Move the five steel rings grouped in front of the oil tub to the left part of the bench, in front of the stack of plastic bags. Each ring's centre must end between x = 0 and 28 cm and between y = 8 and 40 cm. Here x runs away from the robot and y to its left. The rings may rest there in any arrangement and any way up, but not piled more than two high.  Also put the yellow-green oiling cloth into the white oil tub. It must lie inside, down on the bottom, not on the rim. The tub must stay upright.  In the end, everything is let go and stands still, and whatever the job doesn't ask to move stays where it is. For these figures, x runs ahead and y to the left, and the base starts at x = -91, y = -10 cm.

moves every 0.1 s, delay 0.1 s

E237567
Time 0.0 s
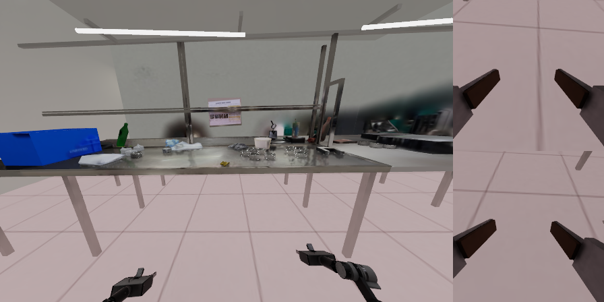C515 R613707401498567575600502500074e620671261 L381717381500565576600496504074e379673239 E491519

E237567
E278527
E348502
E420501
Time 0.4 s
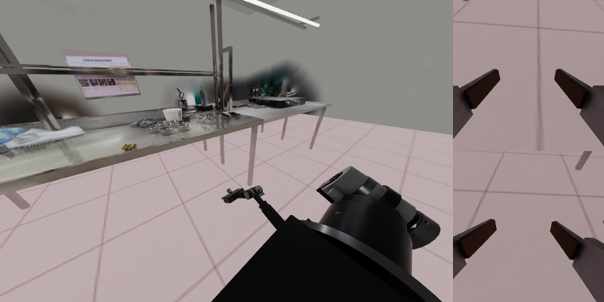C528 R494707437454567559580502560074e582670329 L319717283454565561578496563074e402673168 E459528

E478500
hold
hold
R500493500e500493500 L500493500e500493500
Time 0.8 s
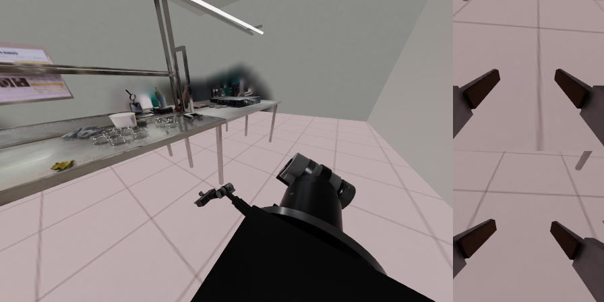C528 R442702426440567544560502580074e557665347 L317712230439565546557496582074e428668142 E447529

R500486500e500486500 L500486500e500486500
R500482500e500482500 L500482500e500482500
R500482500e500482500 L500482500e500482500
R500482500e500482500 L500482500e500482500
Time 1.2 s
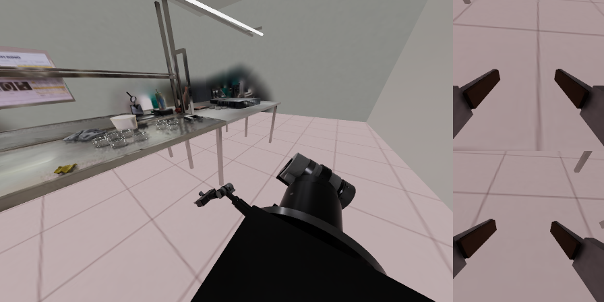C528 R437703424439567544560502580074e552666345 L313713226439565545557496582074e425669140 E447529

R500482500e500482500 L500482500e500482500
R500482500e500482500 L500482500e500482500
R500482500e500482500 L500482500e500482500
R500482500e500482500 L500482500e500482500
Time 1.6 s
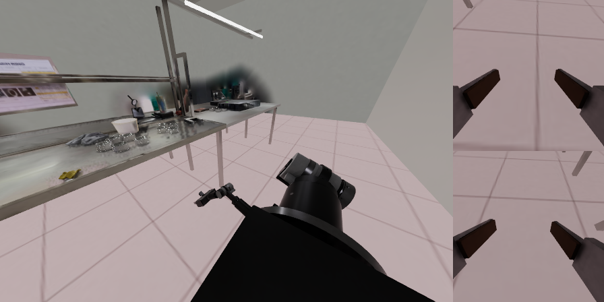C528 R440704426440567544560502580074e554668347 L314714229439565546557496582074e426670142 E447529

R500482500e500482500 L500482500e500482500
R500481500e500481500 L500482500e500481500
R500482500e500481500 L500481500e500481500
R500482500e500482500 L500481500e500482500
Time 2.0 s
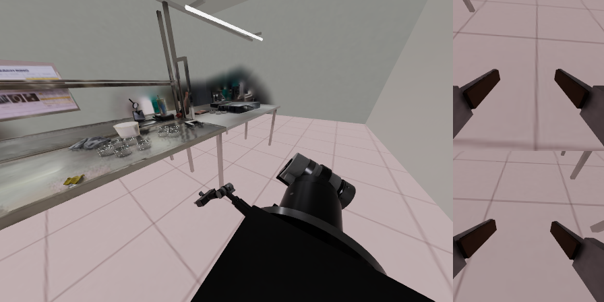C527 R442700429440567544560502580074e557663350 L318710232439565545557496582074e429666145 E447529

R500482500e500482500 L500482500e500482500
R500482500e500482500 L500482500e500482500
R500482500e500482500 L500482500e500482500
R500482500e500482500 L500482500e500482500
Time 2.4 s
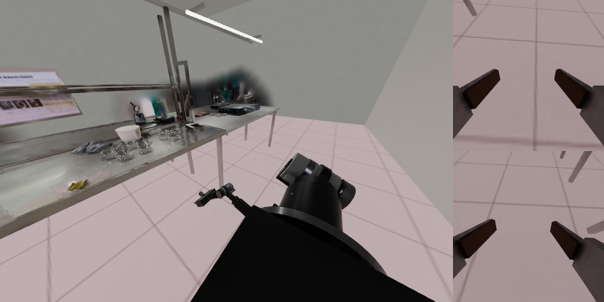C529 R442704425439567543560502580074e557668347 L318714227439565545557496582074e431671141 E447529

R500482500e500482500 L500482500e500482500
R500482500e500482500 L500482500e500482500
R500482500e500482500 L500482500e500482500
R500482500e500482500 L500482500e500482500
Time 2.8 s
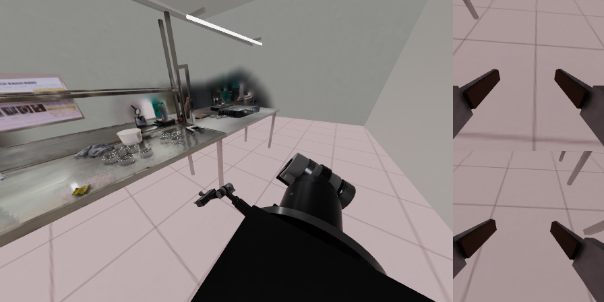C528 R440700427440567544560502580074e555663348 L316710230439565545557496582074e428666143 E447529

R500482500e500482500 L500482500e500482500
R500482500e500482500 L500482500e500482500
R500487500e500487500 L500487500e500487500
R500494500e500494500 L500494500e500494500
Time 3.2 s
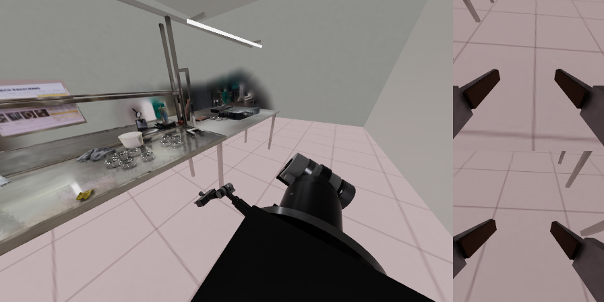C528 R439701426439567544560502580074e555665348 L315711229439565545557496582074e427668142 E447529

Re500498500 Le500498500
Re500498500 Le500498500
Re500498500 Le500498500
Re500498500 Le500498500
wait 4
R502500503e502499501
R510501510503501499500e507499504
R520502520506501498500e516499508
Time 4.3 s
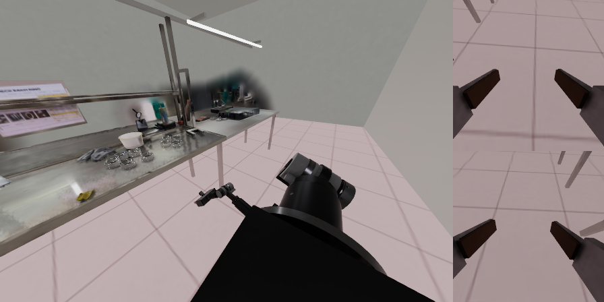C528 R444701431440566545561500580074e560664352 L318711231439565545557496582074e430668144 E447529

R530503530508502497500e523497513
R540502539510502495500e530496517
R549500546512502494500e537493520
R557496551515502494500e545490523
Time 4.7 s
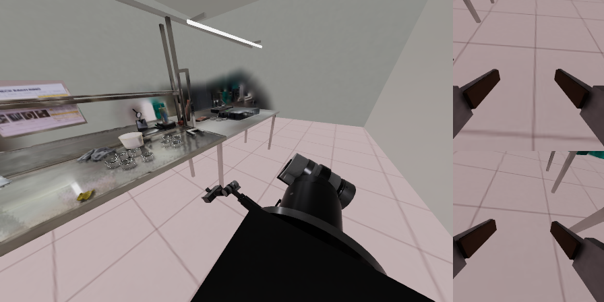C528 R457701444444562555562488577074e570663357 L318711231439565545557496582074e430667144 E447529

R564492555517501493500e551485525
R569486557518500491500e555480527
R573478557520498490500e559473528
R574470555521496489500e562466528
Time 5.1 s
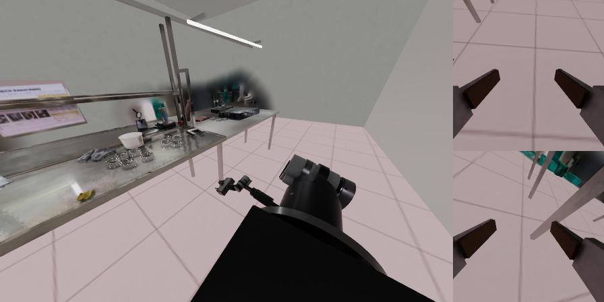C528 R484696469450551570560462570074e591656368 L318711231439565545557496582074e430668144 E447529

R573463552522495488500e563457529
R569456548523492487500e562449529
R564450541522489485500e560440528
R559445534521488484500e556431527
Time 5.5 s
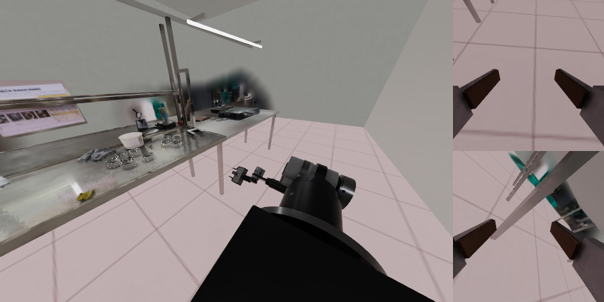C528 R516675493448531580541427555074e619632382 L318711231439565545557496582074e430667144 E447529

R551441527520485483500e550424525
R542440519519482481500e543417523
R535441511517481480500e534410521
R528444503515480479500e524405518
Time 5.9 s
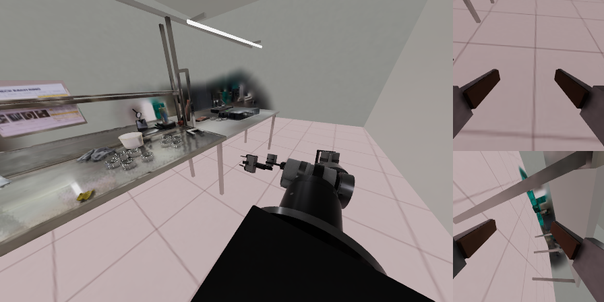C528 R532653501437524574512409539074e636603391 L318711231439565545557496582074e430667144 E447529

R521448495512478477500e513403515
R515452490510478477500e502399514
R512454485508477476500e491402509
R509462479505477474500e480404507
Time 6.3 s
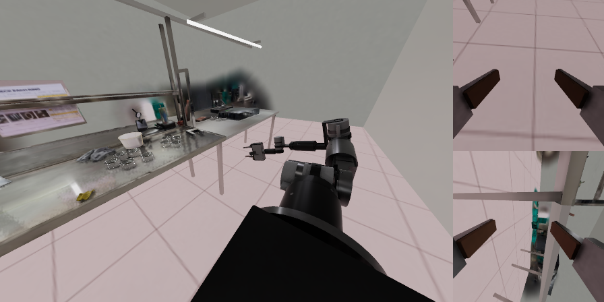C528 R539631498424535555471406520074e640563398 L318711231439565545557496582074e430667144 E447529

R508465477504478474500e470407503
R507469474501479474500e461413500
R507472472499480473500e454420497
R508473471499482473500e448427494
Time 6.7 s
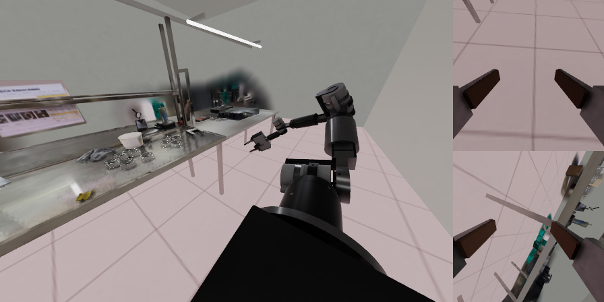C528 R542617486428562531434424500074e627525398 L318711231439565545557496582074e430667144 E447529

R508474471498484474500e444434491
R508475472497485475500e440443489
R507476473496487476500e440452488
R506476475496489477500e441460486
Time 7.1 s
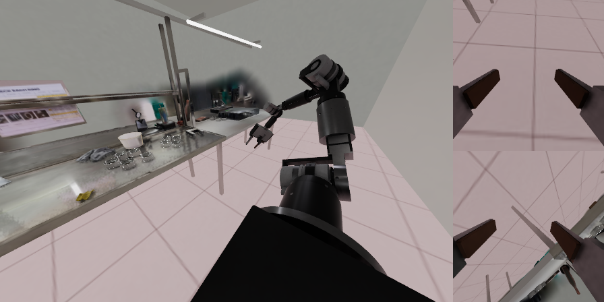C528 R546605472455589511411458482074e600496393 L318711231439565545557496582074e430667144 E447529

R506476477497490478500e443466485
R505478478497491480500e447473484
R503479480497493482500e452479484
R502481483498494484500e458484485
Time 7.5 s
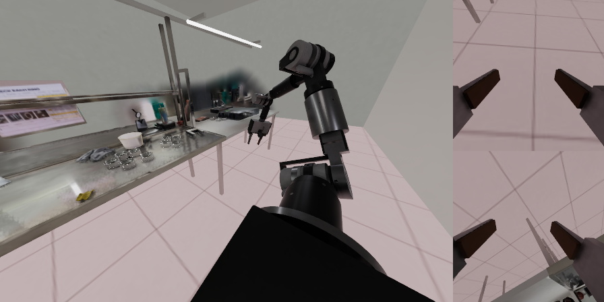C528 R549597463480598503406481472074e581485387 L318711231439565545557496582074e430667144 E447529

R501484486499496487500e465488487
R501487489499497490500e473491489
R501490492499497493500e480495493
R500494496499498496500e489497496
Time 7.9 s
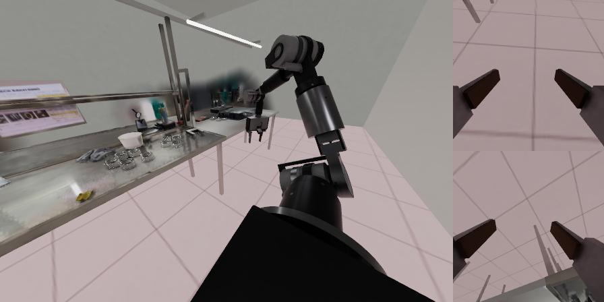C528 R550590457498600500406499466074e567480382 L318711231439565545557496582074e430667144 E447529

R500498499e496499499
R500499500
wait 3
B504503505
B509505510
B513508514
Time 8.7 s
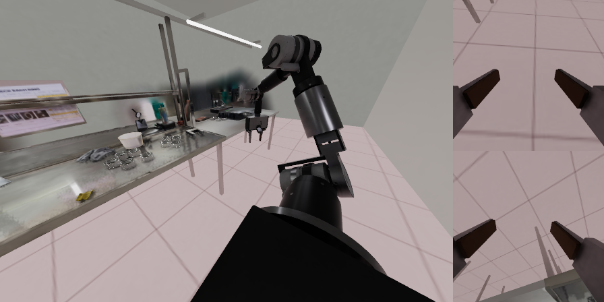C528 R549590457500600500406500466074e564480381 L318711231439565545557496582074e430667144 E447529

B516510517
B517512519
B517512520
B517512520
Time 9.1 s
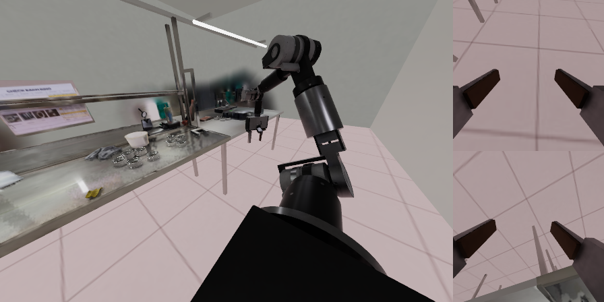C528 R545591453500600500406500465074e560481378 L314712227439565545557496582074e427669140 E447529

B518512520
B518512520
B518513520
B518513520
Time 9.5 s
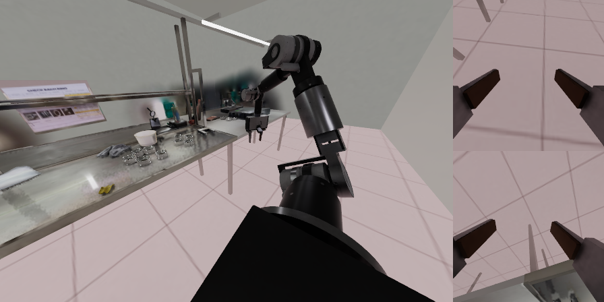C528 R544590455500600500407500464074e561480380 L316711226438565544556496583074e430668141 E447529

B518513520
B518512520
B518512520
B518512520
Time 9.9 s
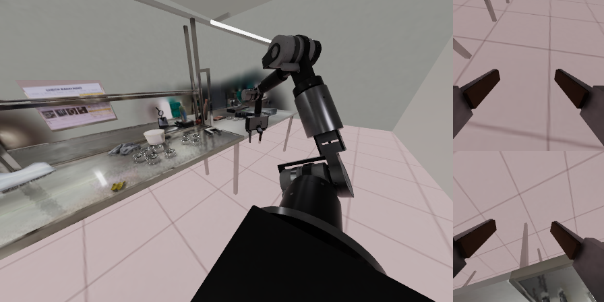C528 R545593455500600500406500465074e561483379 L316714227439565545556496583074e429671141 E447529

B517512520
B517512520
B517512520
B518512520
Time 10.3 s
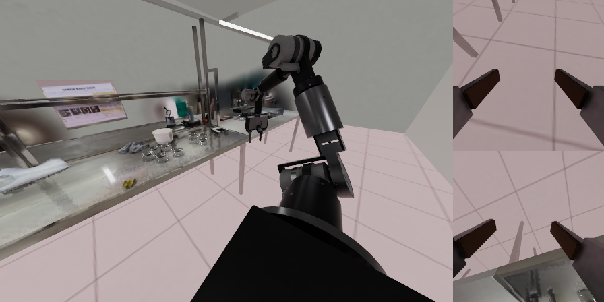C528 R549589455500600500406500466074e564479379 L318710229439565545557496582074e430667142 E447529

B518512520
B518512520
B518512519
B518512520
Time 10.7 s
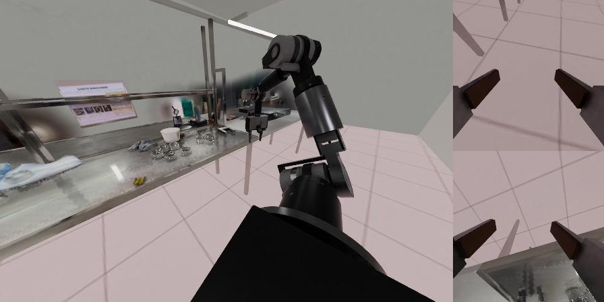C528 R544594455500600500406500465074e559484379 L313715228439565545557496582074e426672142 E447529

B518512520
B518512520
B518512520
B518512520
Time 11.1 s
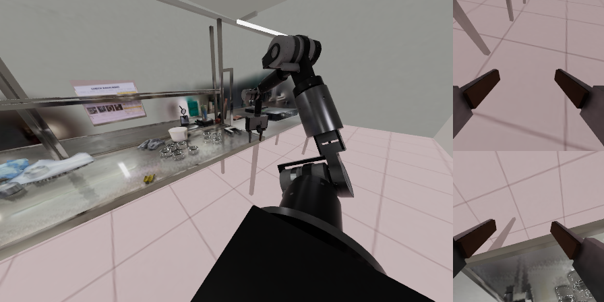C528 R547589454500600500406500466074e562479378 L314710229439565545557496582074e426667142 E447529

B518512520
B518512520
B518512520
B518512520
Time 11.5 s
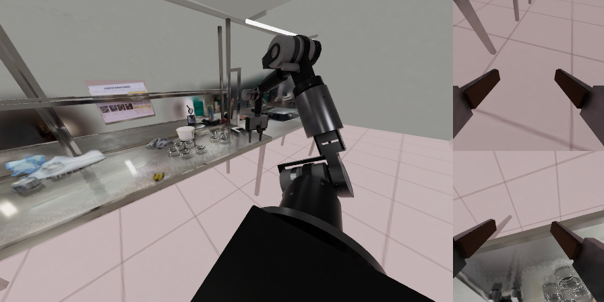C528 R547588457500600500407500465074e563478382 L318709229438565544556496583074e431666143 E447529

B518512520
B518512520
B518511520
B518511520
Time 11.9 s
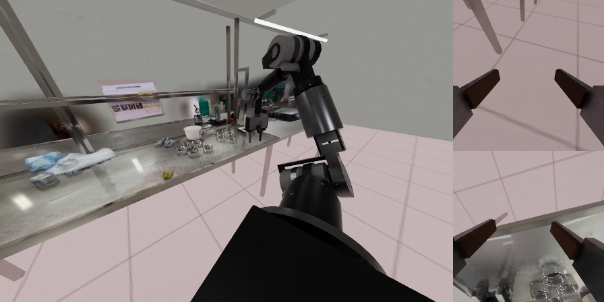C528 R550592456500600500406500465074e566481381 L320713229439565545556496582074e433669143 E447529

B518511520
B518512520
B518512520
B518512519
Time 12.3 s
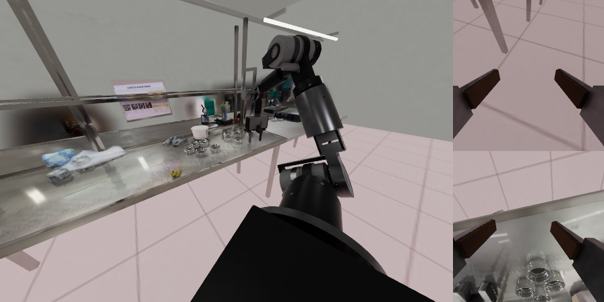C528 R546591455500600500406500465074e562481380 L316712228439565545556496583074e429669142 E447529

B518512520
B518512520
B518512520
B518511520
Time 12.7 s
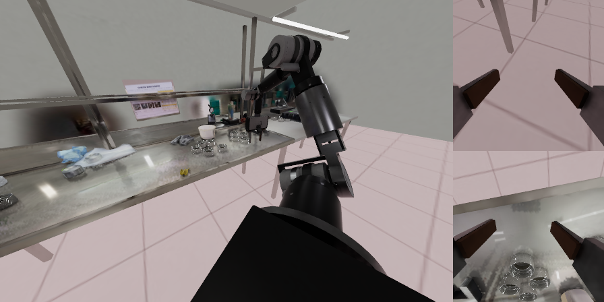C528 R542587456500600500406500466074e557476380 L311708230439565545557496582074e423664144 E447529

B518511520
B518511520
B518512520
B518512520
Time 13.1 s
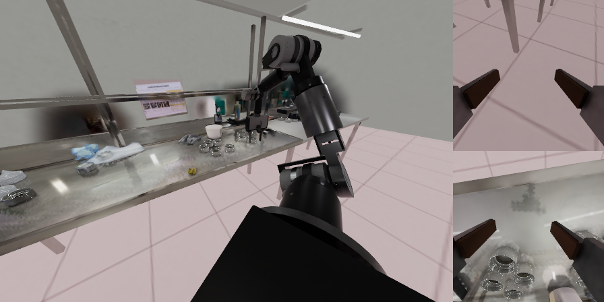C528 R546589454500600500406500465074e562479379 L317710227439565545556496583074e429667141 E447529

B518512520
B518512520
B518511520
B518511520
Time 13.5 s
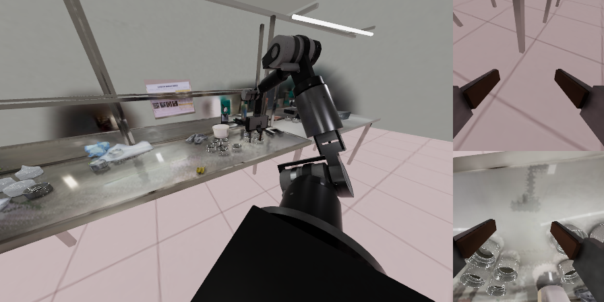C529 R543595454500600500407500464074e559485378 L314716225438565544556496583074e427673140 E447529

B518511520
B518511520
B518511520
B518512520
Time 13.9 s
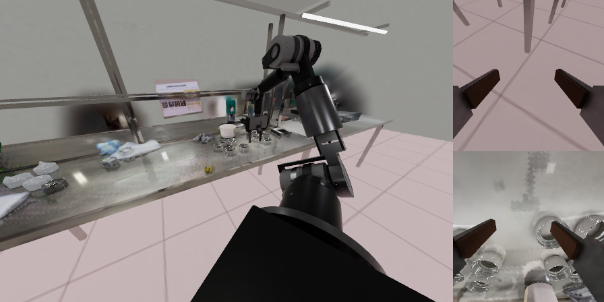C528 R545588455500600500406500466074e559478379 L312709230439565545557496582074e424666143 E447529

B518512520
B518512520
B518511519
B518511520
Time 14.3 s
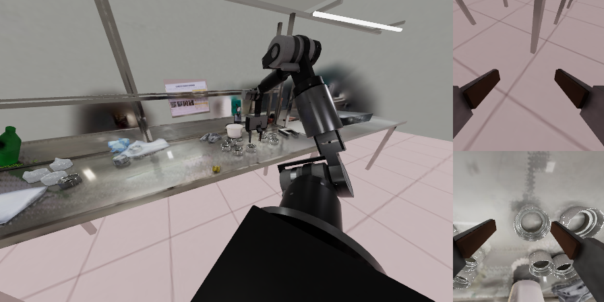C528 R544590456500600500406500466074e559480381 L312711232439565545557496582074e424668145 E447529

B518511520
B518511520
B518511520
B518511520
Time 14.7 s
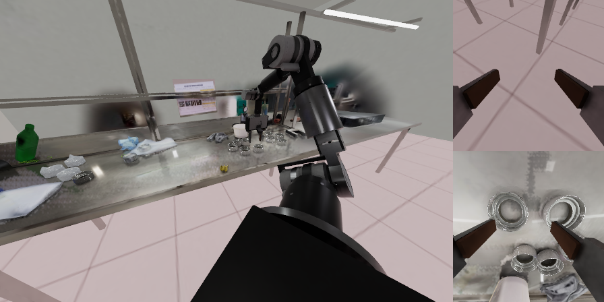C528 R543590454500600500406500465074e558479379 L312711228439565545557496582074e424667141 E447529

B518511520
B518511520
B519511520
B519511520
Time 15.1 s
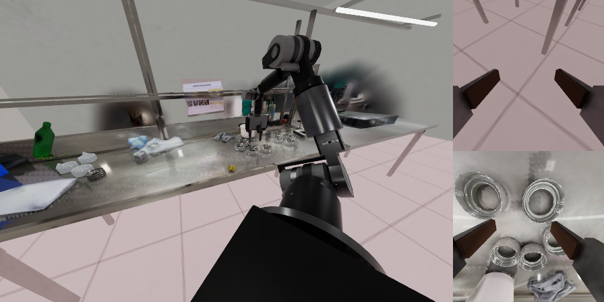C529 R547593454500600500406500465074e563483379 L317714227439565545556496582074e429671141 E447529

B519511520
B518511520
B518511520
B518511520
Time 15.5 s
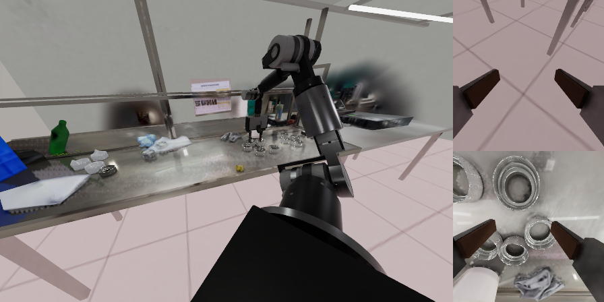C527 R545589456500600500407500465074e562479381 L317710228438565544556496583074e430667142 E447529

B518511520
B518511520
B514508515
B510506509
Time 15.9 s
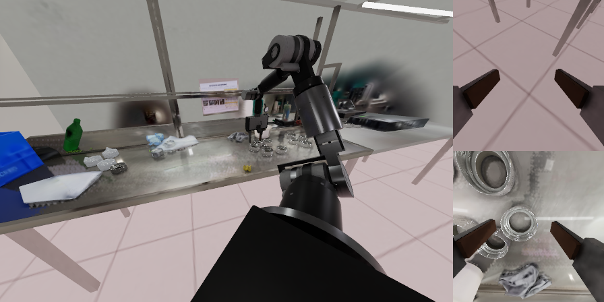C528 R544590454500600500406500465074e561480379 L314711227439565545556496582074e427668142 E447529

B506503505
hold
hold
hold
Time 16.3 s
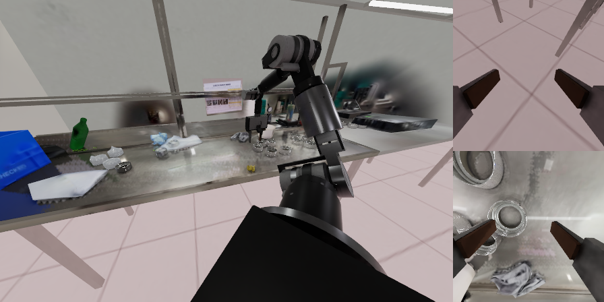C528 R550587453500600500406500467074e565477378 L317708230439565546558496582074e428665142 E447529

hold
R500505501500500500486
R500511503500500500486
R500513503500500500480
R501512503500500500484
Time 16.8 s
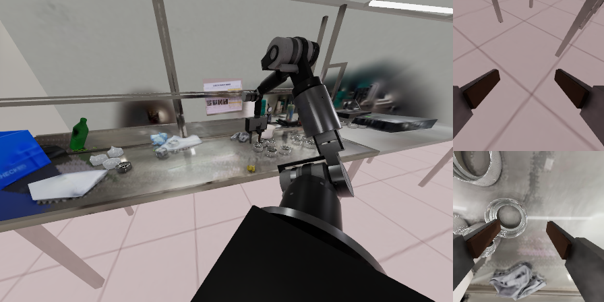C528 R550591454500600500406500467053e564478379 L317708230439565546558496582074e428665142 E447529

R501514502500500500487
R500517502500500500491
R500521501
R501524499
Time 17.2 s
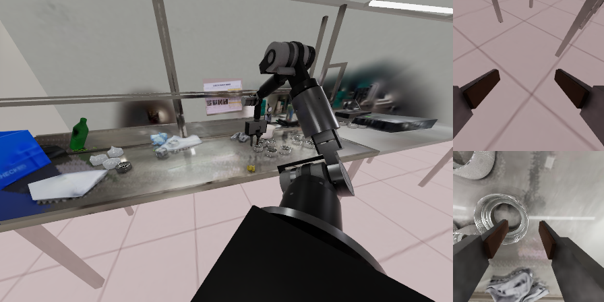C528 R550598455500600501406500467040e563481382 L317708230439565546558496582074e428665142 E447529

R501519499
R500512499
R500506499500500500460
R500501500500500500460
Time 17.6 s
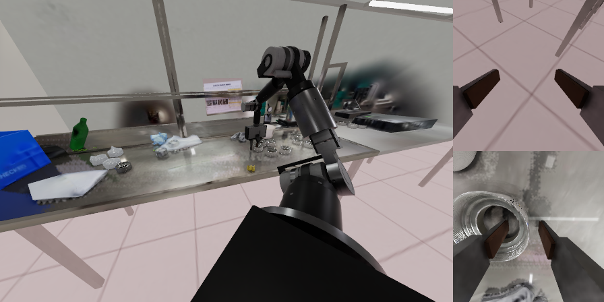C528 R550604455500600500406500467029e562482385 L317708230439565546558496582074e428665142 E447529

R500500500500500499482
R500500500500500500487
R500500500500500500487
R500500500500500500487
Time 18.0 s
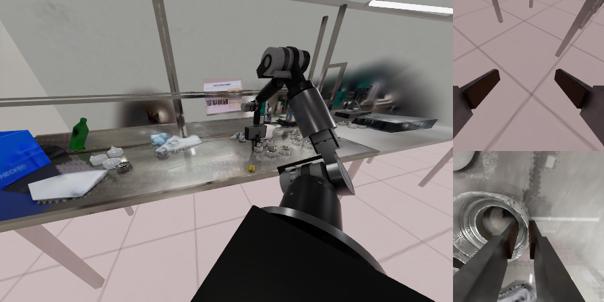C528 R550604455500600500406500466014e562482384 L317708230439565546558496582074e428665142 E447529

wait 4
R500489500
R500479500
R490471499500499500490
R480466498500497500490
R460474495501493500490
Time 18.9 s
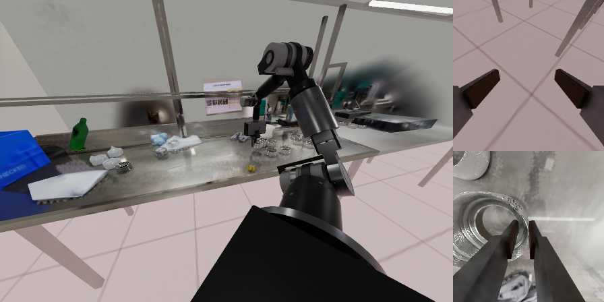C528 R547595454500600499406500465014e561480381 L317708230439565546558496582074e428665142 E447529

R444484491501490500490
R437493489500489500490
R436498490500489500490
R436500489500489500490
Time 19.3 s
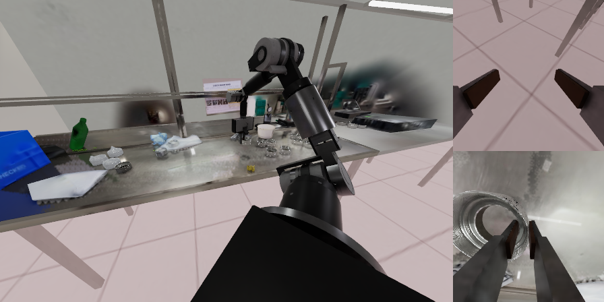C528 R520589450500600500413500451014e548480377 L317708230439565546558496582074e428665142 E447529

R436500489500489500490
R436500489500489500490
R436500489500489500490
R435500489500489500490
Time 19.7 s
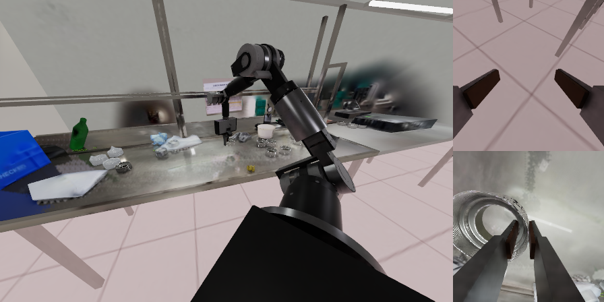C528 R496589445500600500421500439014e535483377 L317708230439565546558496582074e428665142 E447529

R435500489500489500490
R436500489500489500490
R436501489500490499490
R440507489500490499490
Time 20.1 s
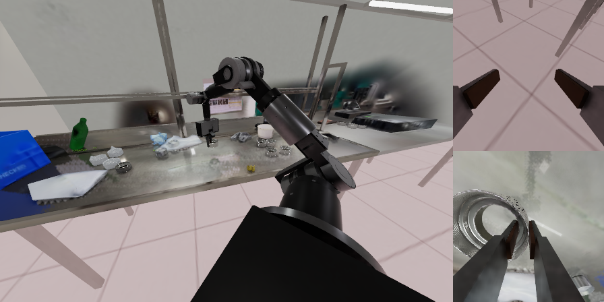C528 R469589440500600500432500427013e520491376 L317708230439565546558496582074e428665142 E447529

R444513490500490500490
R461521493500493500490
R476528496500496500490
R489525498
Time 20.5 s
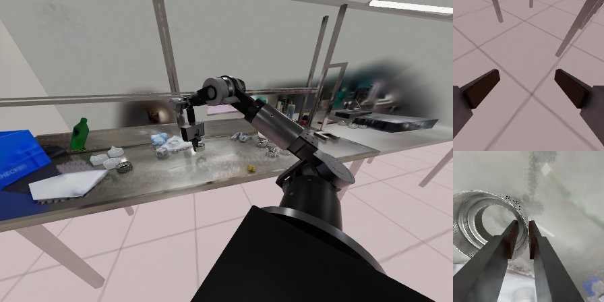C528 R449596436500600500441500420013e507502377 L317708230439565546558496582074e428665142 E447529

R498519499
R501512500
R500508500
R500503500500500500517
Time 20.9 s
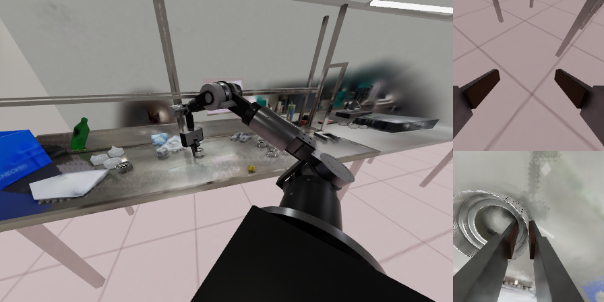C528 R447603436500600500441500419013e504506378 L317708230439565546558496582074e428665142 E447529

R500500500500500500517
R500499500500499500508
hold
hold
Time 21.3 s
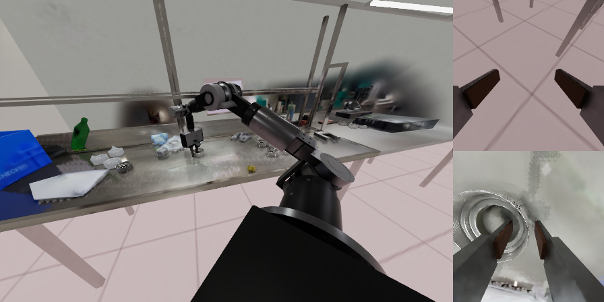C528 R447604436500600500442500419029e504506378 L317708230439565546558496582074e428665142 E447529

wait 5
R500489500
R500478500
R508469500501502500510
R516465500501503500510
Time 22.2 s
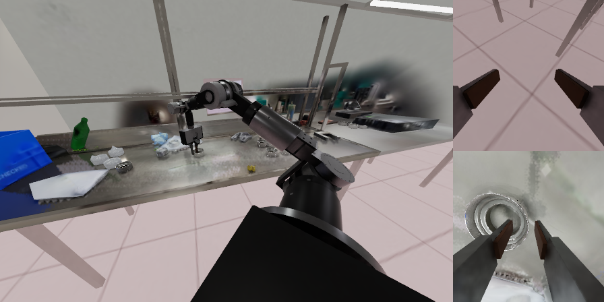C528 R448596436501600500441500419035e507502377 L317708230439565546558496582074e428665142 E447529

R538473500500506501500
R558483501500509501500
R567490500500510500500
R569496500500510500500
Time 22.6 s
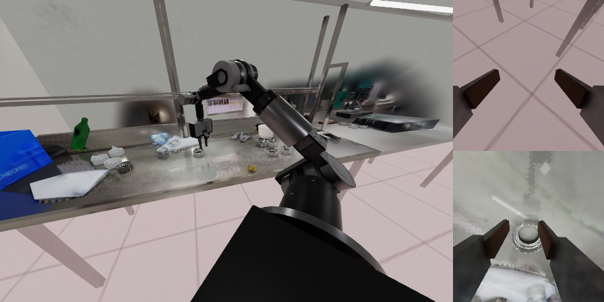C528 R467588436500600500434500425038e519490374 L317708230439565546558496582075e428665142 E447529

R570498499500510500500
R570497499500510500500
R569497499500510500500
R569498500500510500500
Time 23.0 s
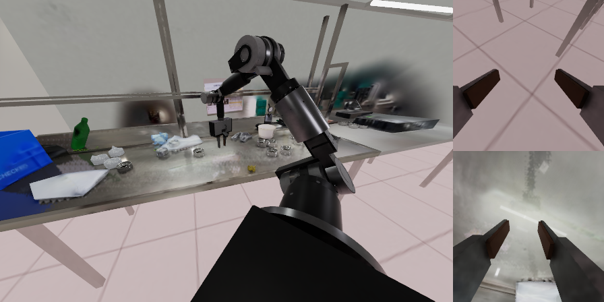C528 R496588436500600500424500436038e536479370 L317708230439565546558496582075e428665142 E447529

R569498500500510500500
R569498500500510500500
R569499500500510500500
R569499499499510500500
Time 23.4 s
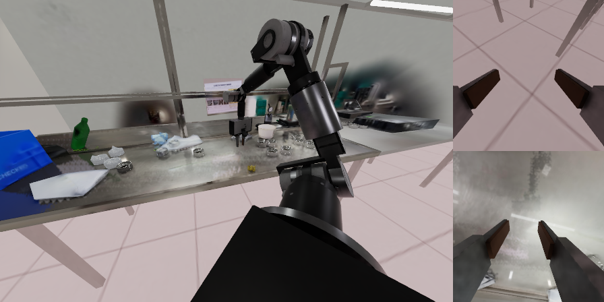C528 R530587437500600500414501449038e556473367 L317708230439565546558496582075e428665142 E447529

R567498499499510500500
R566499500500510501500
R557499500501508501500
R548499499500507500500
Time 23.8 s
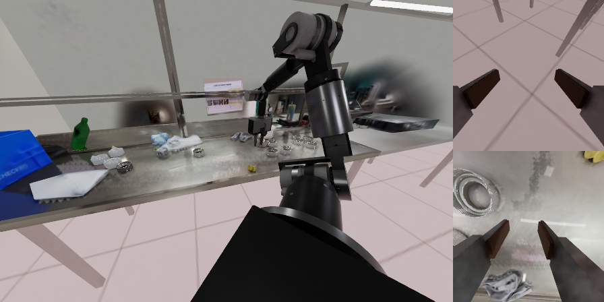C528 R558587437500600500408500462038e570471365 L317708230439565546558496582075e428665142 E447529

R535499499500505500500
R525500500500503500500
R513500500
R503499500
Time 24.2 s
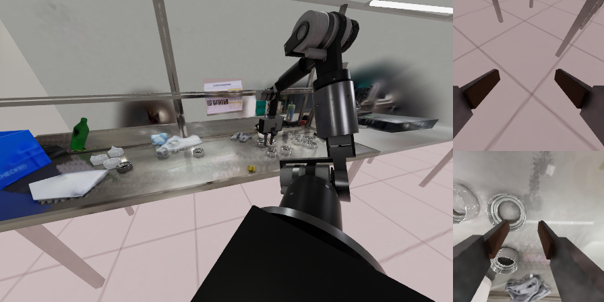C528 R569587437500600500406500467038e577471364 L317708230439565546558496582075e428665142 E447529

hold
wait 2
R501513500
R501525499
R501533498
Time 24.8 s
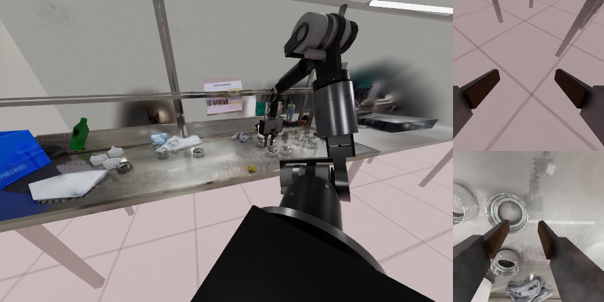C528 R569592437500600500406500466038e577472366 L317708230439565546558496582075e428665142 E447529

R500536498
R500527498
R501517498
R501508499500501500461
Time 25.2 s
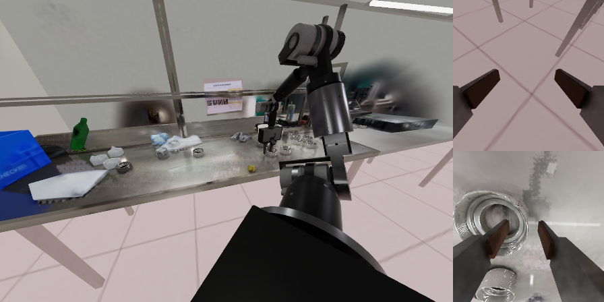C528 R569603437500600500406500466038e576474371 L317708230439565546558496582075e428665142 E447529

R500502500500501500461
R500500500500500500483
R500500500500500500487
R500500500500500500487
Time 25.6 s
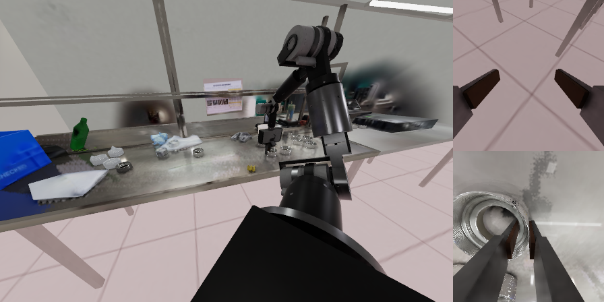C528 R569604437500600500406500467013e576474371 L317708230439565546558496582075e428665142 E447529

R500500500500500500487
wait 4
R500488500
R500477500
R487469499500498500490
R474466496500496500490
R453476493501493500490
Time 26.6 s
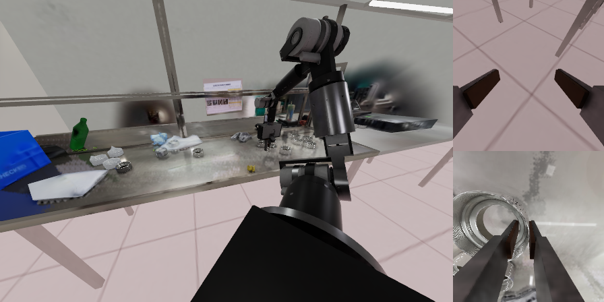C528 R565594436500600499406500465013e574472367 L317708230439565546558496582075e428665142 E447529

R437487490501491500490
R432495488500489500490
R431498488500489500490
R431499487500490500490
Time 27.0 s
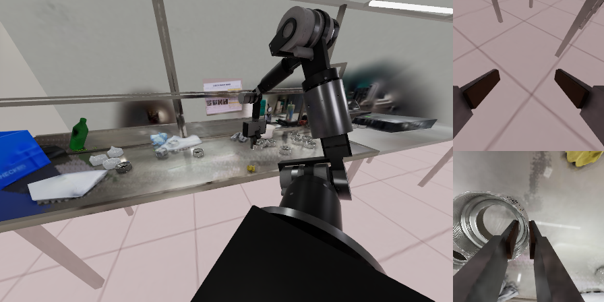C528 R535589430500600500413500451013e560470362 L317708230439565546558496582075e428665142 E447529

R432500487500490500490
R432500488500489499490
R431500488500489499490
R431501488500490500490
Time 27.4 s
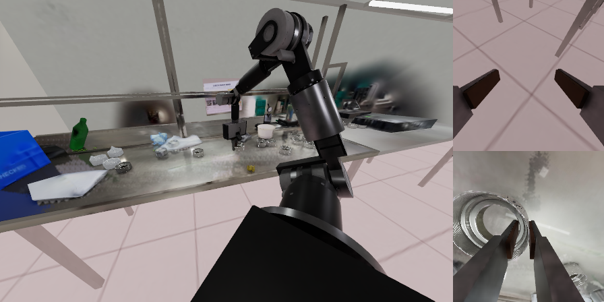C528 R505589425500600500422500437013e543473361 L317708230439565546558496582075e428665142 E447529

R432501487500490500490
R431500487500490500490
R431500488500490500490
R434504488500490500490
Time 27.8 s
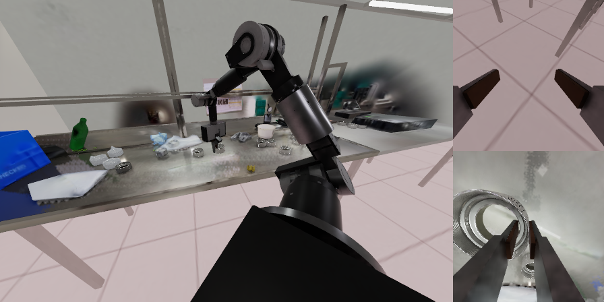C528 R476589419500600500432500426014e527479361 L317708230439565546558496582075e428665142 E447529

R436509488500490500490
R452519491500493500490
R467528494500495500490
R484527497
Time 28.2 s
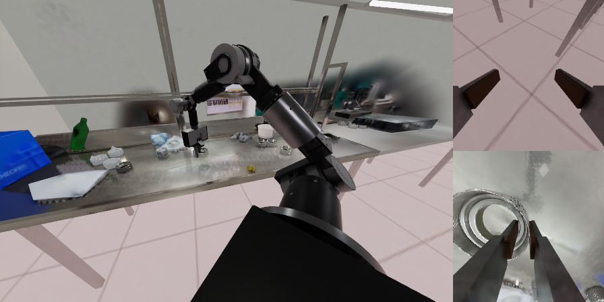C528 R454596415500600500441500419014e514487362 L317708229439565546558496582075e428665142 E447529

R496523499
R501515500
R501509500
R500504500500500500516
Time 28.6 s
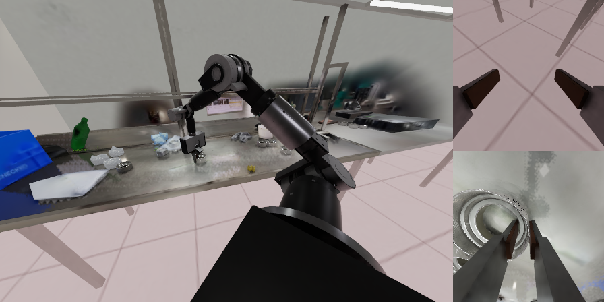C528 R454603415500600500441500419014e510490364 L317708230439565546558496582075e428665142 E447529

R500501500500500500516
R500499500500500500508
hold
hold
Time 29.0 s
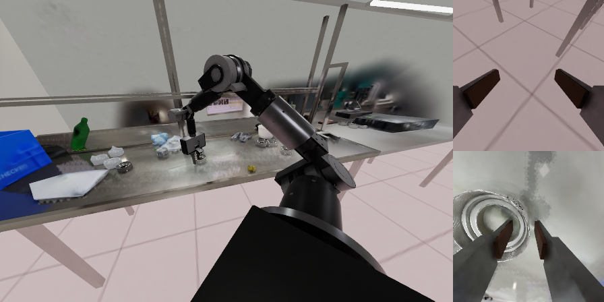C528 R454604415500600500441500419029e510490364 L317708230439565546558496582075e428665142 E447529

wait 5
R500489500
R500477500
R507469504500501500511
R514465508500502500511
R534474519501506500500
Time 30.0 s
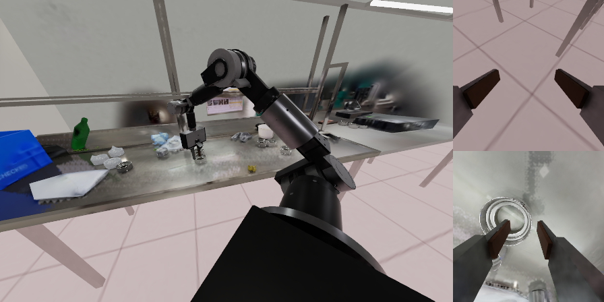C528 R457592416500600499440500420039e516486363 L317708230439565546558496582075e428665142 E447529

R552484528501509500500
R560491532500509500500
R561496533500509501500
R561499532500510500500
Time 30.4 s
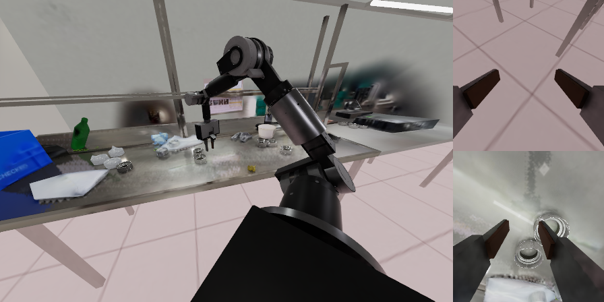C528 R478588428500600500431500427039e527481366 L317708230439565546558496582075e428665142 E447529

R561499532499510500500
R562499533500510500500
R562499533500510500500
R561499532500510500500
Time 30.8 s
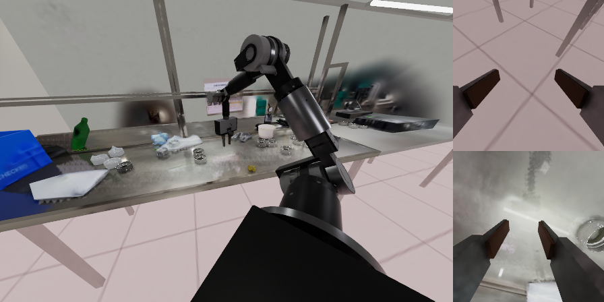C528 R507587444500600500420500440039e543480375 L317708230439565546558496582075e428665142 E447529

R561499532500510500500
R562499532500510501500
R562499532500510501500
R560499531500510500500
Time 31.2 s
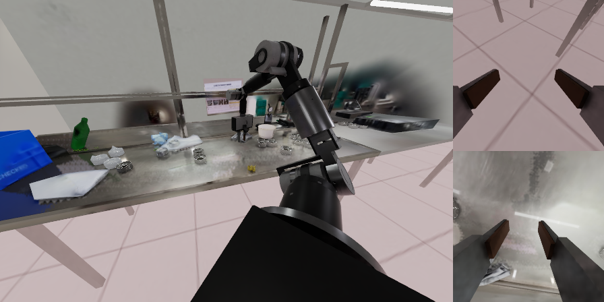C528 R534587458500600500412500452039e556482382 L317708230439565546558496582075e428665142 E447529

R559500531500510500500
R551500527500508500500
R543500523500507500500
R532500517500505500500
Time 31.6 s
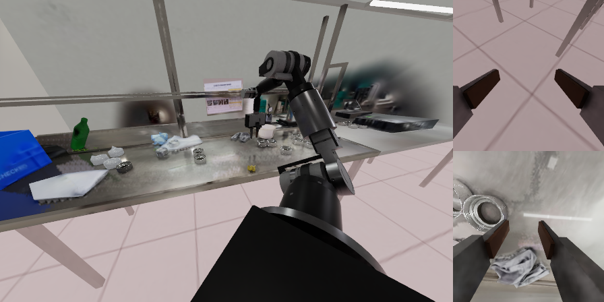C528 R553586469500600500407500462039e566485389 L317708230439565546558496582075e428665142 E447529

R523501512499504500500
R512501506
R503501501
hold
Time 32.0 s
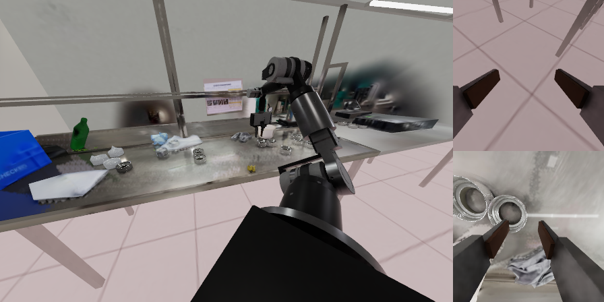C528 R561587473500600500406500467039e570489393 L317708230439565546558496582075e428665142 E447529

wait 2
R501512500
R502525500
R502533499
R501537499
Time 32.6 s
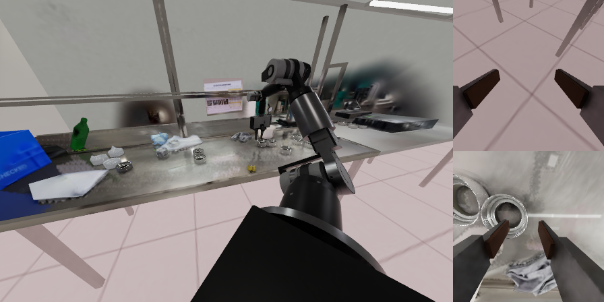C528 R562596473500600500406500467039e570490395 L317708230439565546558496582075e428665142 E447529

R501528499
R501517499
R500508499500500500460
R500502499500500500460
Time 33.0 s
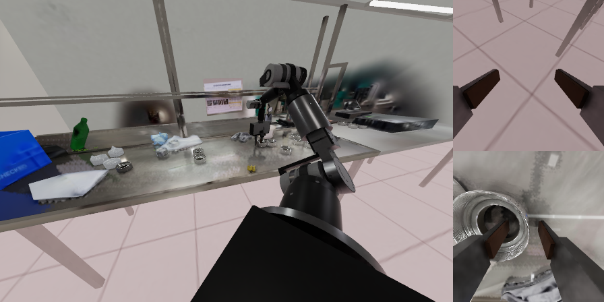C528 R562604473500600500406500467017e569493397 L317708230439565546558496582075e428665142 E447529

R500500500500500500482
R500500500500500500487
R500499500500500500487
R500499500500500500487
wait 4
R500489500
R500478500
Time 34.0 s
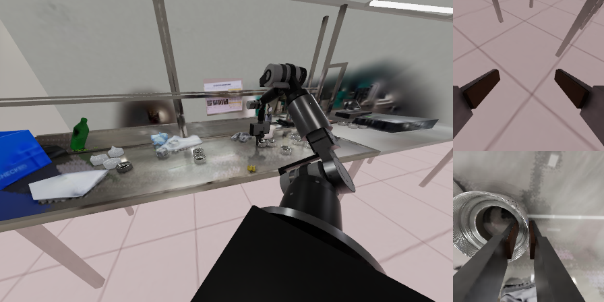C528 R562602473500600499406500467014e569492396 L317708230439565546558496582075e428665142 E447529

R490470493501498500490
R480466486501496500490
R464475473500494500490
R451486463500492500490
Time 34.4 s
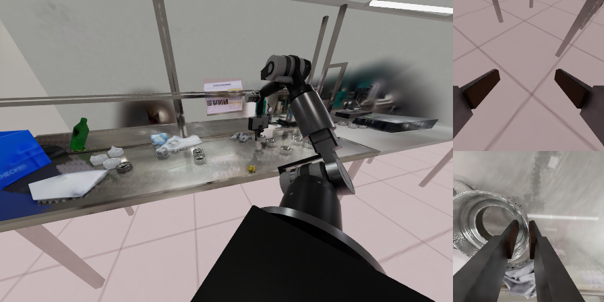C528 R556592468500600500407500463014e567486390 L317708230439565546558496582075e428665142 E447529

R446493459500491500490
R445497459500491500490
R445499458500490500490
R446499458500490500490
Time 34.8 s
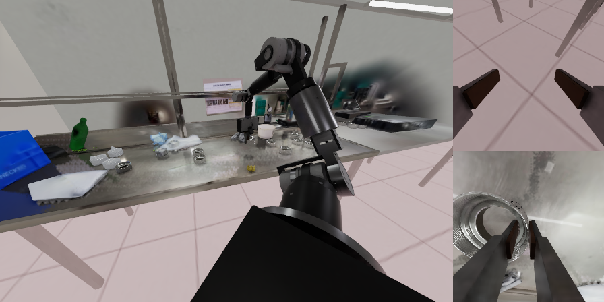C528 R530589448500600500414500449014e555478377 L317708230439565546558496582075e428665142 E447529

R446499458500491500490
R446499458500491500490
R446499459500490499490
R446499459500490499490
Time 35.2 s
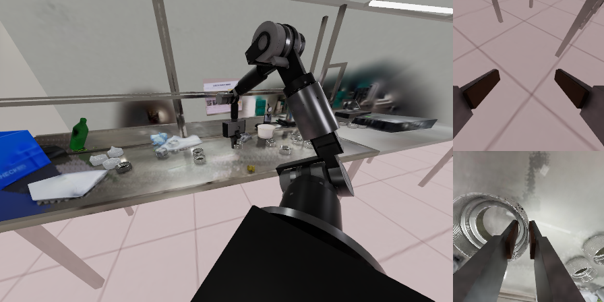C528 R507589430500600500422500438014e544474365 L317708230439565546558496582075e428665142 E447529

R446500458500491500490
R445500458500491500490
R446500458500491500490
R446500458501491500490
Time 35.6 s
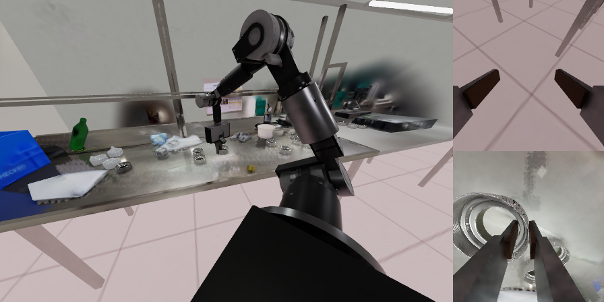C528 R483589412500600500431500428014e532475355 L317708230439565546558496582075e428665142 E447529

R448504460501491500490
R450509462500491500490
R464519472500493500490
R476528481500495499490
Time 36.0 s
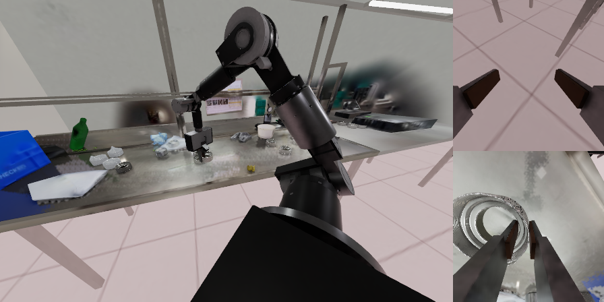C528 R463593397499600500440500420014e521477349 L317708229439565546558496582075e428665142 E447529

R489526490e489509510
R498522497e497506514
R501515499
R500509499
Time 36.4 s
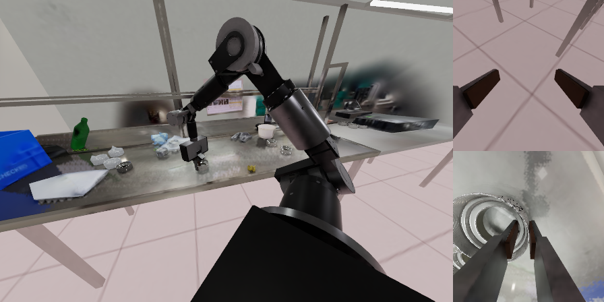C528 R461603394500600500442500418014e517481351 L317708230439565546558496582075e428665142 E447529

R500504500500501500516
R500501500500500500516e503500504
R500500500500500500508e503499504
hold
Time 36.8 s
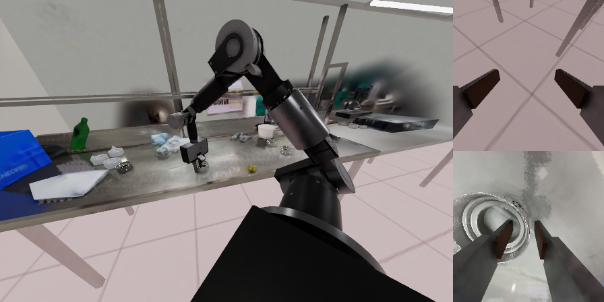C528 R460604394500600500442500419029e516481352 L317708230439565546558496582075e428665142 E447529

hold
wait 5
R500489500
R500478500
R505470504500501501511
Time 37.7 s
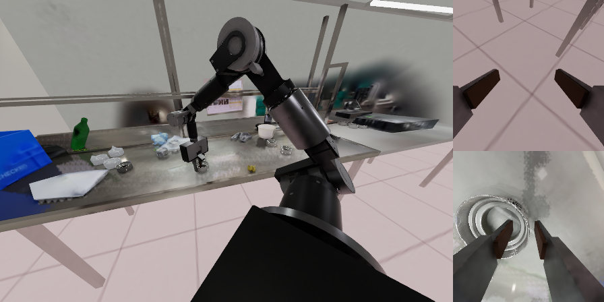C528 R461601394501600500442500419029e518480352 L317708230439565546558496582075e428665142 E447529

R511466508500501501511
R529473520500504500500
R544482530500507500500e536488514
R552491534500508500500e538490518
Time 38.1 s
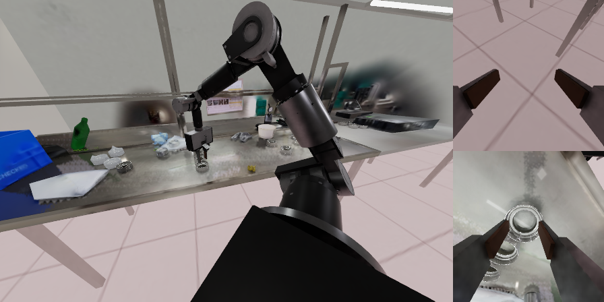C528 R472588402500600500437500422039e530475353 L317708230439565546558496582075e428665142 E447529

R555496535500508500500
R556498536500508500500
R555499536500508501500
R556499535500508501500
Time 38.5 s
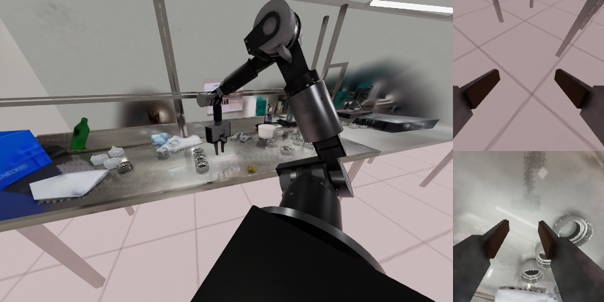C528 R496588418500600500428500431039e544473361 L317708230439565546558496582075e428665142 E447529

R556499535500508500500
R555499536500508500500
R556499536500508500500
R556499536500508500500
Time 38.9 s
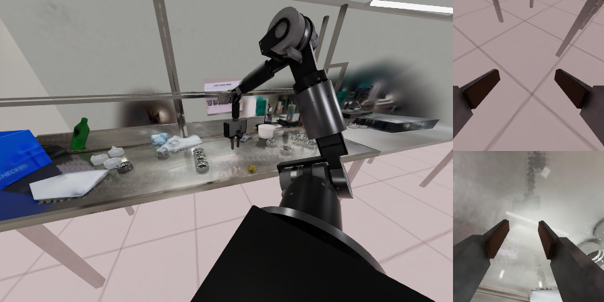C528 R520587433500600500420500440039e558473369 L317708230439565546558496582075e428665142 E447529

R555500536499508500500
R556500536499508500500
R556500536500508500500
R556499536500508500500
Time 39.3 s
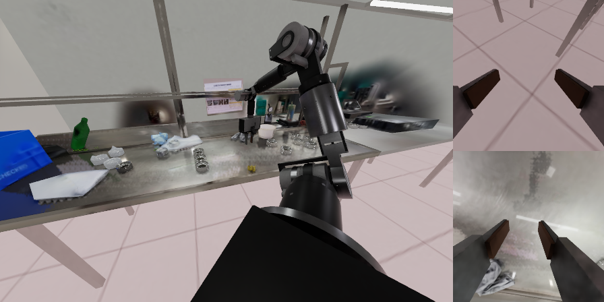C528 R544587449501600500414500450039e571478377 L317708230439565546558496582075e428665142 E447529

R556499536500508501500
R554500535500508501500
R552501533500508500500
R544501529500507500500
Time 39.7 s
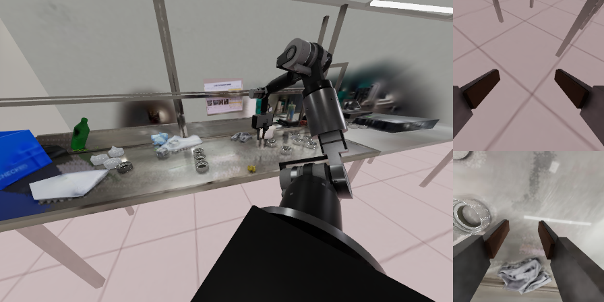C528 R567587465500600500408500460039e581484385 L317708230439565546558496582075e428665142 E447529

R537500524500506500500
R528500518500504500500
R521500513500503500500
R511500507
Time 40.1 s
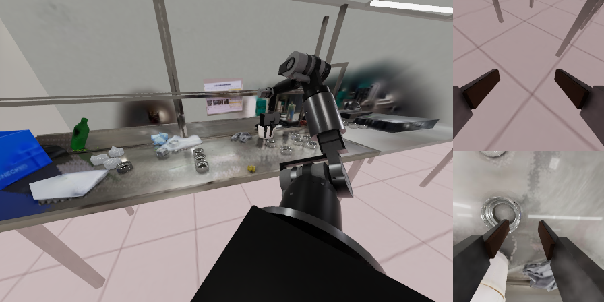C528 R580586473500600500406500467039e586489391 L317708230439565546558496582075e428665142 E447529

R503501502
hold
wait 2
R501512500
R502525501
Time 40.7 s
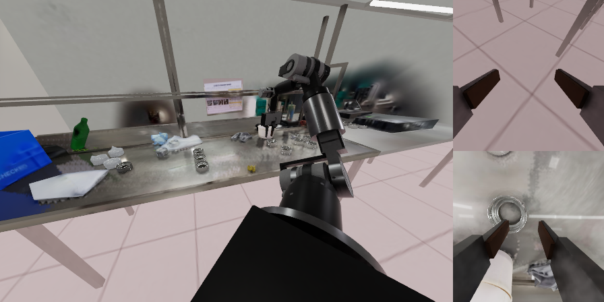C528 R580588473500600500406500467039e587491392 L317708230439565546558496582075e428665142 E447529

R502533500
R502536499
R501527499
R501517499
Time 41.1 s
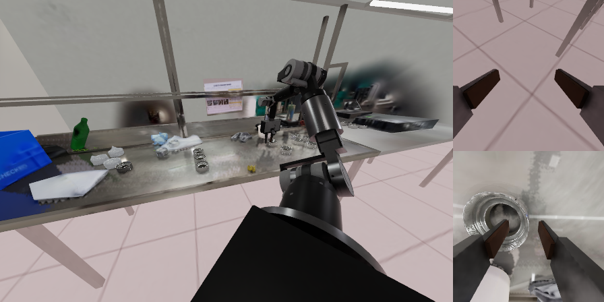C528 R581602474500600500406500467039e587494395 L317708230439565546558496582075e428665142 E447529

R500508500500500500460
R500502500500500500460
R500500500500500500482
R500500500500500500486
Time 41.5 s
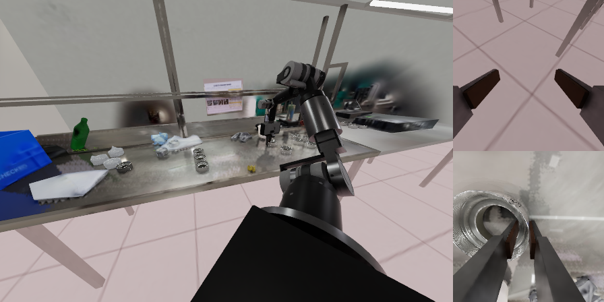C528 R581604474500600500406500467014e587495396 L317708230439565546558496582075e428665142 E447529

R500500500500500500487
R500500499500500500487
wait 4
R500489500
R500477500
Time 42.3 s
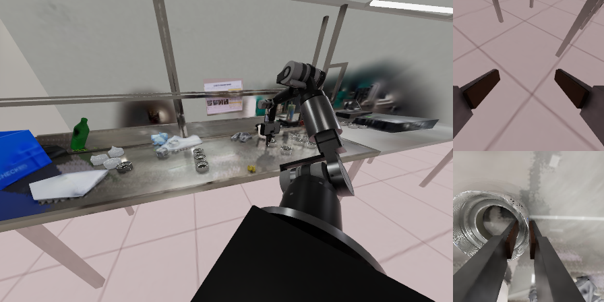C528 R581603473500600500406500467014e587494396 L317708229439565546558496582075e428665142 E447529

R488469497500498500490
R476465493500497500490
R456475486501495500490
R440487480501493500490
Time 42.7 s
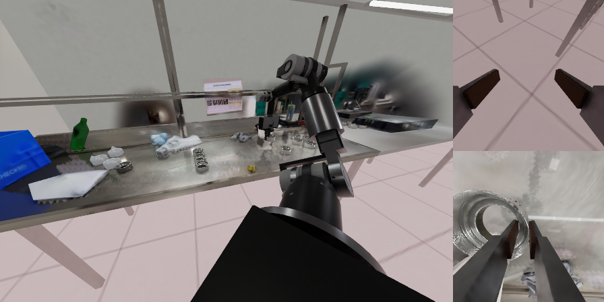C528 R571591470500600500407500463014e582489391 L317708230439565546558496582075e428665142 E447529

R435493478500492500490
R435497478500492500490
R435499477500493500490
R435500477500493499490
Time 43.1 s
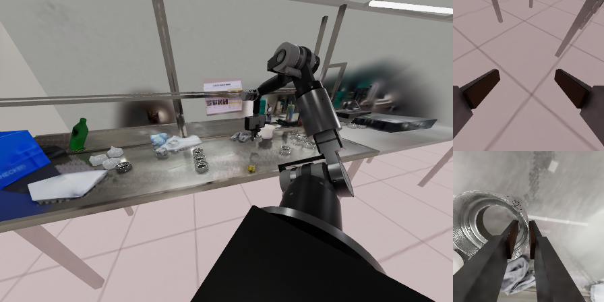C528 R546589461500600500411499454014e570483386 L317708230439565546558496582075e428665142 E447529

R435500477500492499490
R435499477500492500490
R435499478500492500490
R434500478500492500490
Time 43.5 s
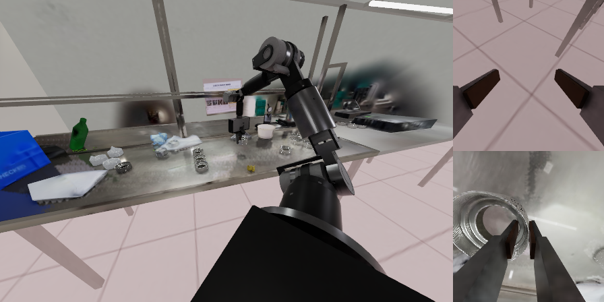C528 R515589450500600500418500443014e552482381 L317708230439565546558496582075e428665142 E447529

R434500477500492500490
R435500477500492500490
R435500477501493500490
R434500477501493500490
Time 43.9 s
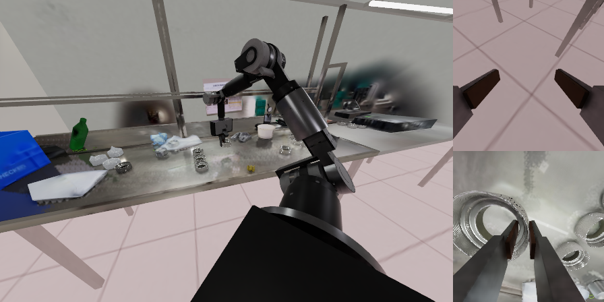C528 R490589441500600500424500435014e537484378 L317708230439565546558496582075e428665142 E447529

R434500477500492500490
R435500477500492500490
R435500477500492500490
R434501477500492500490
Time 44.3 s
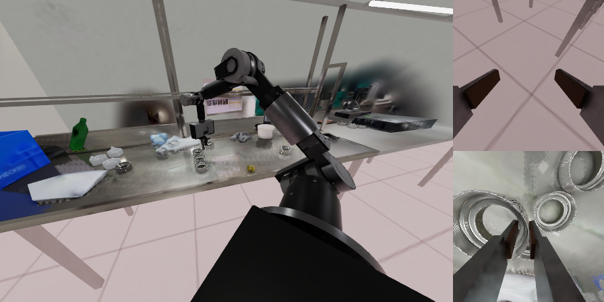C528 R462589431500600500432500427014e520490374 L317708230439565546558496582075e428665142 E447529

R436505478500493500490
R439509478500494500490
R455520484500495500490
R470529489500496500490
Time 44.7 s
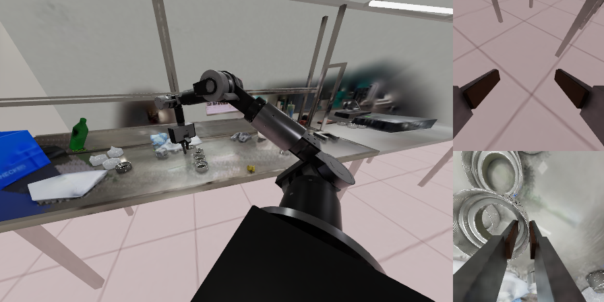C528 R434593421499600500440500420014e502502371 L317708229439565546557496582075e428665142 E447529

R486527495
R496522498
R500514500
R500509500
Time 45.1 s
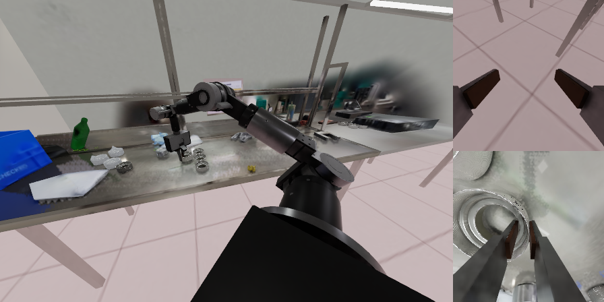C528 R430603419500600500442500419014e498508372 L317708229439565546558496582075e428665142 E447529

R500504500500500499516
R500500500500500499516
R500499500500500500508
hold
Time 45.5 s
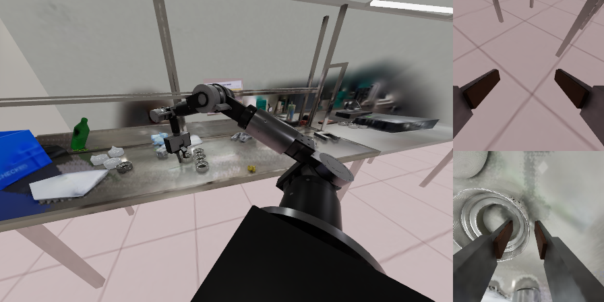C528 R431604419500600500442500419029e497508372 L317708229439565546558496582075e428665142 E447529

hold
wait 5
R500489500
R500478500
R507469501500501501510
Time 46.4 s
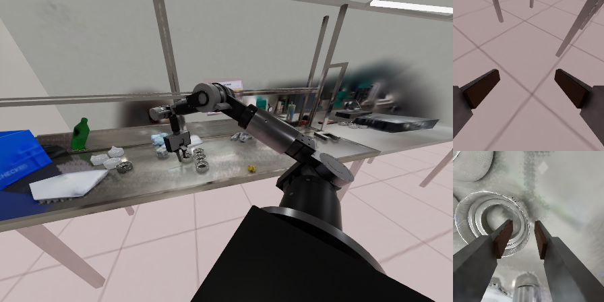C528 R431599419501600500442500419029e499506371 L317708229439565546558496582075e428665142 E447529

R516465502500502501510
R538473506500504500500
R557483509500506500500
R567490509500507500500
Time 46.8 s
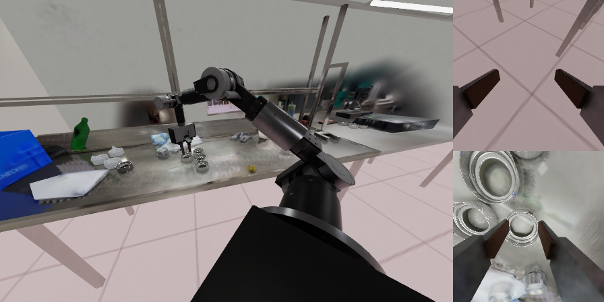C528 R446589422500600500437500422038e510495370 L317708230439565546558496582075e428665142 E447529

R569496509500507500500
R570498509500507500500
R569498508500507500500
R569497508500507500500
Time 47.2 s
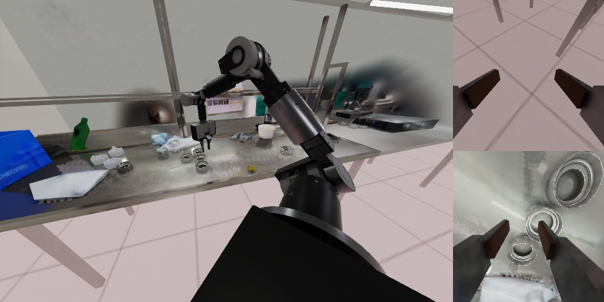C528 R472588425500600500430500429038e527483369 L317708229439565546558496582075e428665142 E447529

R569498509500507500500
R569498509500507500500
R568498509500507500500
R568498509500508500500
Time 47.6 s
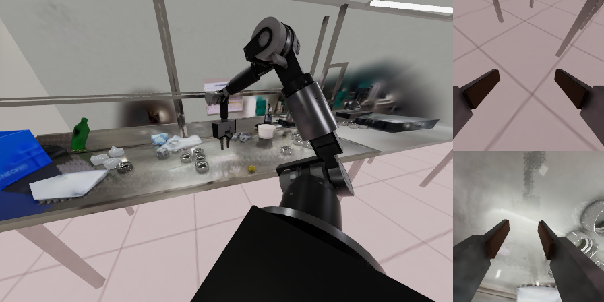C528 R505588430500600500422500437039e549475368 L317708230439565546558496582075e428665142 E447529

R569499509500508500500
R568499509500507500500
R568499509500507501500
R568499509500507501500
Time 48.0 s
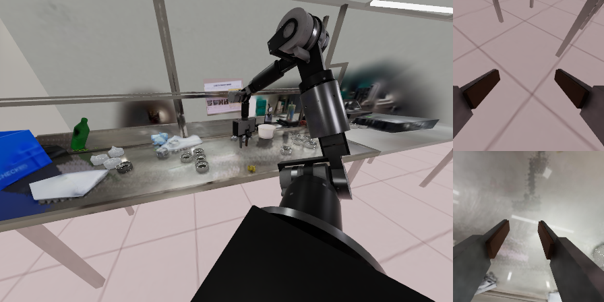C528 R535587434500600500415500447039e567472367 L317708229439565546558496582075e428665142 E447529

R569499508500507500500
R569499508500508500500
R568499509500508500500
R566499509500507500500
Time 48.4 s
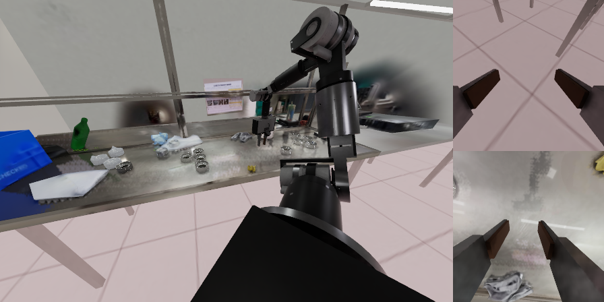C528 R561587438500600500411500455039e583473366 L317708229439565546558496582075e428665142 E447529

R565499509500507500500
R555499507500506501500
R547500506500505501500
R535500505500504500500
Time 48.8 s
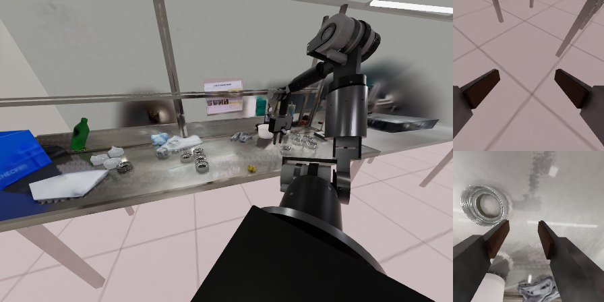C528 R589587442500600500406500465039e597476366 L317708230439565546558496582075e428665142 E447529

R525500503
R513499502
R503499501
hold
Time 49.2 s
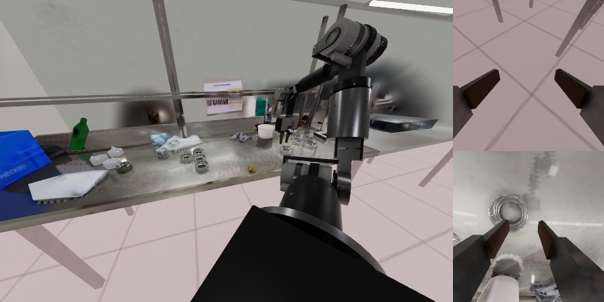C528 R596587443500600500406500466039e602478366 L317708229439565546558496582075e428665142 E447529

hold
R501513499
R501526499
R501533498
R500536498
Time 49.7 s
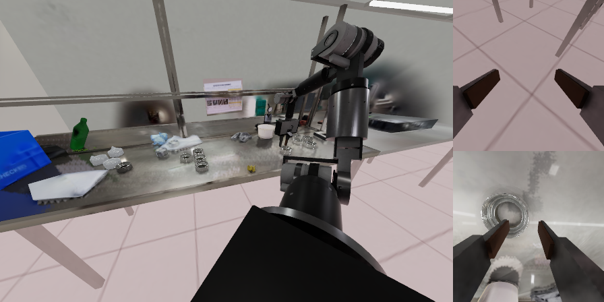C528 R596596443500600500406500466039e602479369 L317708229439565546558496582075e428665142 E447529

R500527498
R500517499
R500508500500501500461
R500502499500501500461
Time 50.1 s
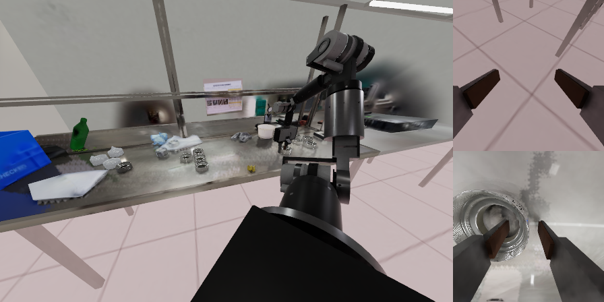C528 R596604443500600500406500467017e602481373 L317708229439565546558496582075e428665142 E447529

R501500500500500500483
R500500500500500500487
R500499500500500500487
R500499500500500500487
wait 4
R500489500
R500479500
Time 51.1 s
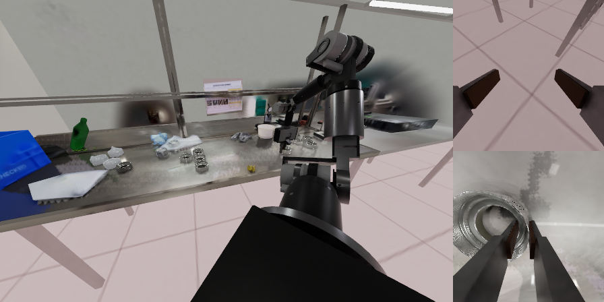C528 R596603442500600500406500467014e602481372 L317708229439565546558496582075e428665142 E447529

R490471498500499500490
R480466495500498500490
R460475491501495500490
R444485486501493500490
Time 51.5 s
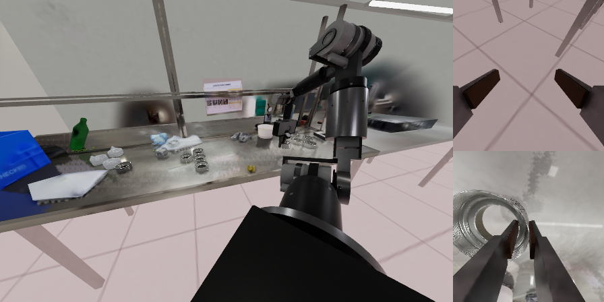C528 R589592440500600500407500464014e598477367 L317708230439565546558496582075e428665142 E447529

R438493483500493500490
R437498483500493500490
R437500483500493499490
R437500483500493499490
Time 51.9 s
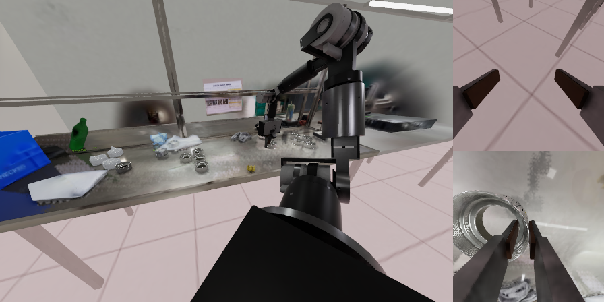C528 R562589433499600500411500455014e585472363 L317708229439565546558496582075e428665142 E447529

R437500482500493500490
R437499482500493500490
R437499483500493499490
R436500483500493499490
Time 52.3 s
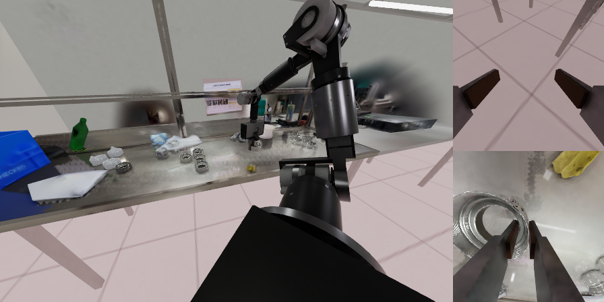C528 R535589425500600500416500446014e569470361 L317708229439565546558496582075e428665142 E447529

R436501483500492500490
R437500483500492500490
R437500483500493500490
R436500483500493500490
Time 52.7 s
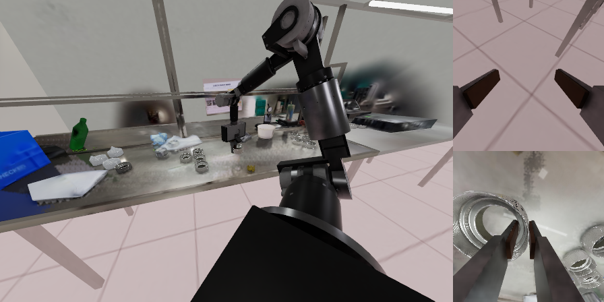C528 R507589418500600500422500437014e552471360 L317708229439565546558496582075e428665142 E447529

R436501482500493499490
R437501482500493499490
R437501483500493500490
R436501483500493500490
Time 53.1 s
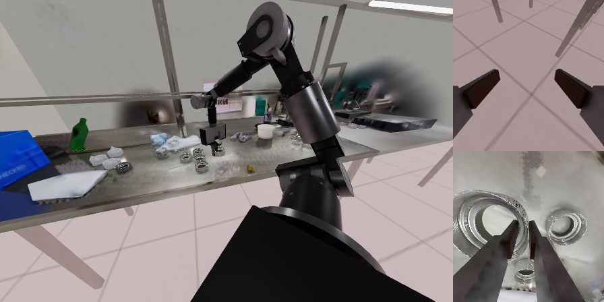C528 R477589409500600500430500428014e532476358 L317708229439565546558496582075e428665142 E447529

R436501482500493500490
R436501482500493500490
R440506483500493500490
R444512485500494500490
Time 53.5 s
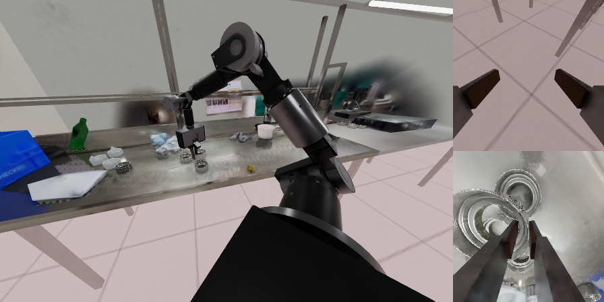C528 R450590402500600500438500421014e516484357 L317708229439565546558496582075e428665142 E447529

R461521489500496500490
R475529493500497500490
R489526496
R498521498
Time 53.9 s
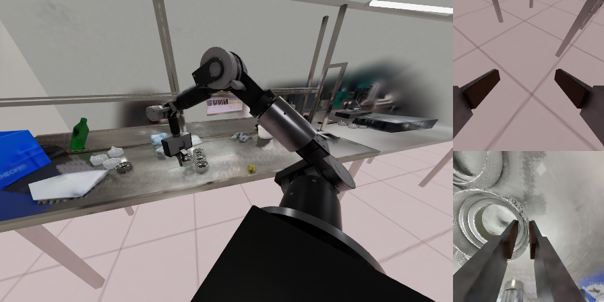C528 R438598398499600500442500419014e506491358 L317708229439565546558496582075e428665142 E447529

R501513500e500505510
R501508500e502504511
R500504500499500500516
R500501500500500500516
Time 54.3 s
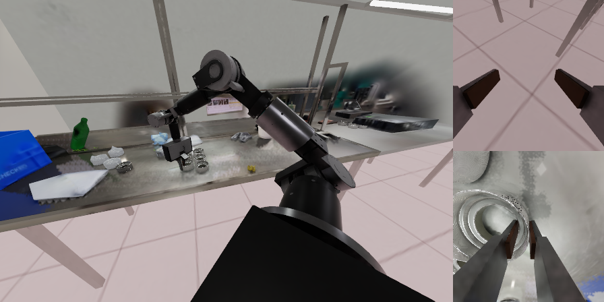C528 R438604398500600500442500419021e505493360 L317708229439565546558496582075e428665142 E447529

R500500500500500500508
hold
hold
hold
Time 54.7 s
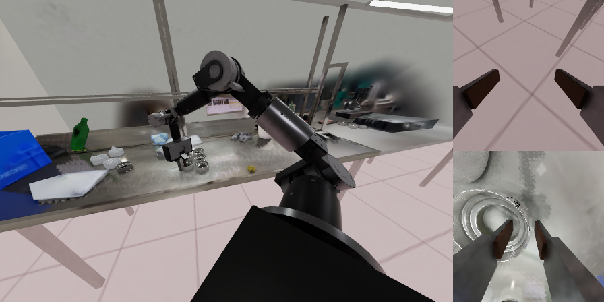C528 R438604398500600500442500419029e506493360 L317708229439565546558496582075e428665142 E447529

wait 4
R500489500
R500479500
R505471500500501500511
R511466500500503500511
R531472500500511500509
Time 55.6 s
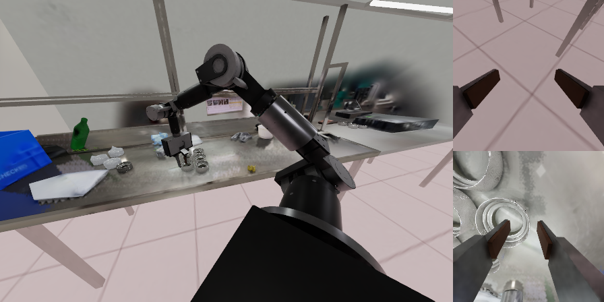C528 R440595398500600500441500419038e509489359 L317708229439565546558496582075e428665142 E447529

R550481499501518500506
R560488499501519500507e545468488
R563494499500519501505e547472489
R564497498500519501507
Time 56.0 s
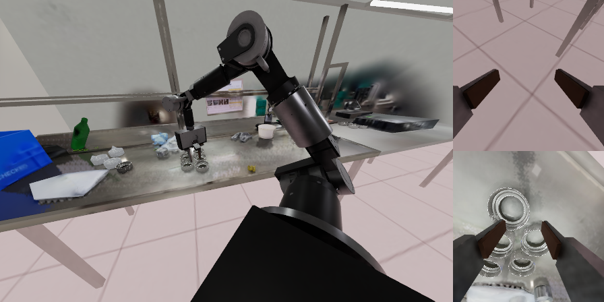C528 R464588398500600500420500440049e526477353 L317708230439565546558496582075e428665142 E447529

R565497498500520500505
R565497499500520500507
R565497499500520500505
R565497498500520500507
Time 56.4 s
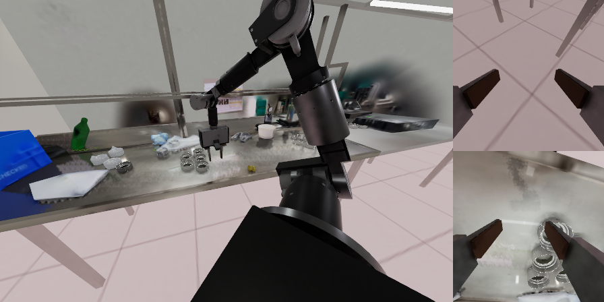C528 R489588397500600500407500463058e541469347 L317708229439565546558496582075e428665142 E447529

R564498498500521500505
R562498498500520500506
R559498499500518500505
R550498499500516500505
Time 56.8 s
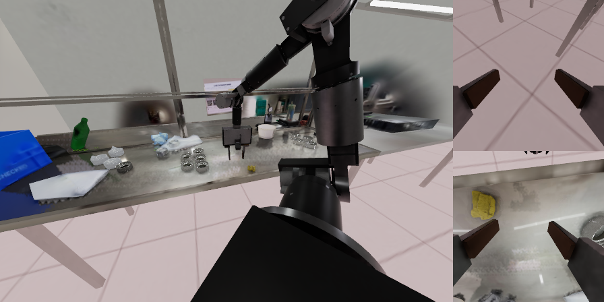C528 R516587397500600500400500492067e555465339 L317708229439565546558496582075e428665142 E447529

R542498499501514500500
R532499499501510500500
R523499499500507500500
R512499500500504500500
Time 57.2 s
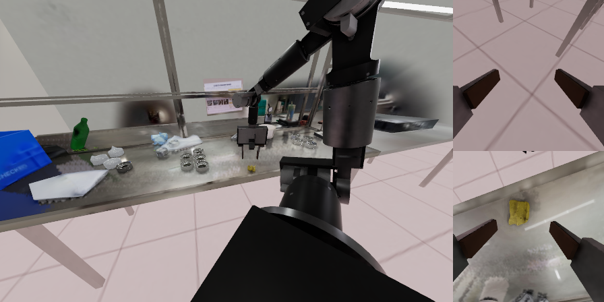C528 R534587396500600500401500512071e564463334 L317708229439565546558496582075e428665142 E447529

R503499500
hold
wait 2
R500513499500503500500
R501526497500505500500
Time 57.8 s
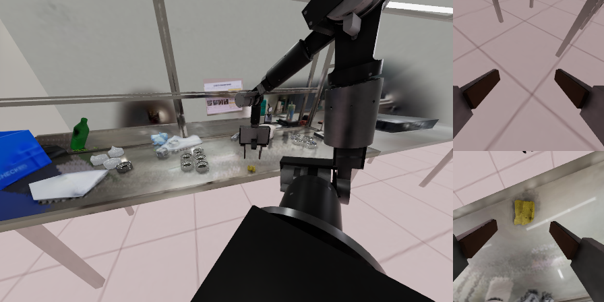C528 R534589397500600501401500515071e563463336 L317708230439565546558496582075e428665142 E447529

R502533496499504500500
R501536498
R501527498
R501517498
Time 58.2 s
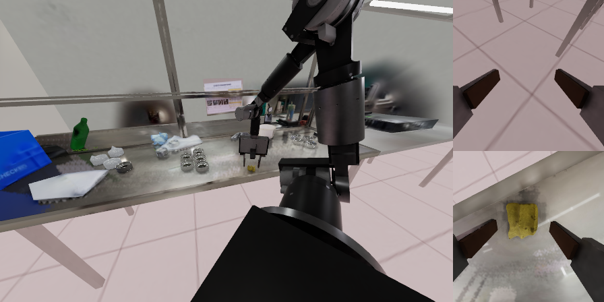C528 R535602396500600500402500518071e557464342 L317708229439565546558496582075e428665142 E447529

R501508500500500500460e489501504
R501502500500500500460e492500499
R500500500500500499460
R500500500500500500462
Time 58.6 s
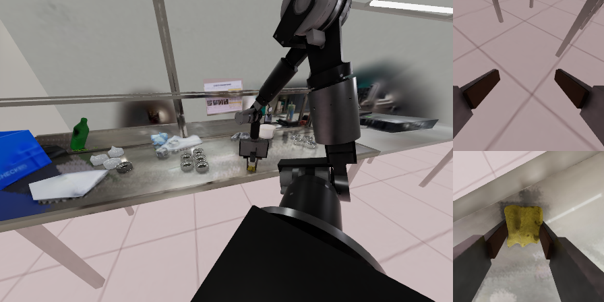C528 R535604396500600500402500518037e554465343 L317708229439565546558496582075e428665142 E447529

R500500500500500500463
R500500500500500500463
R500500500500500500463
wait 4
R500489500
R500478500
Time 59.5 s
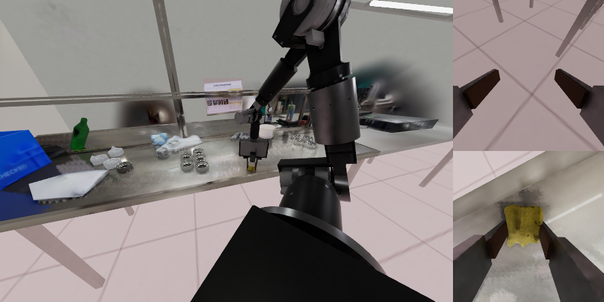C528 R535603395500600499402500518037e556465342 L317708229439565546558496582075e428665142 E447529

R502462508
R505451514
R514457533504500500490
R521466549507499500490
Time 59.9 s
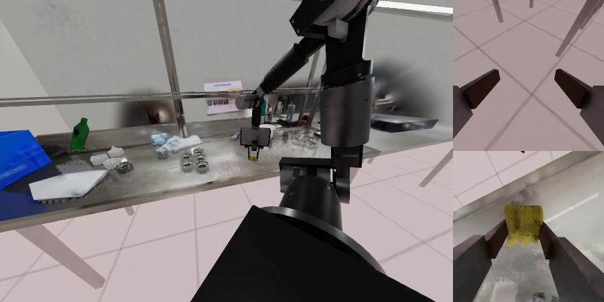C528 R537588400501600500402500518037e562463337 L317708229439565546558496582075e428665142 E447529

R525480555506499499490
R528491559506500499490e504504530
R529496560506500499490e504506534
R529496561506499499490
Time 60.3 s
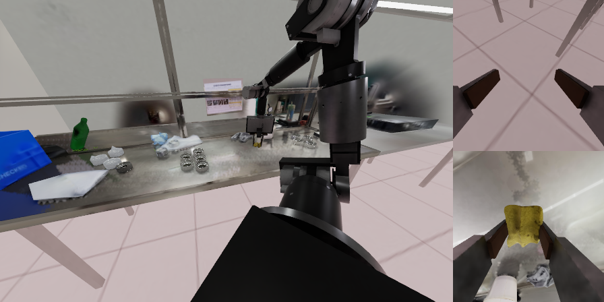C528 R549579428502599512401500516037e567465347 L317708229439565546558496582075e428665142 E447529

R529497560506499499490
R529497560505500499490
R529497560505500499490
R529497561506499499490
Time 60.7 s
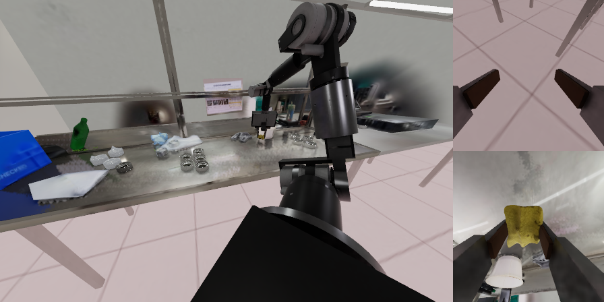C528 R561578455503598520401500515037e571470363 L317708229439565546558496582075e428665142 E447529

R529497561506499499490
R529497560506500499490
R530497560506500499490
R530497560506499499490
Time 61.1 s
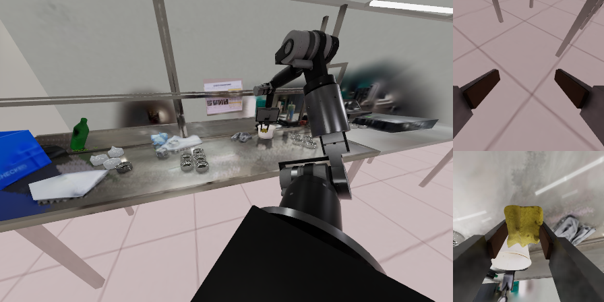C528 R573576481504595530401500514037e577479378 L317708229439565546558496582075e428665142 E447529

R528498559505499500490
R527498557505499500490
R524498549505500499490e505528531
R520499541504500499490e502526527
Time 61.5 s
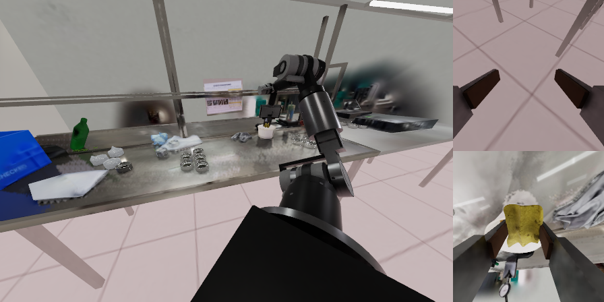C528 R583574503504593537401500512037e581489392 L317708230439565546558496582075e428665142 E447529

R515499530503500499490
R512500522
R506500511
R502500503
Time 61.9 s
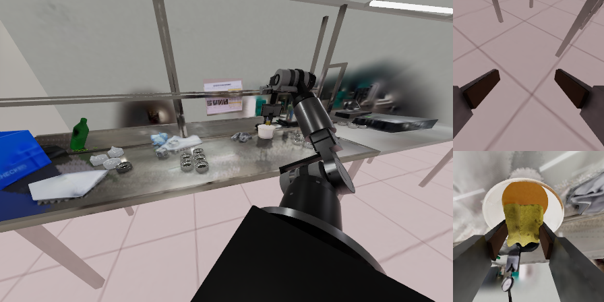C528 R589574515505592540401500512037e581498400 L317708229439565546558496582075e428665142 E447529

hold
hold
hold
R500508504
R501516509
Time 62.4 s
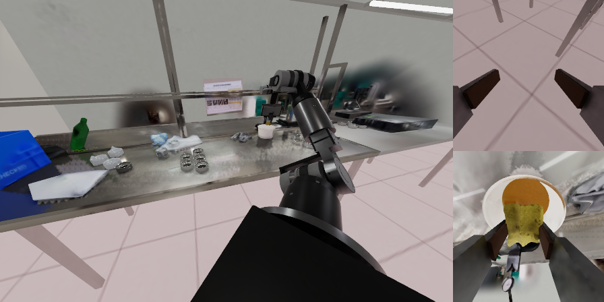C528 R589575516505592540401500512037e581500402 L317708229439565546558496582075e428665142 E447529

R502524512
R503529513
R503530513
R503529513
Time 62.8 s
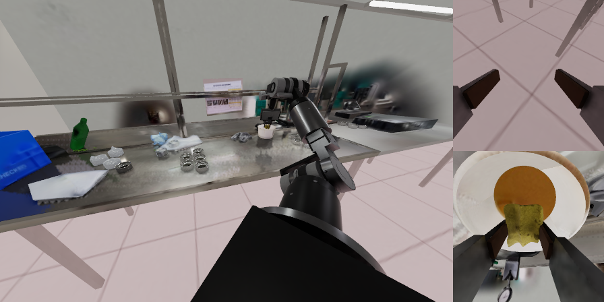C528 R590585520505592540401500512037e581506407 L317708229439565546558496582075e428665142 E447529

R502528512
R502527511
R502520508
R502514505
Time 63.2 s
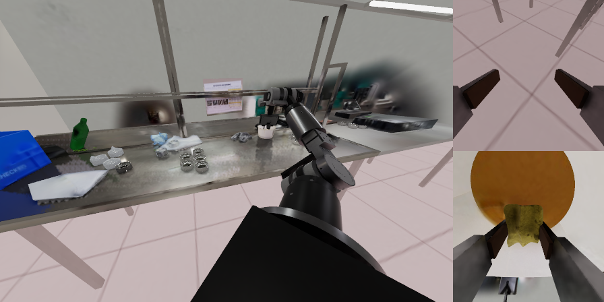C528 R591597526505592540401500512037e579514412 L317708229439565546558496582075e428665142 E447529

R500506503501500500521
R500501501501500500521
R500499500500500500515
hold
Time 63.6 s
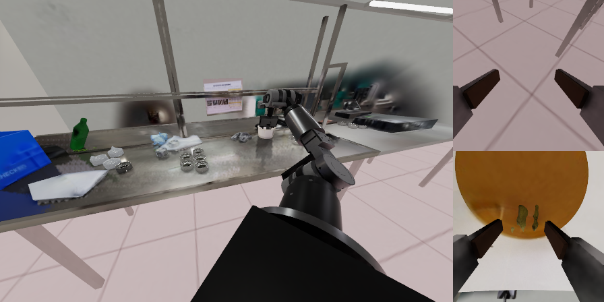C528 R591599526505591540401500512057e579515413 L317708229439565546558496582075e428665142 E447529

hold
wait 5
R499489495
R499479490
R498463484
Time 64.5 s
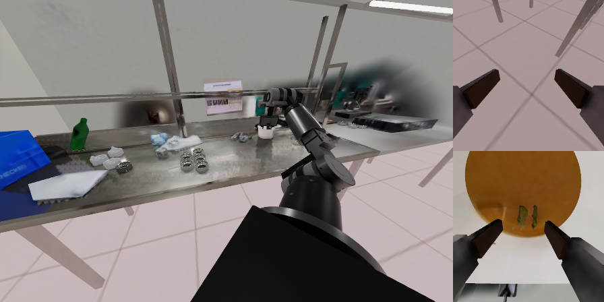C528 R591596525505591540401500512057e580513411 L317708229439565546558496582075e428665142 E447529

R497450479
R496451481
R497456483
R498466486
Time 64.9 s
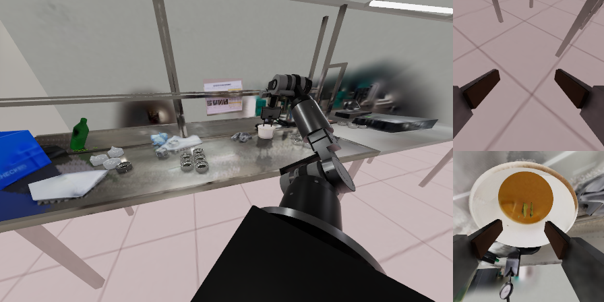C528 R590578517505591540401500512057e581501403 L317708229439565546558496582075e428665142 E447529

R498475490
R499487495
R500496499
hold
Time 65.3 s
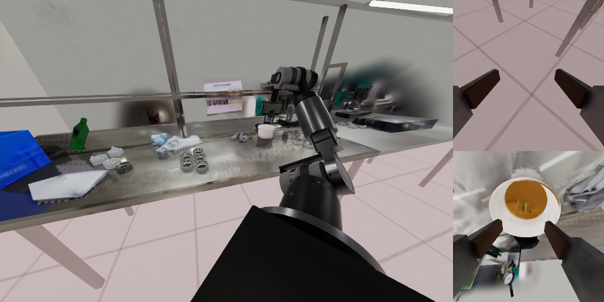C528 R589569513505591540401500512057e582496398 L317708229439565546558496582075e428665142 E447529

hold
hold
hold
hold
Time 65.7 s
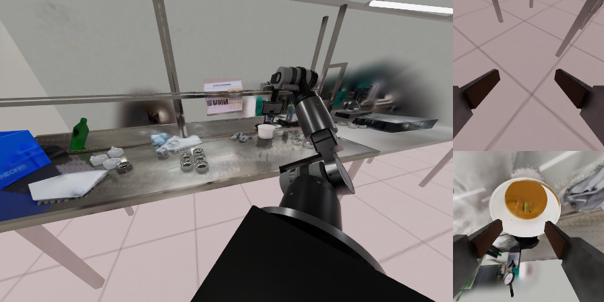C528 R589569513505591540401500512057e582496398 L317708229439565546558496582075e428665142 E447529

hold
hold
hold
hold
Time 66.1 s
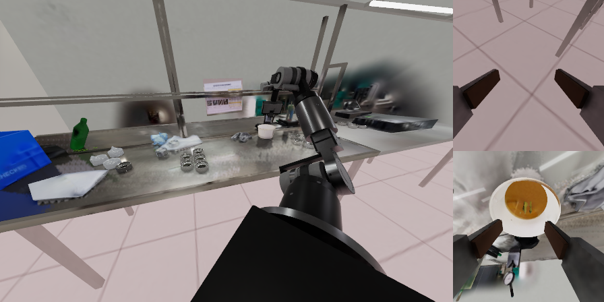C528 R589569513505591540401500512057e582496398 L317708229439565546558496582075e428665142 E447529

hold
hold
hold
hold
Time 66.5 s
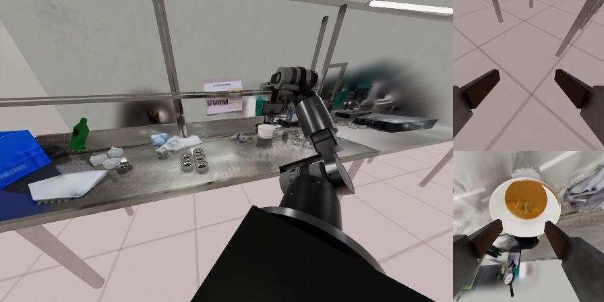C528 R589569513505591540401500512057e582496398 L317708229439565546558496582075e428665142 E447529

done
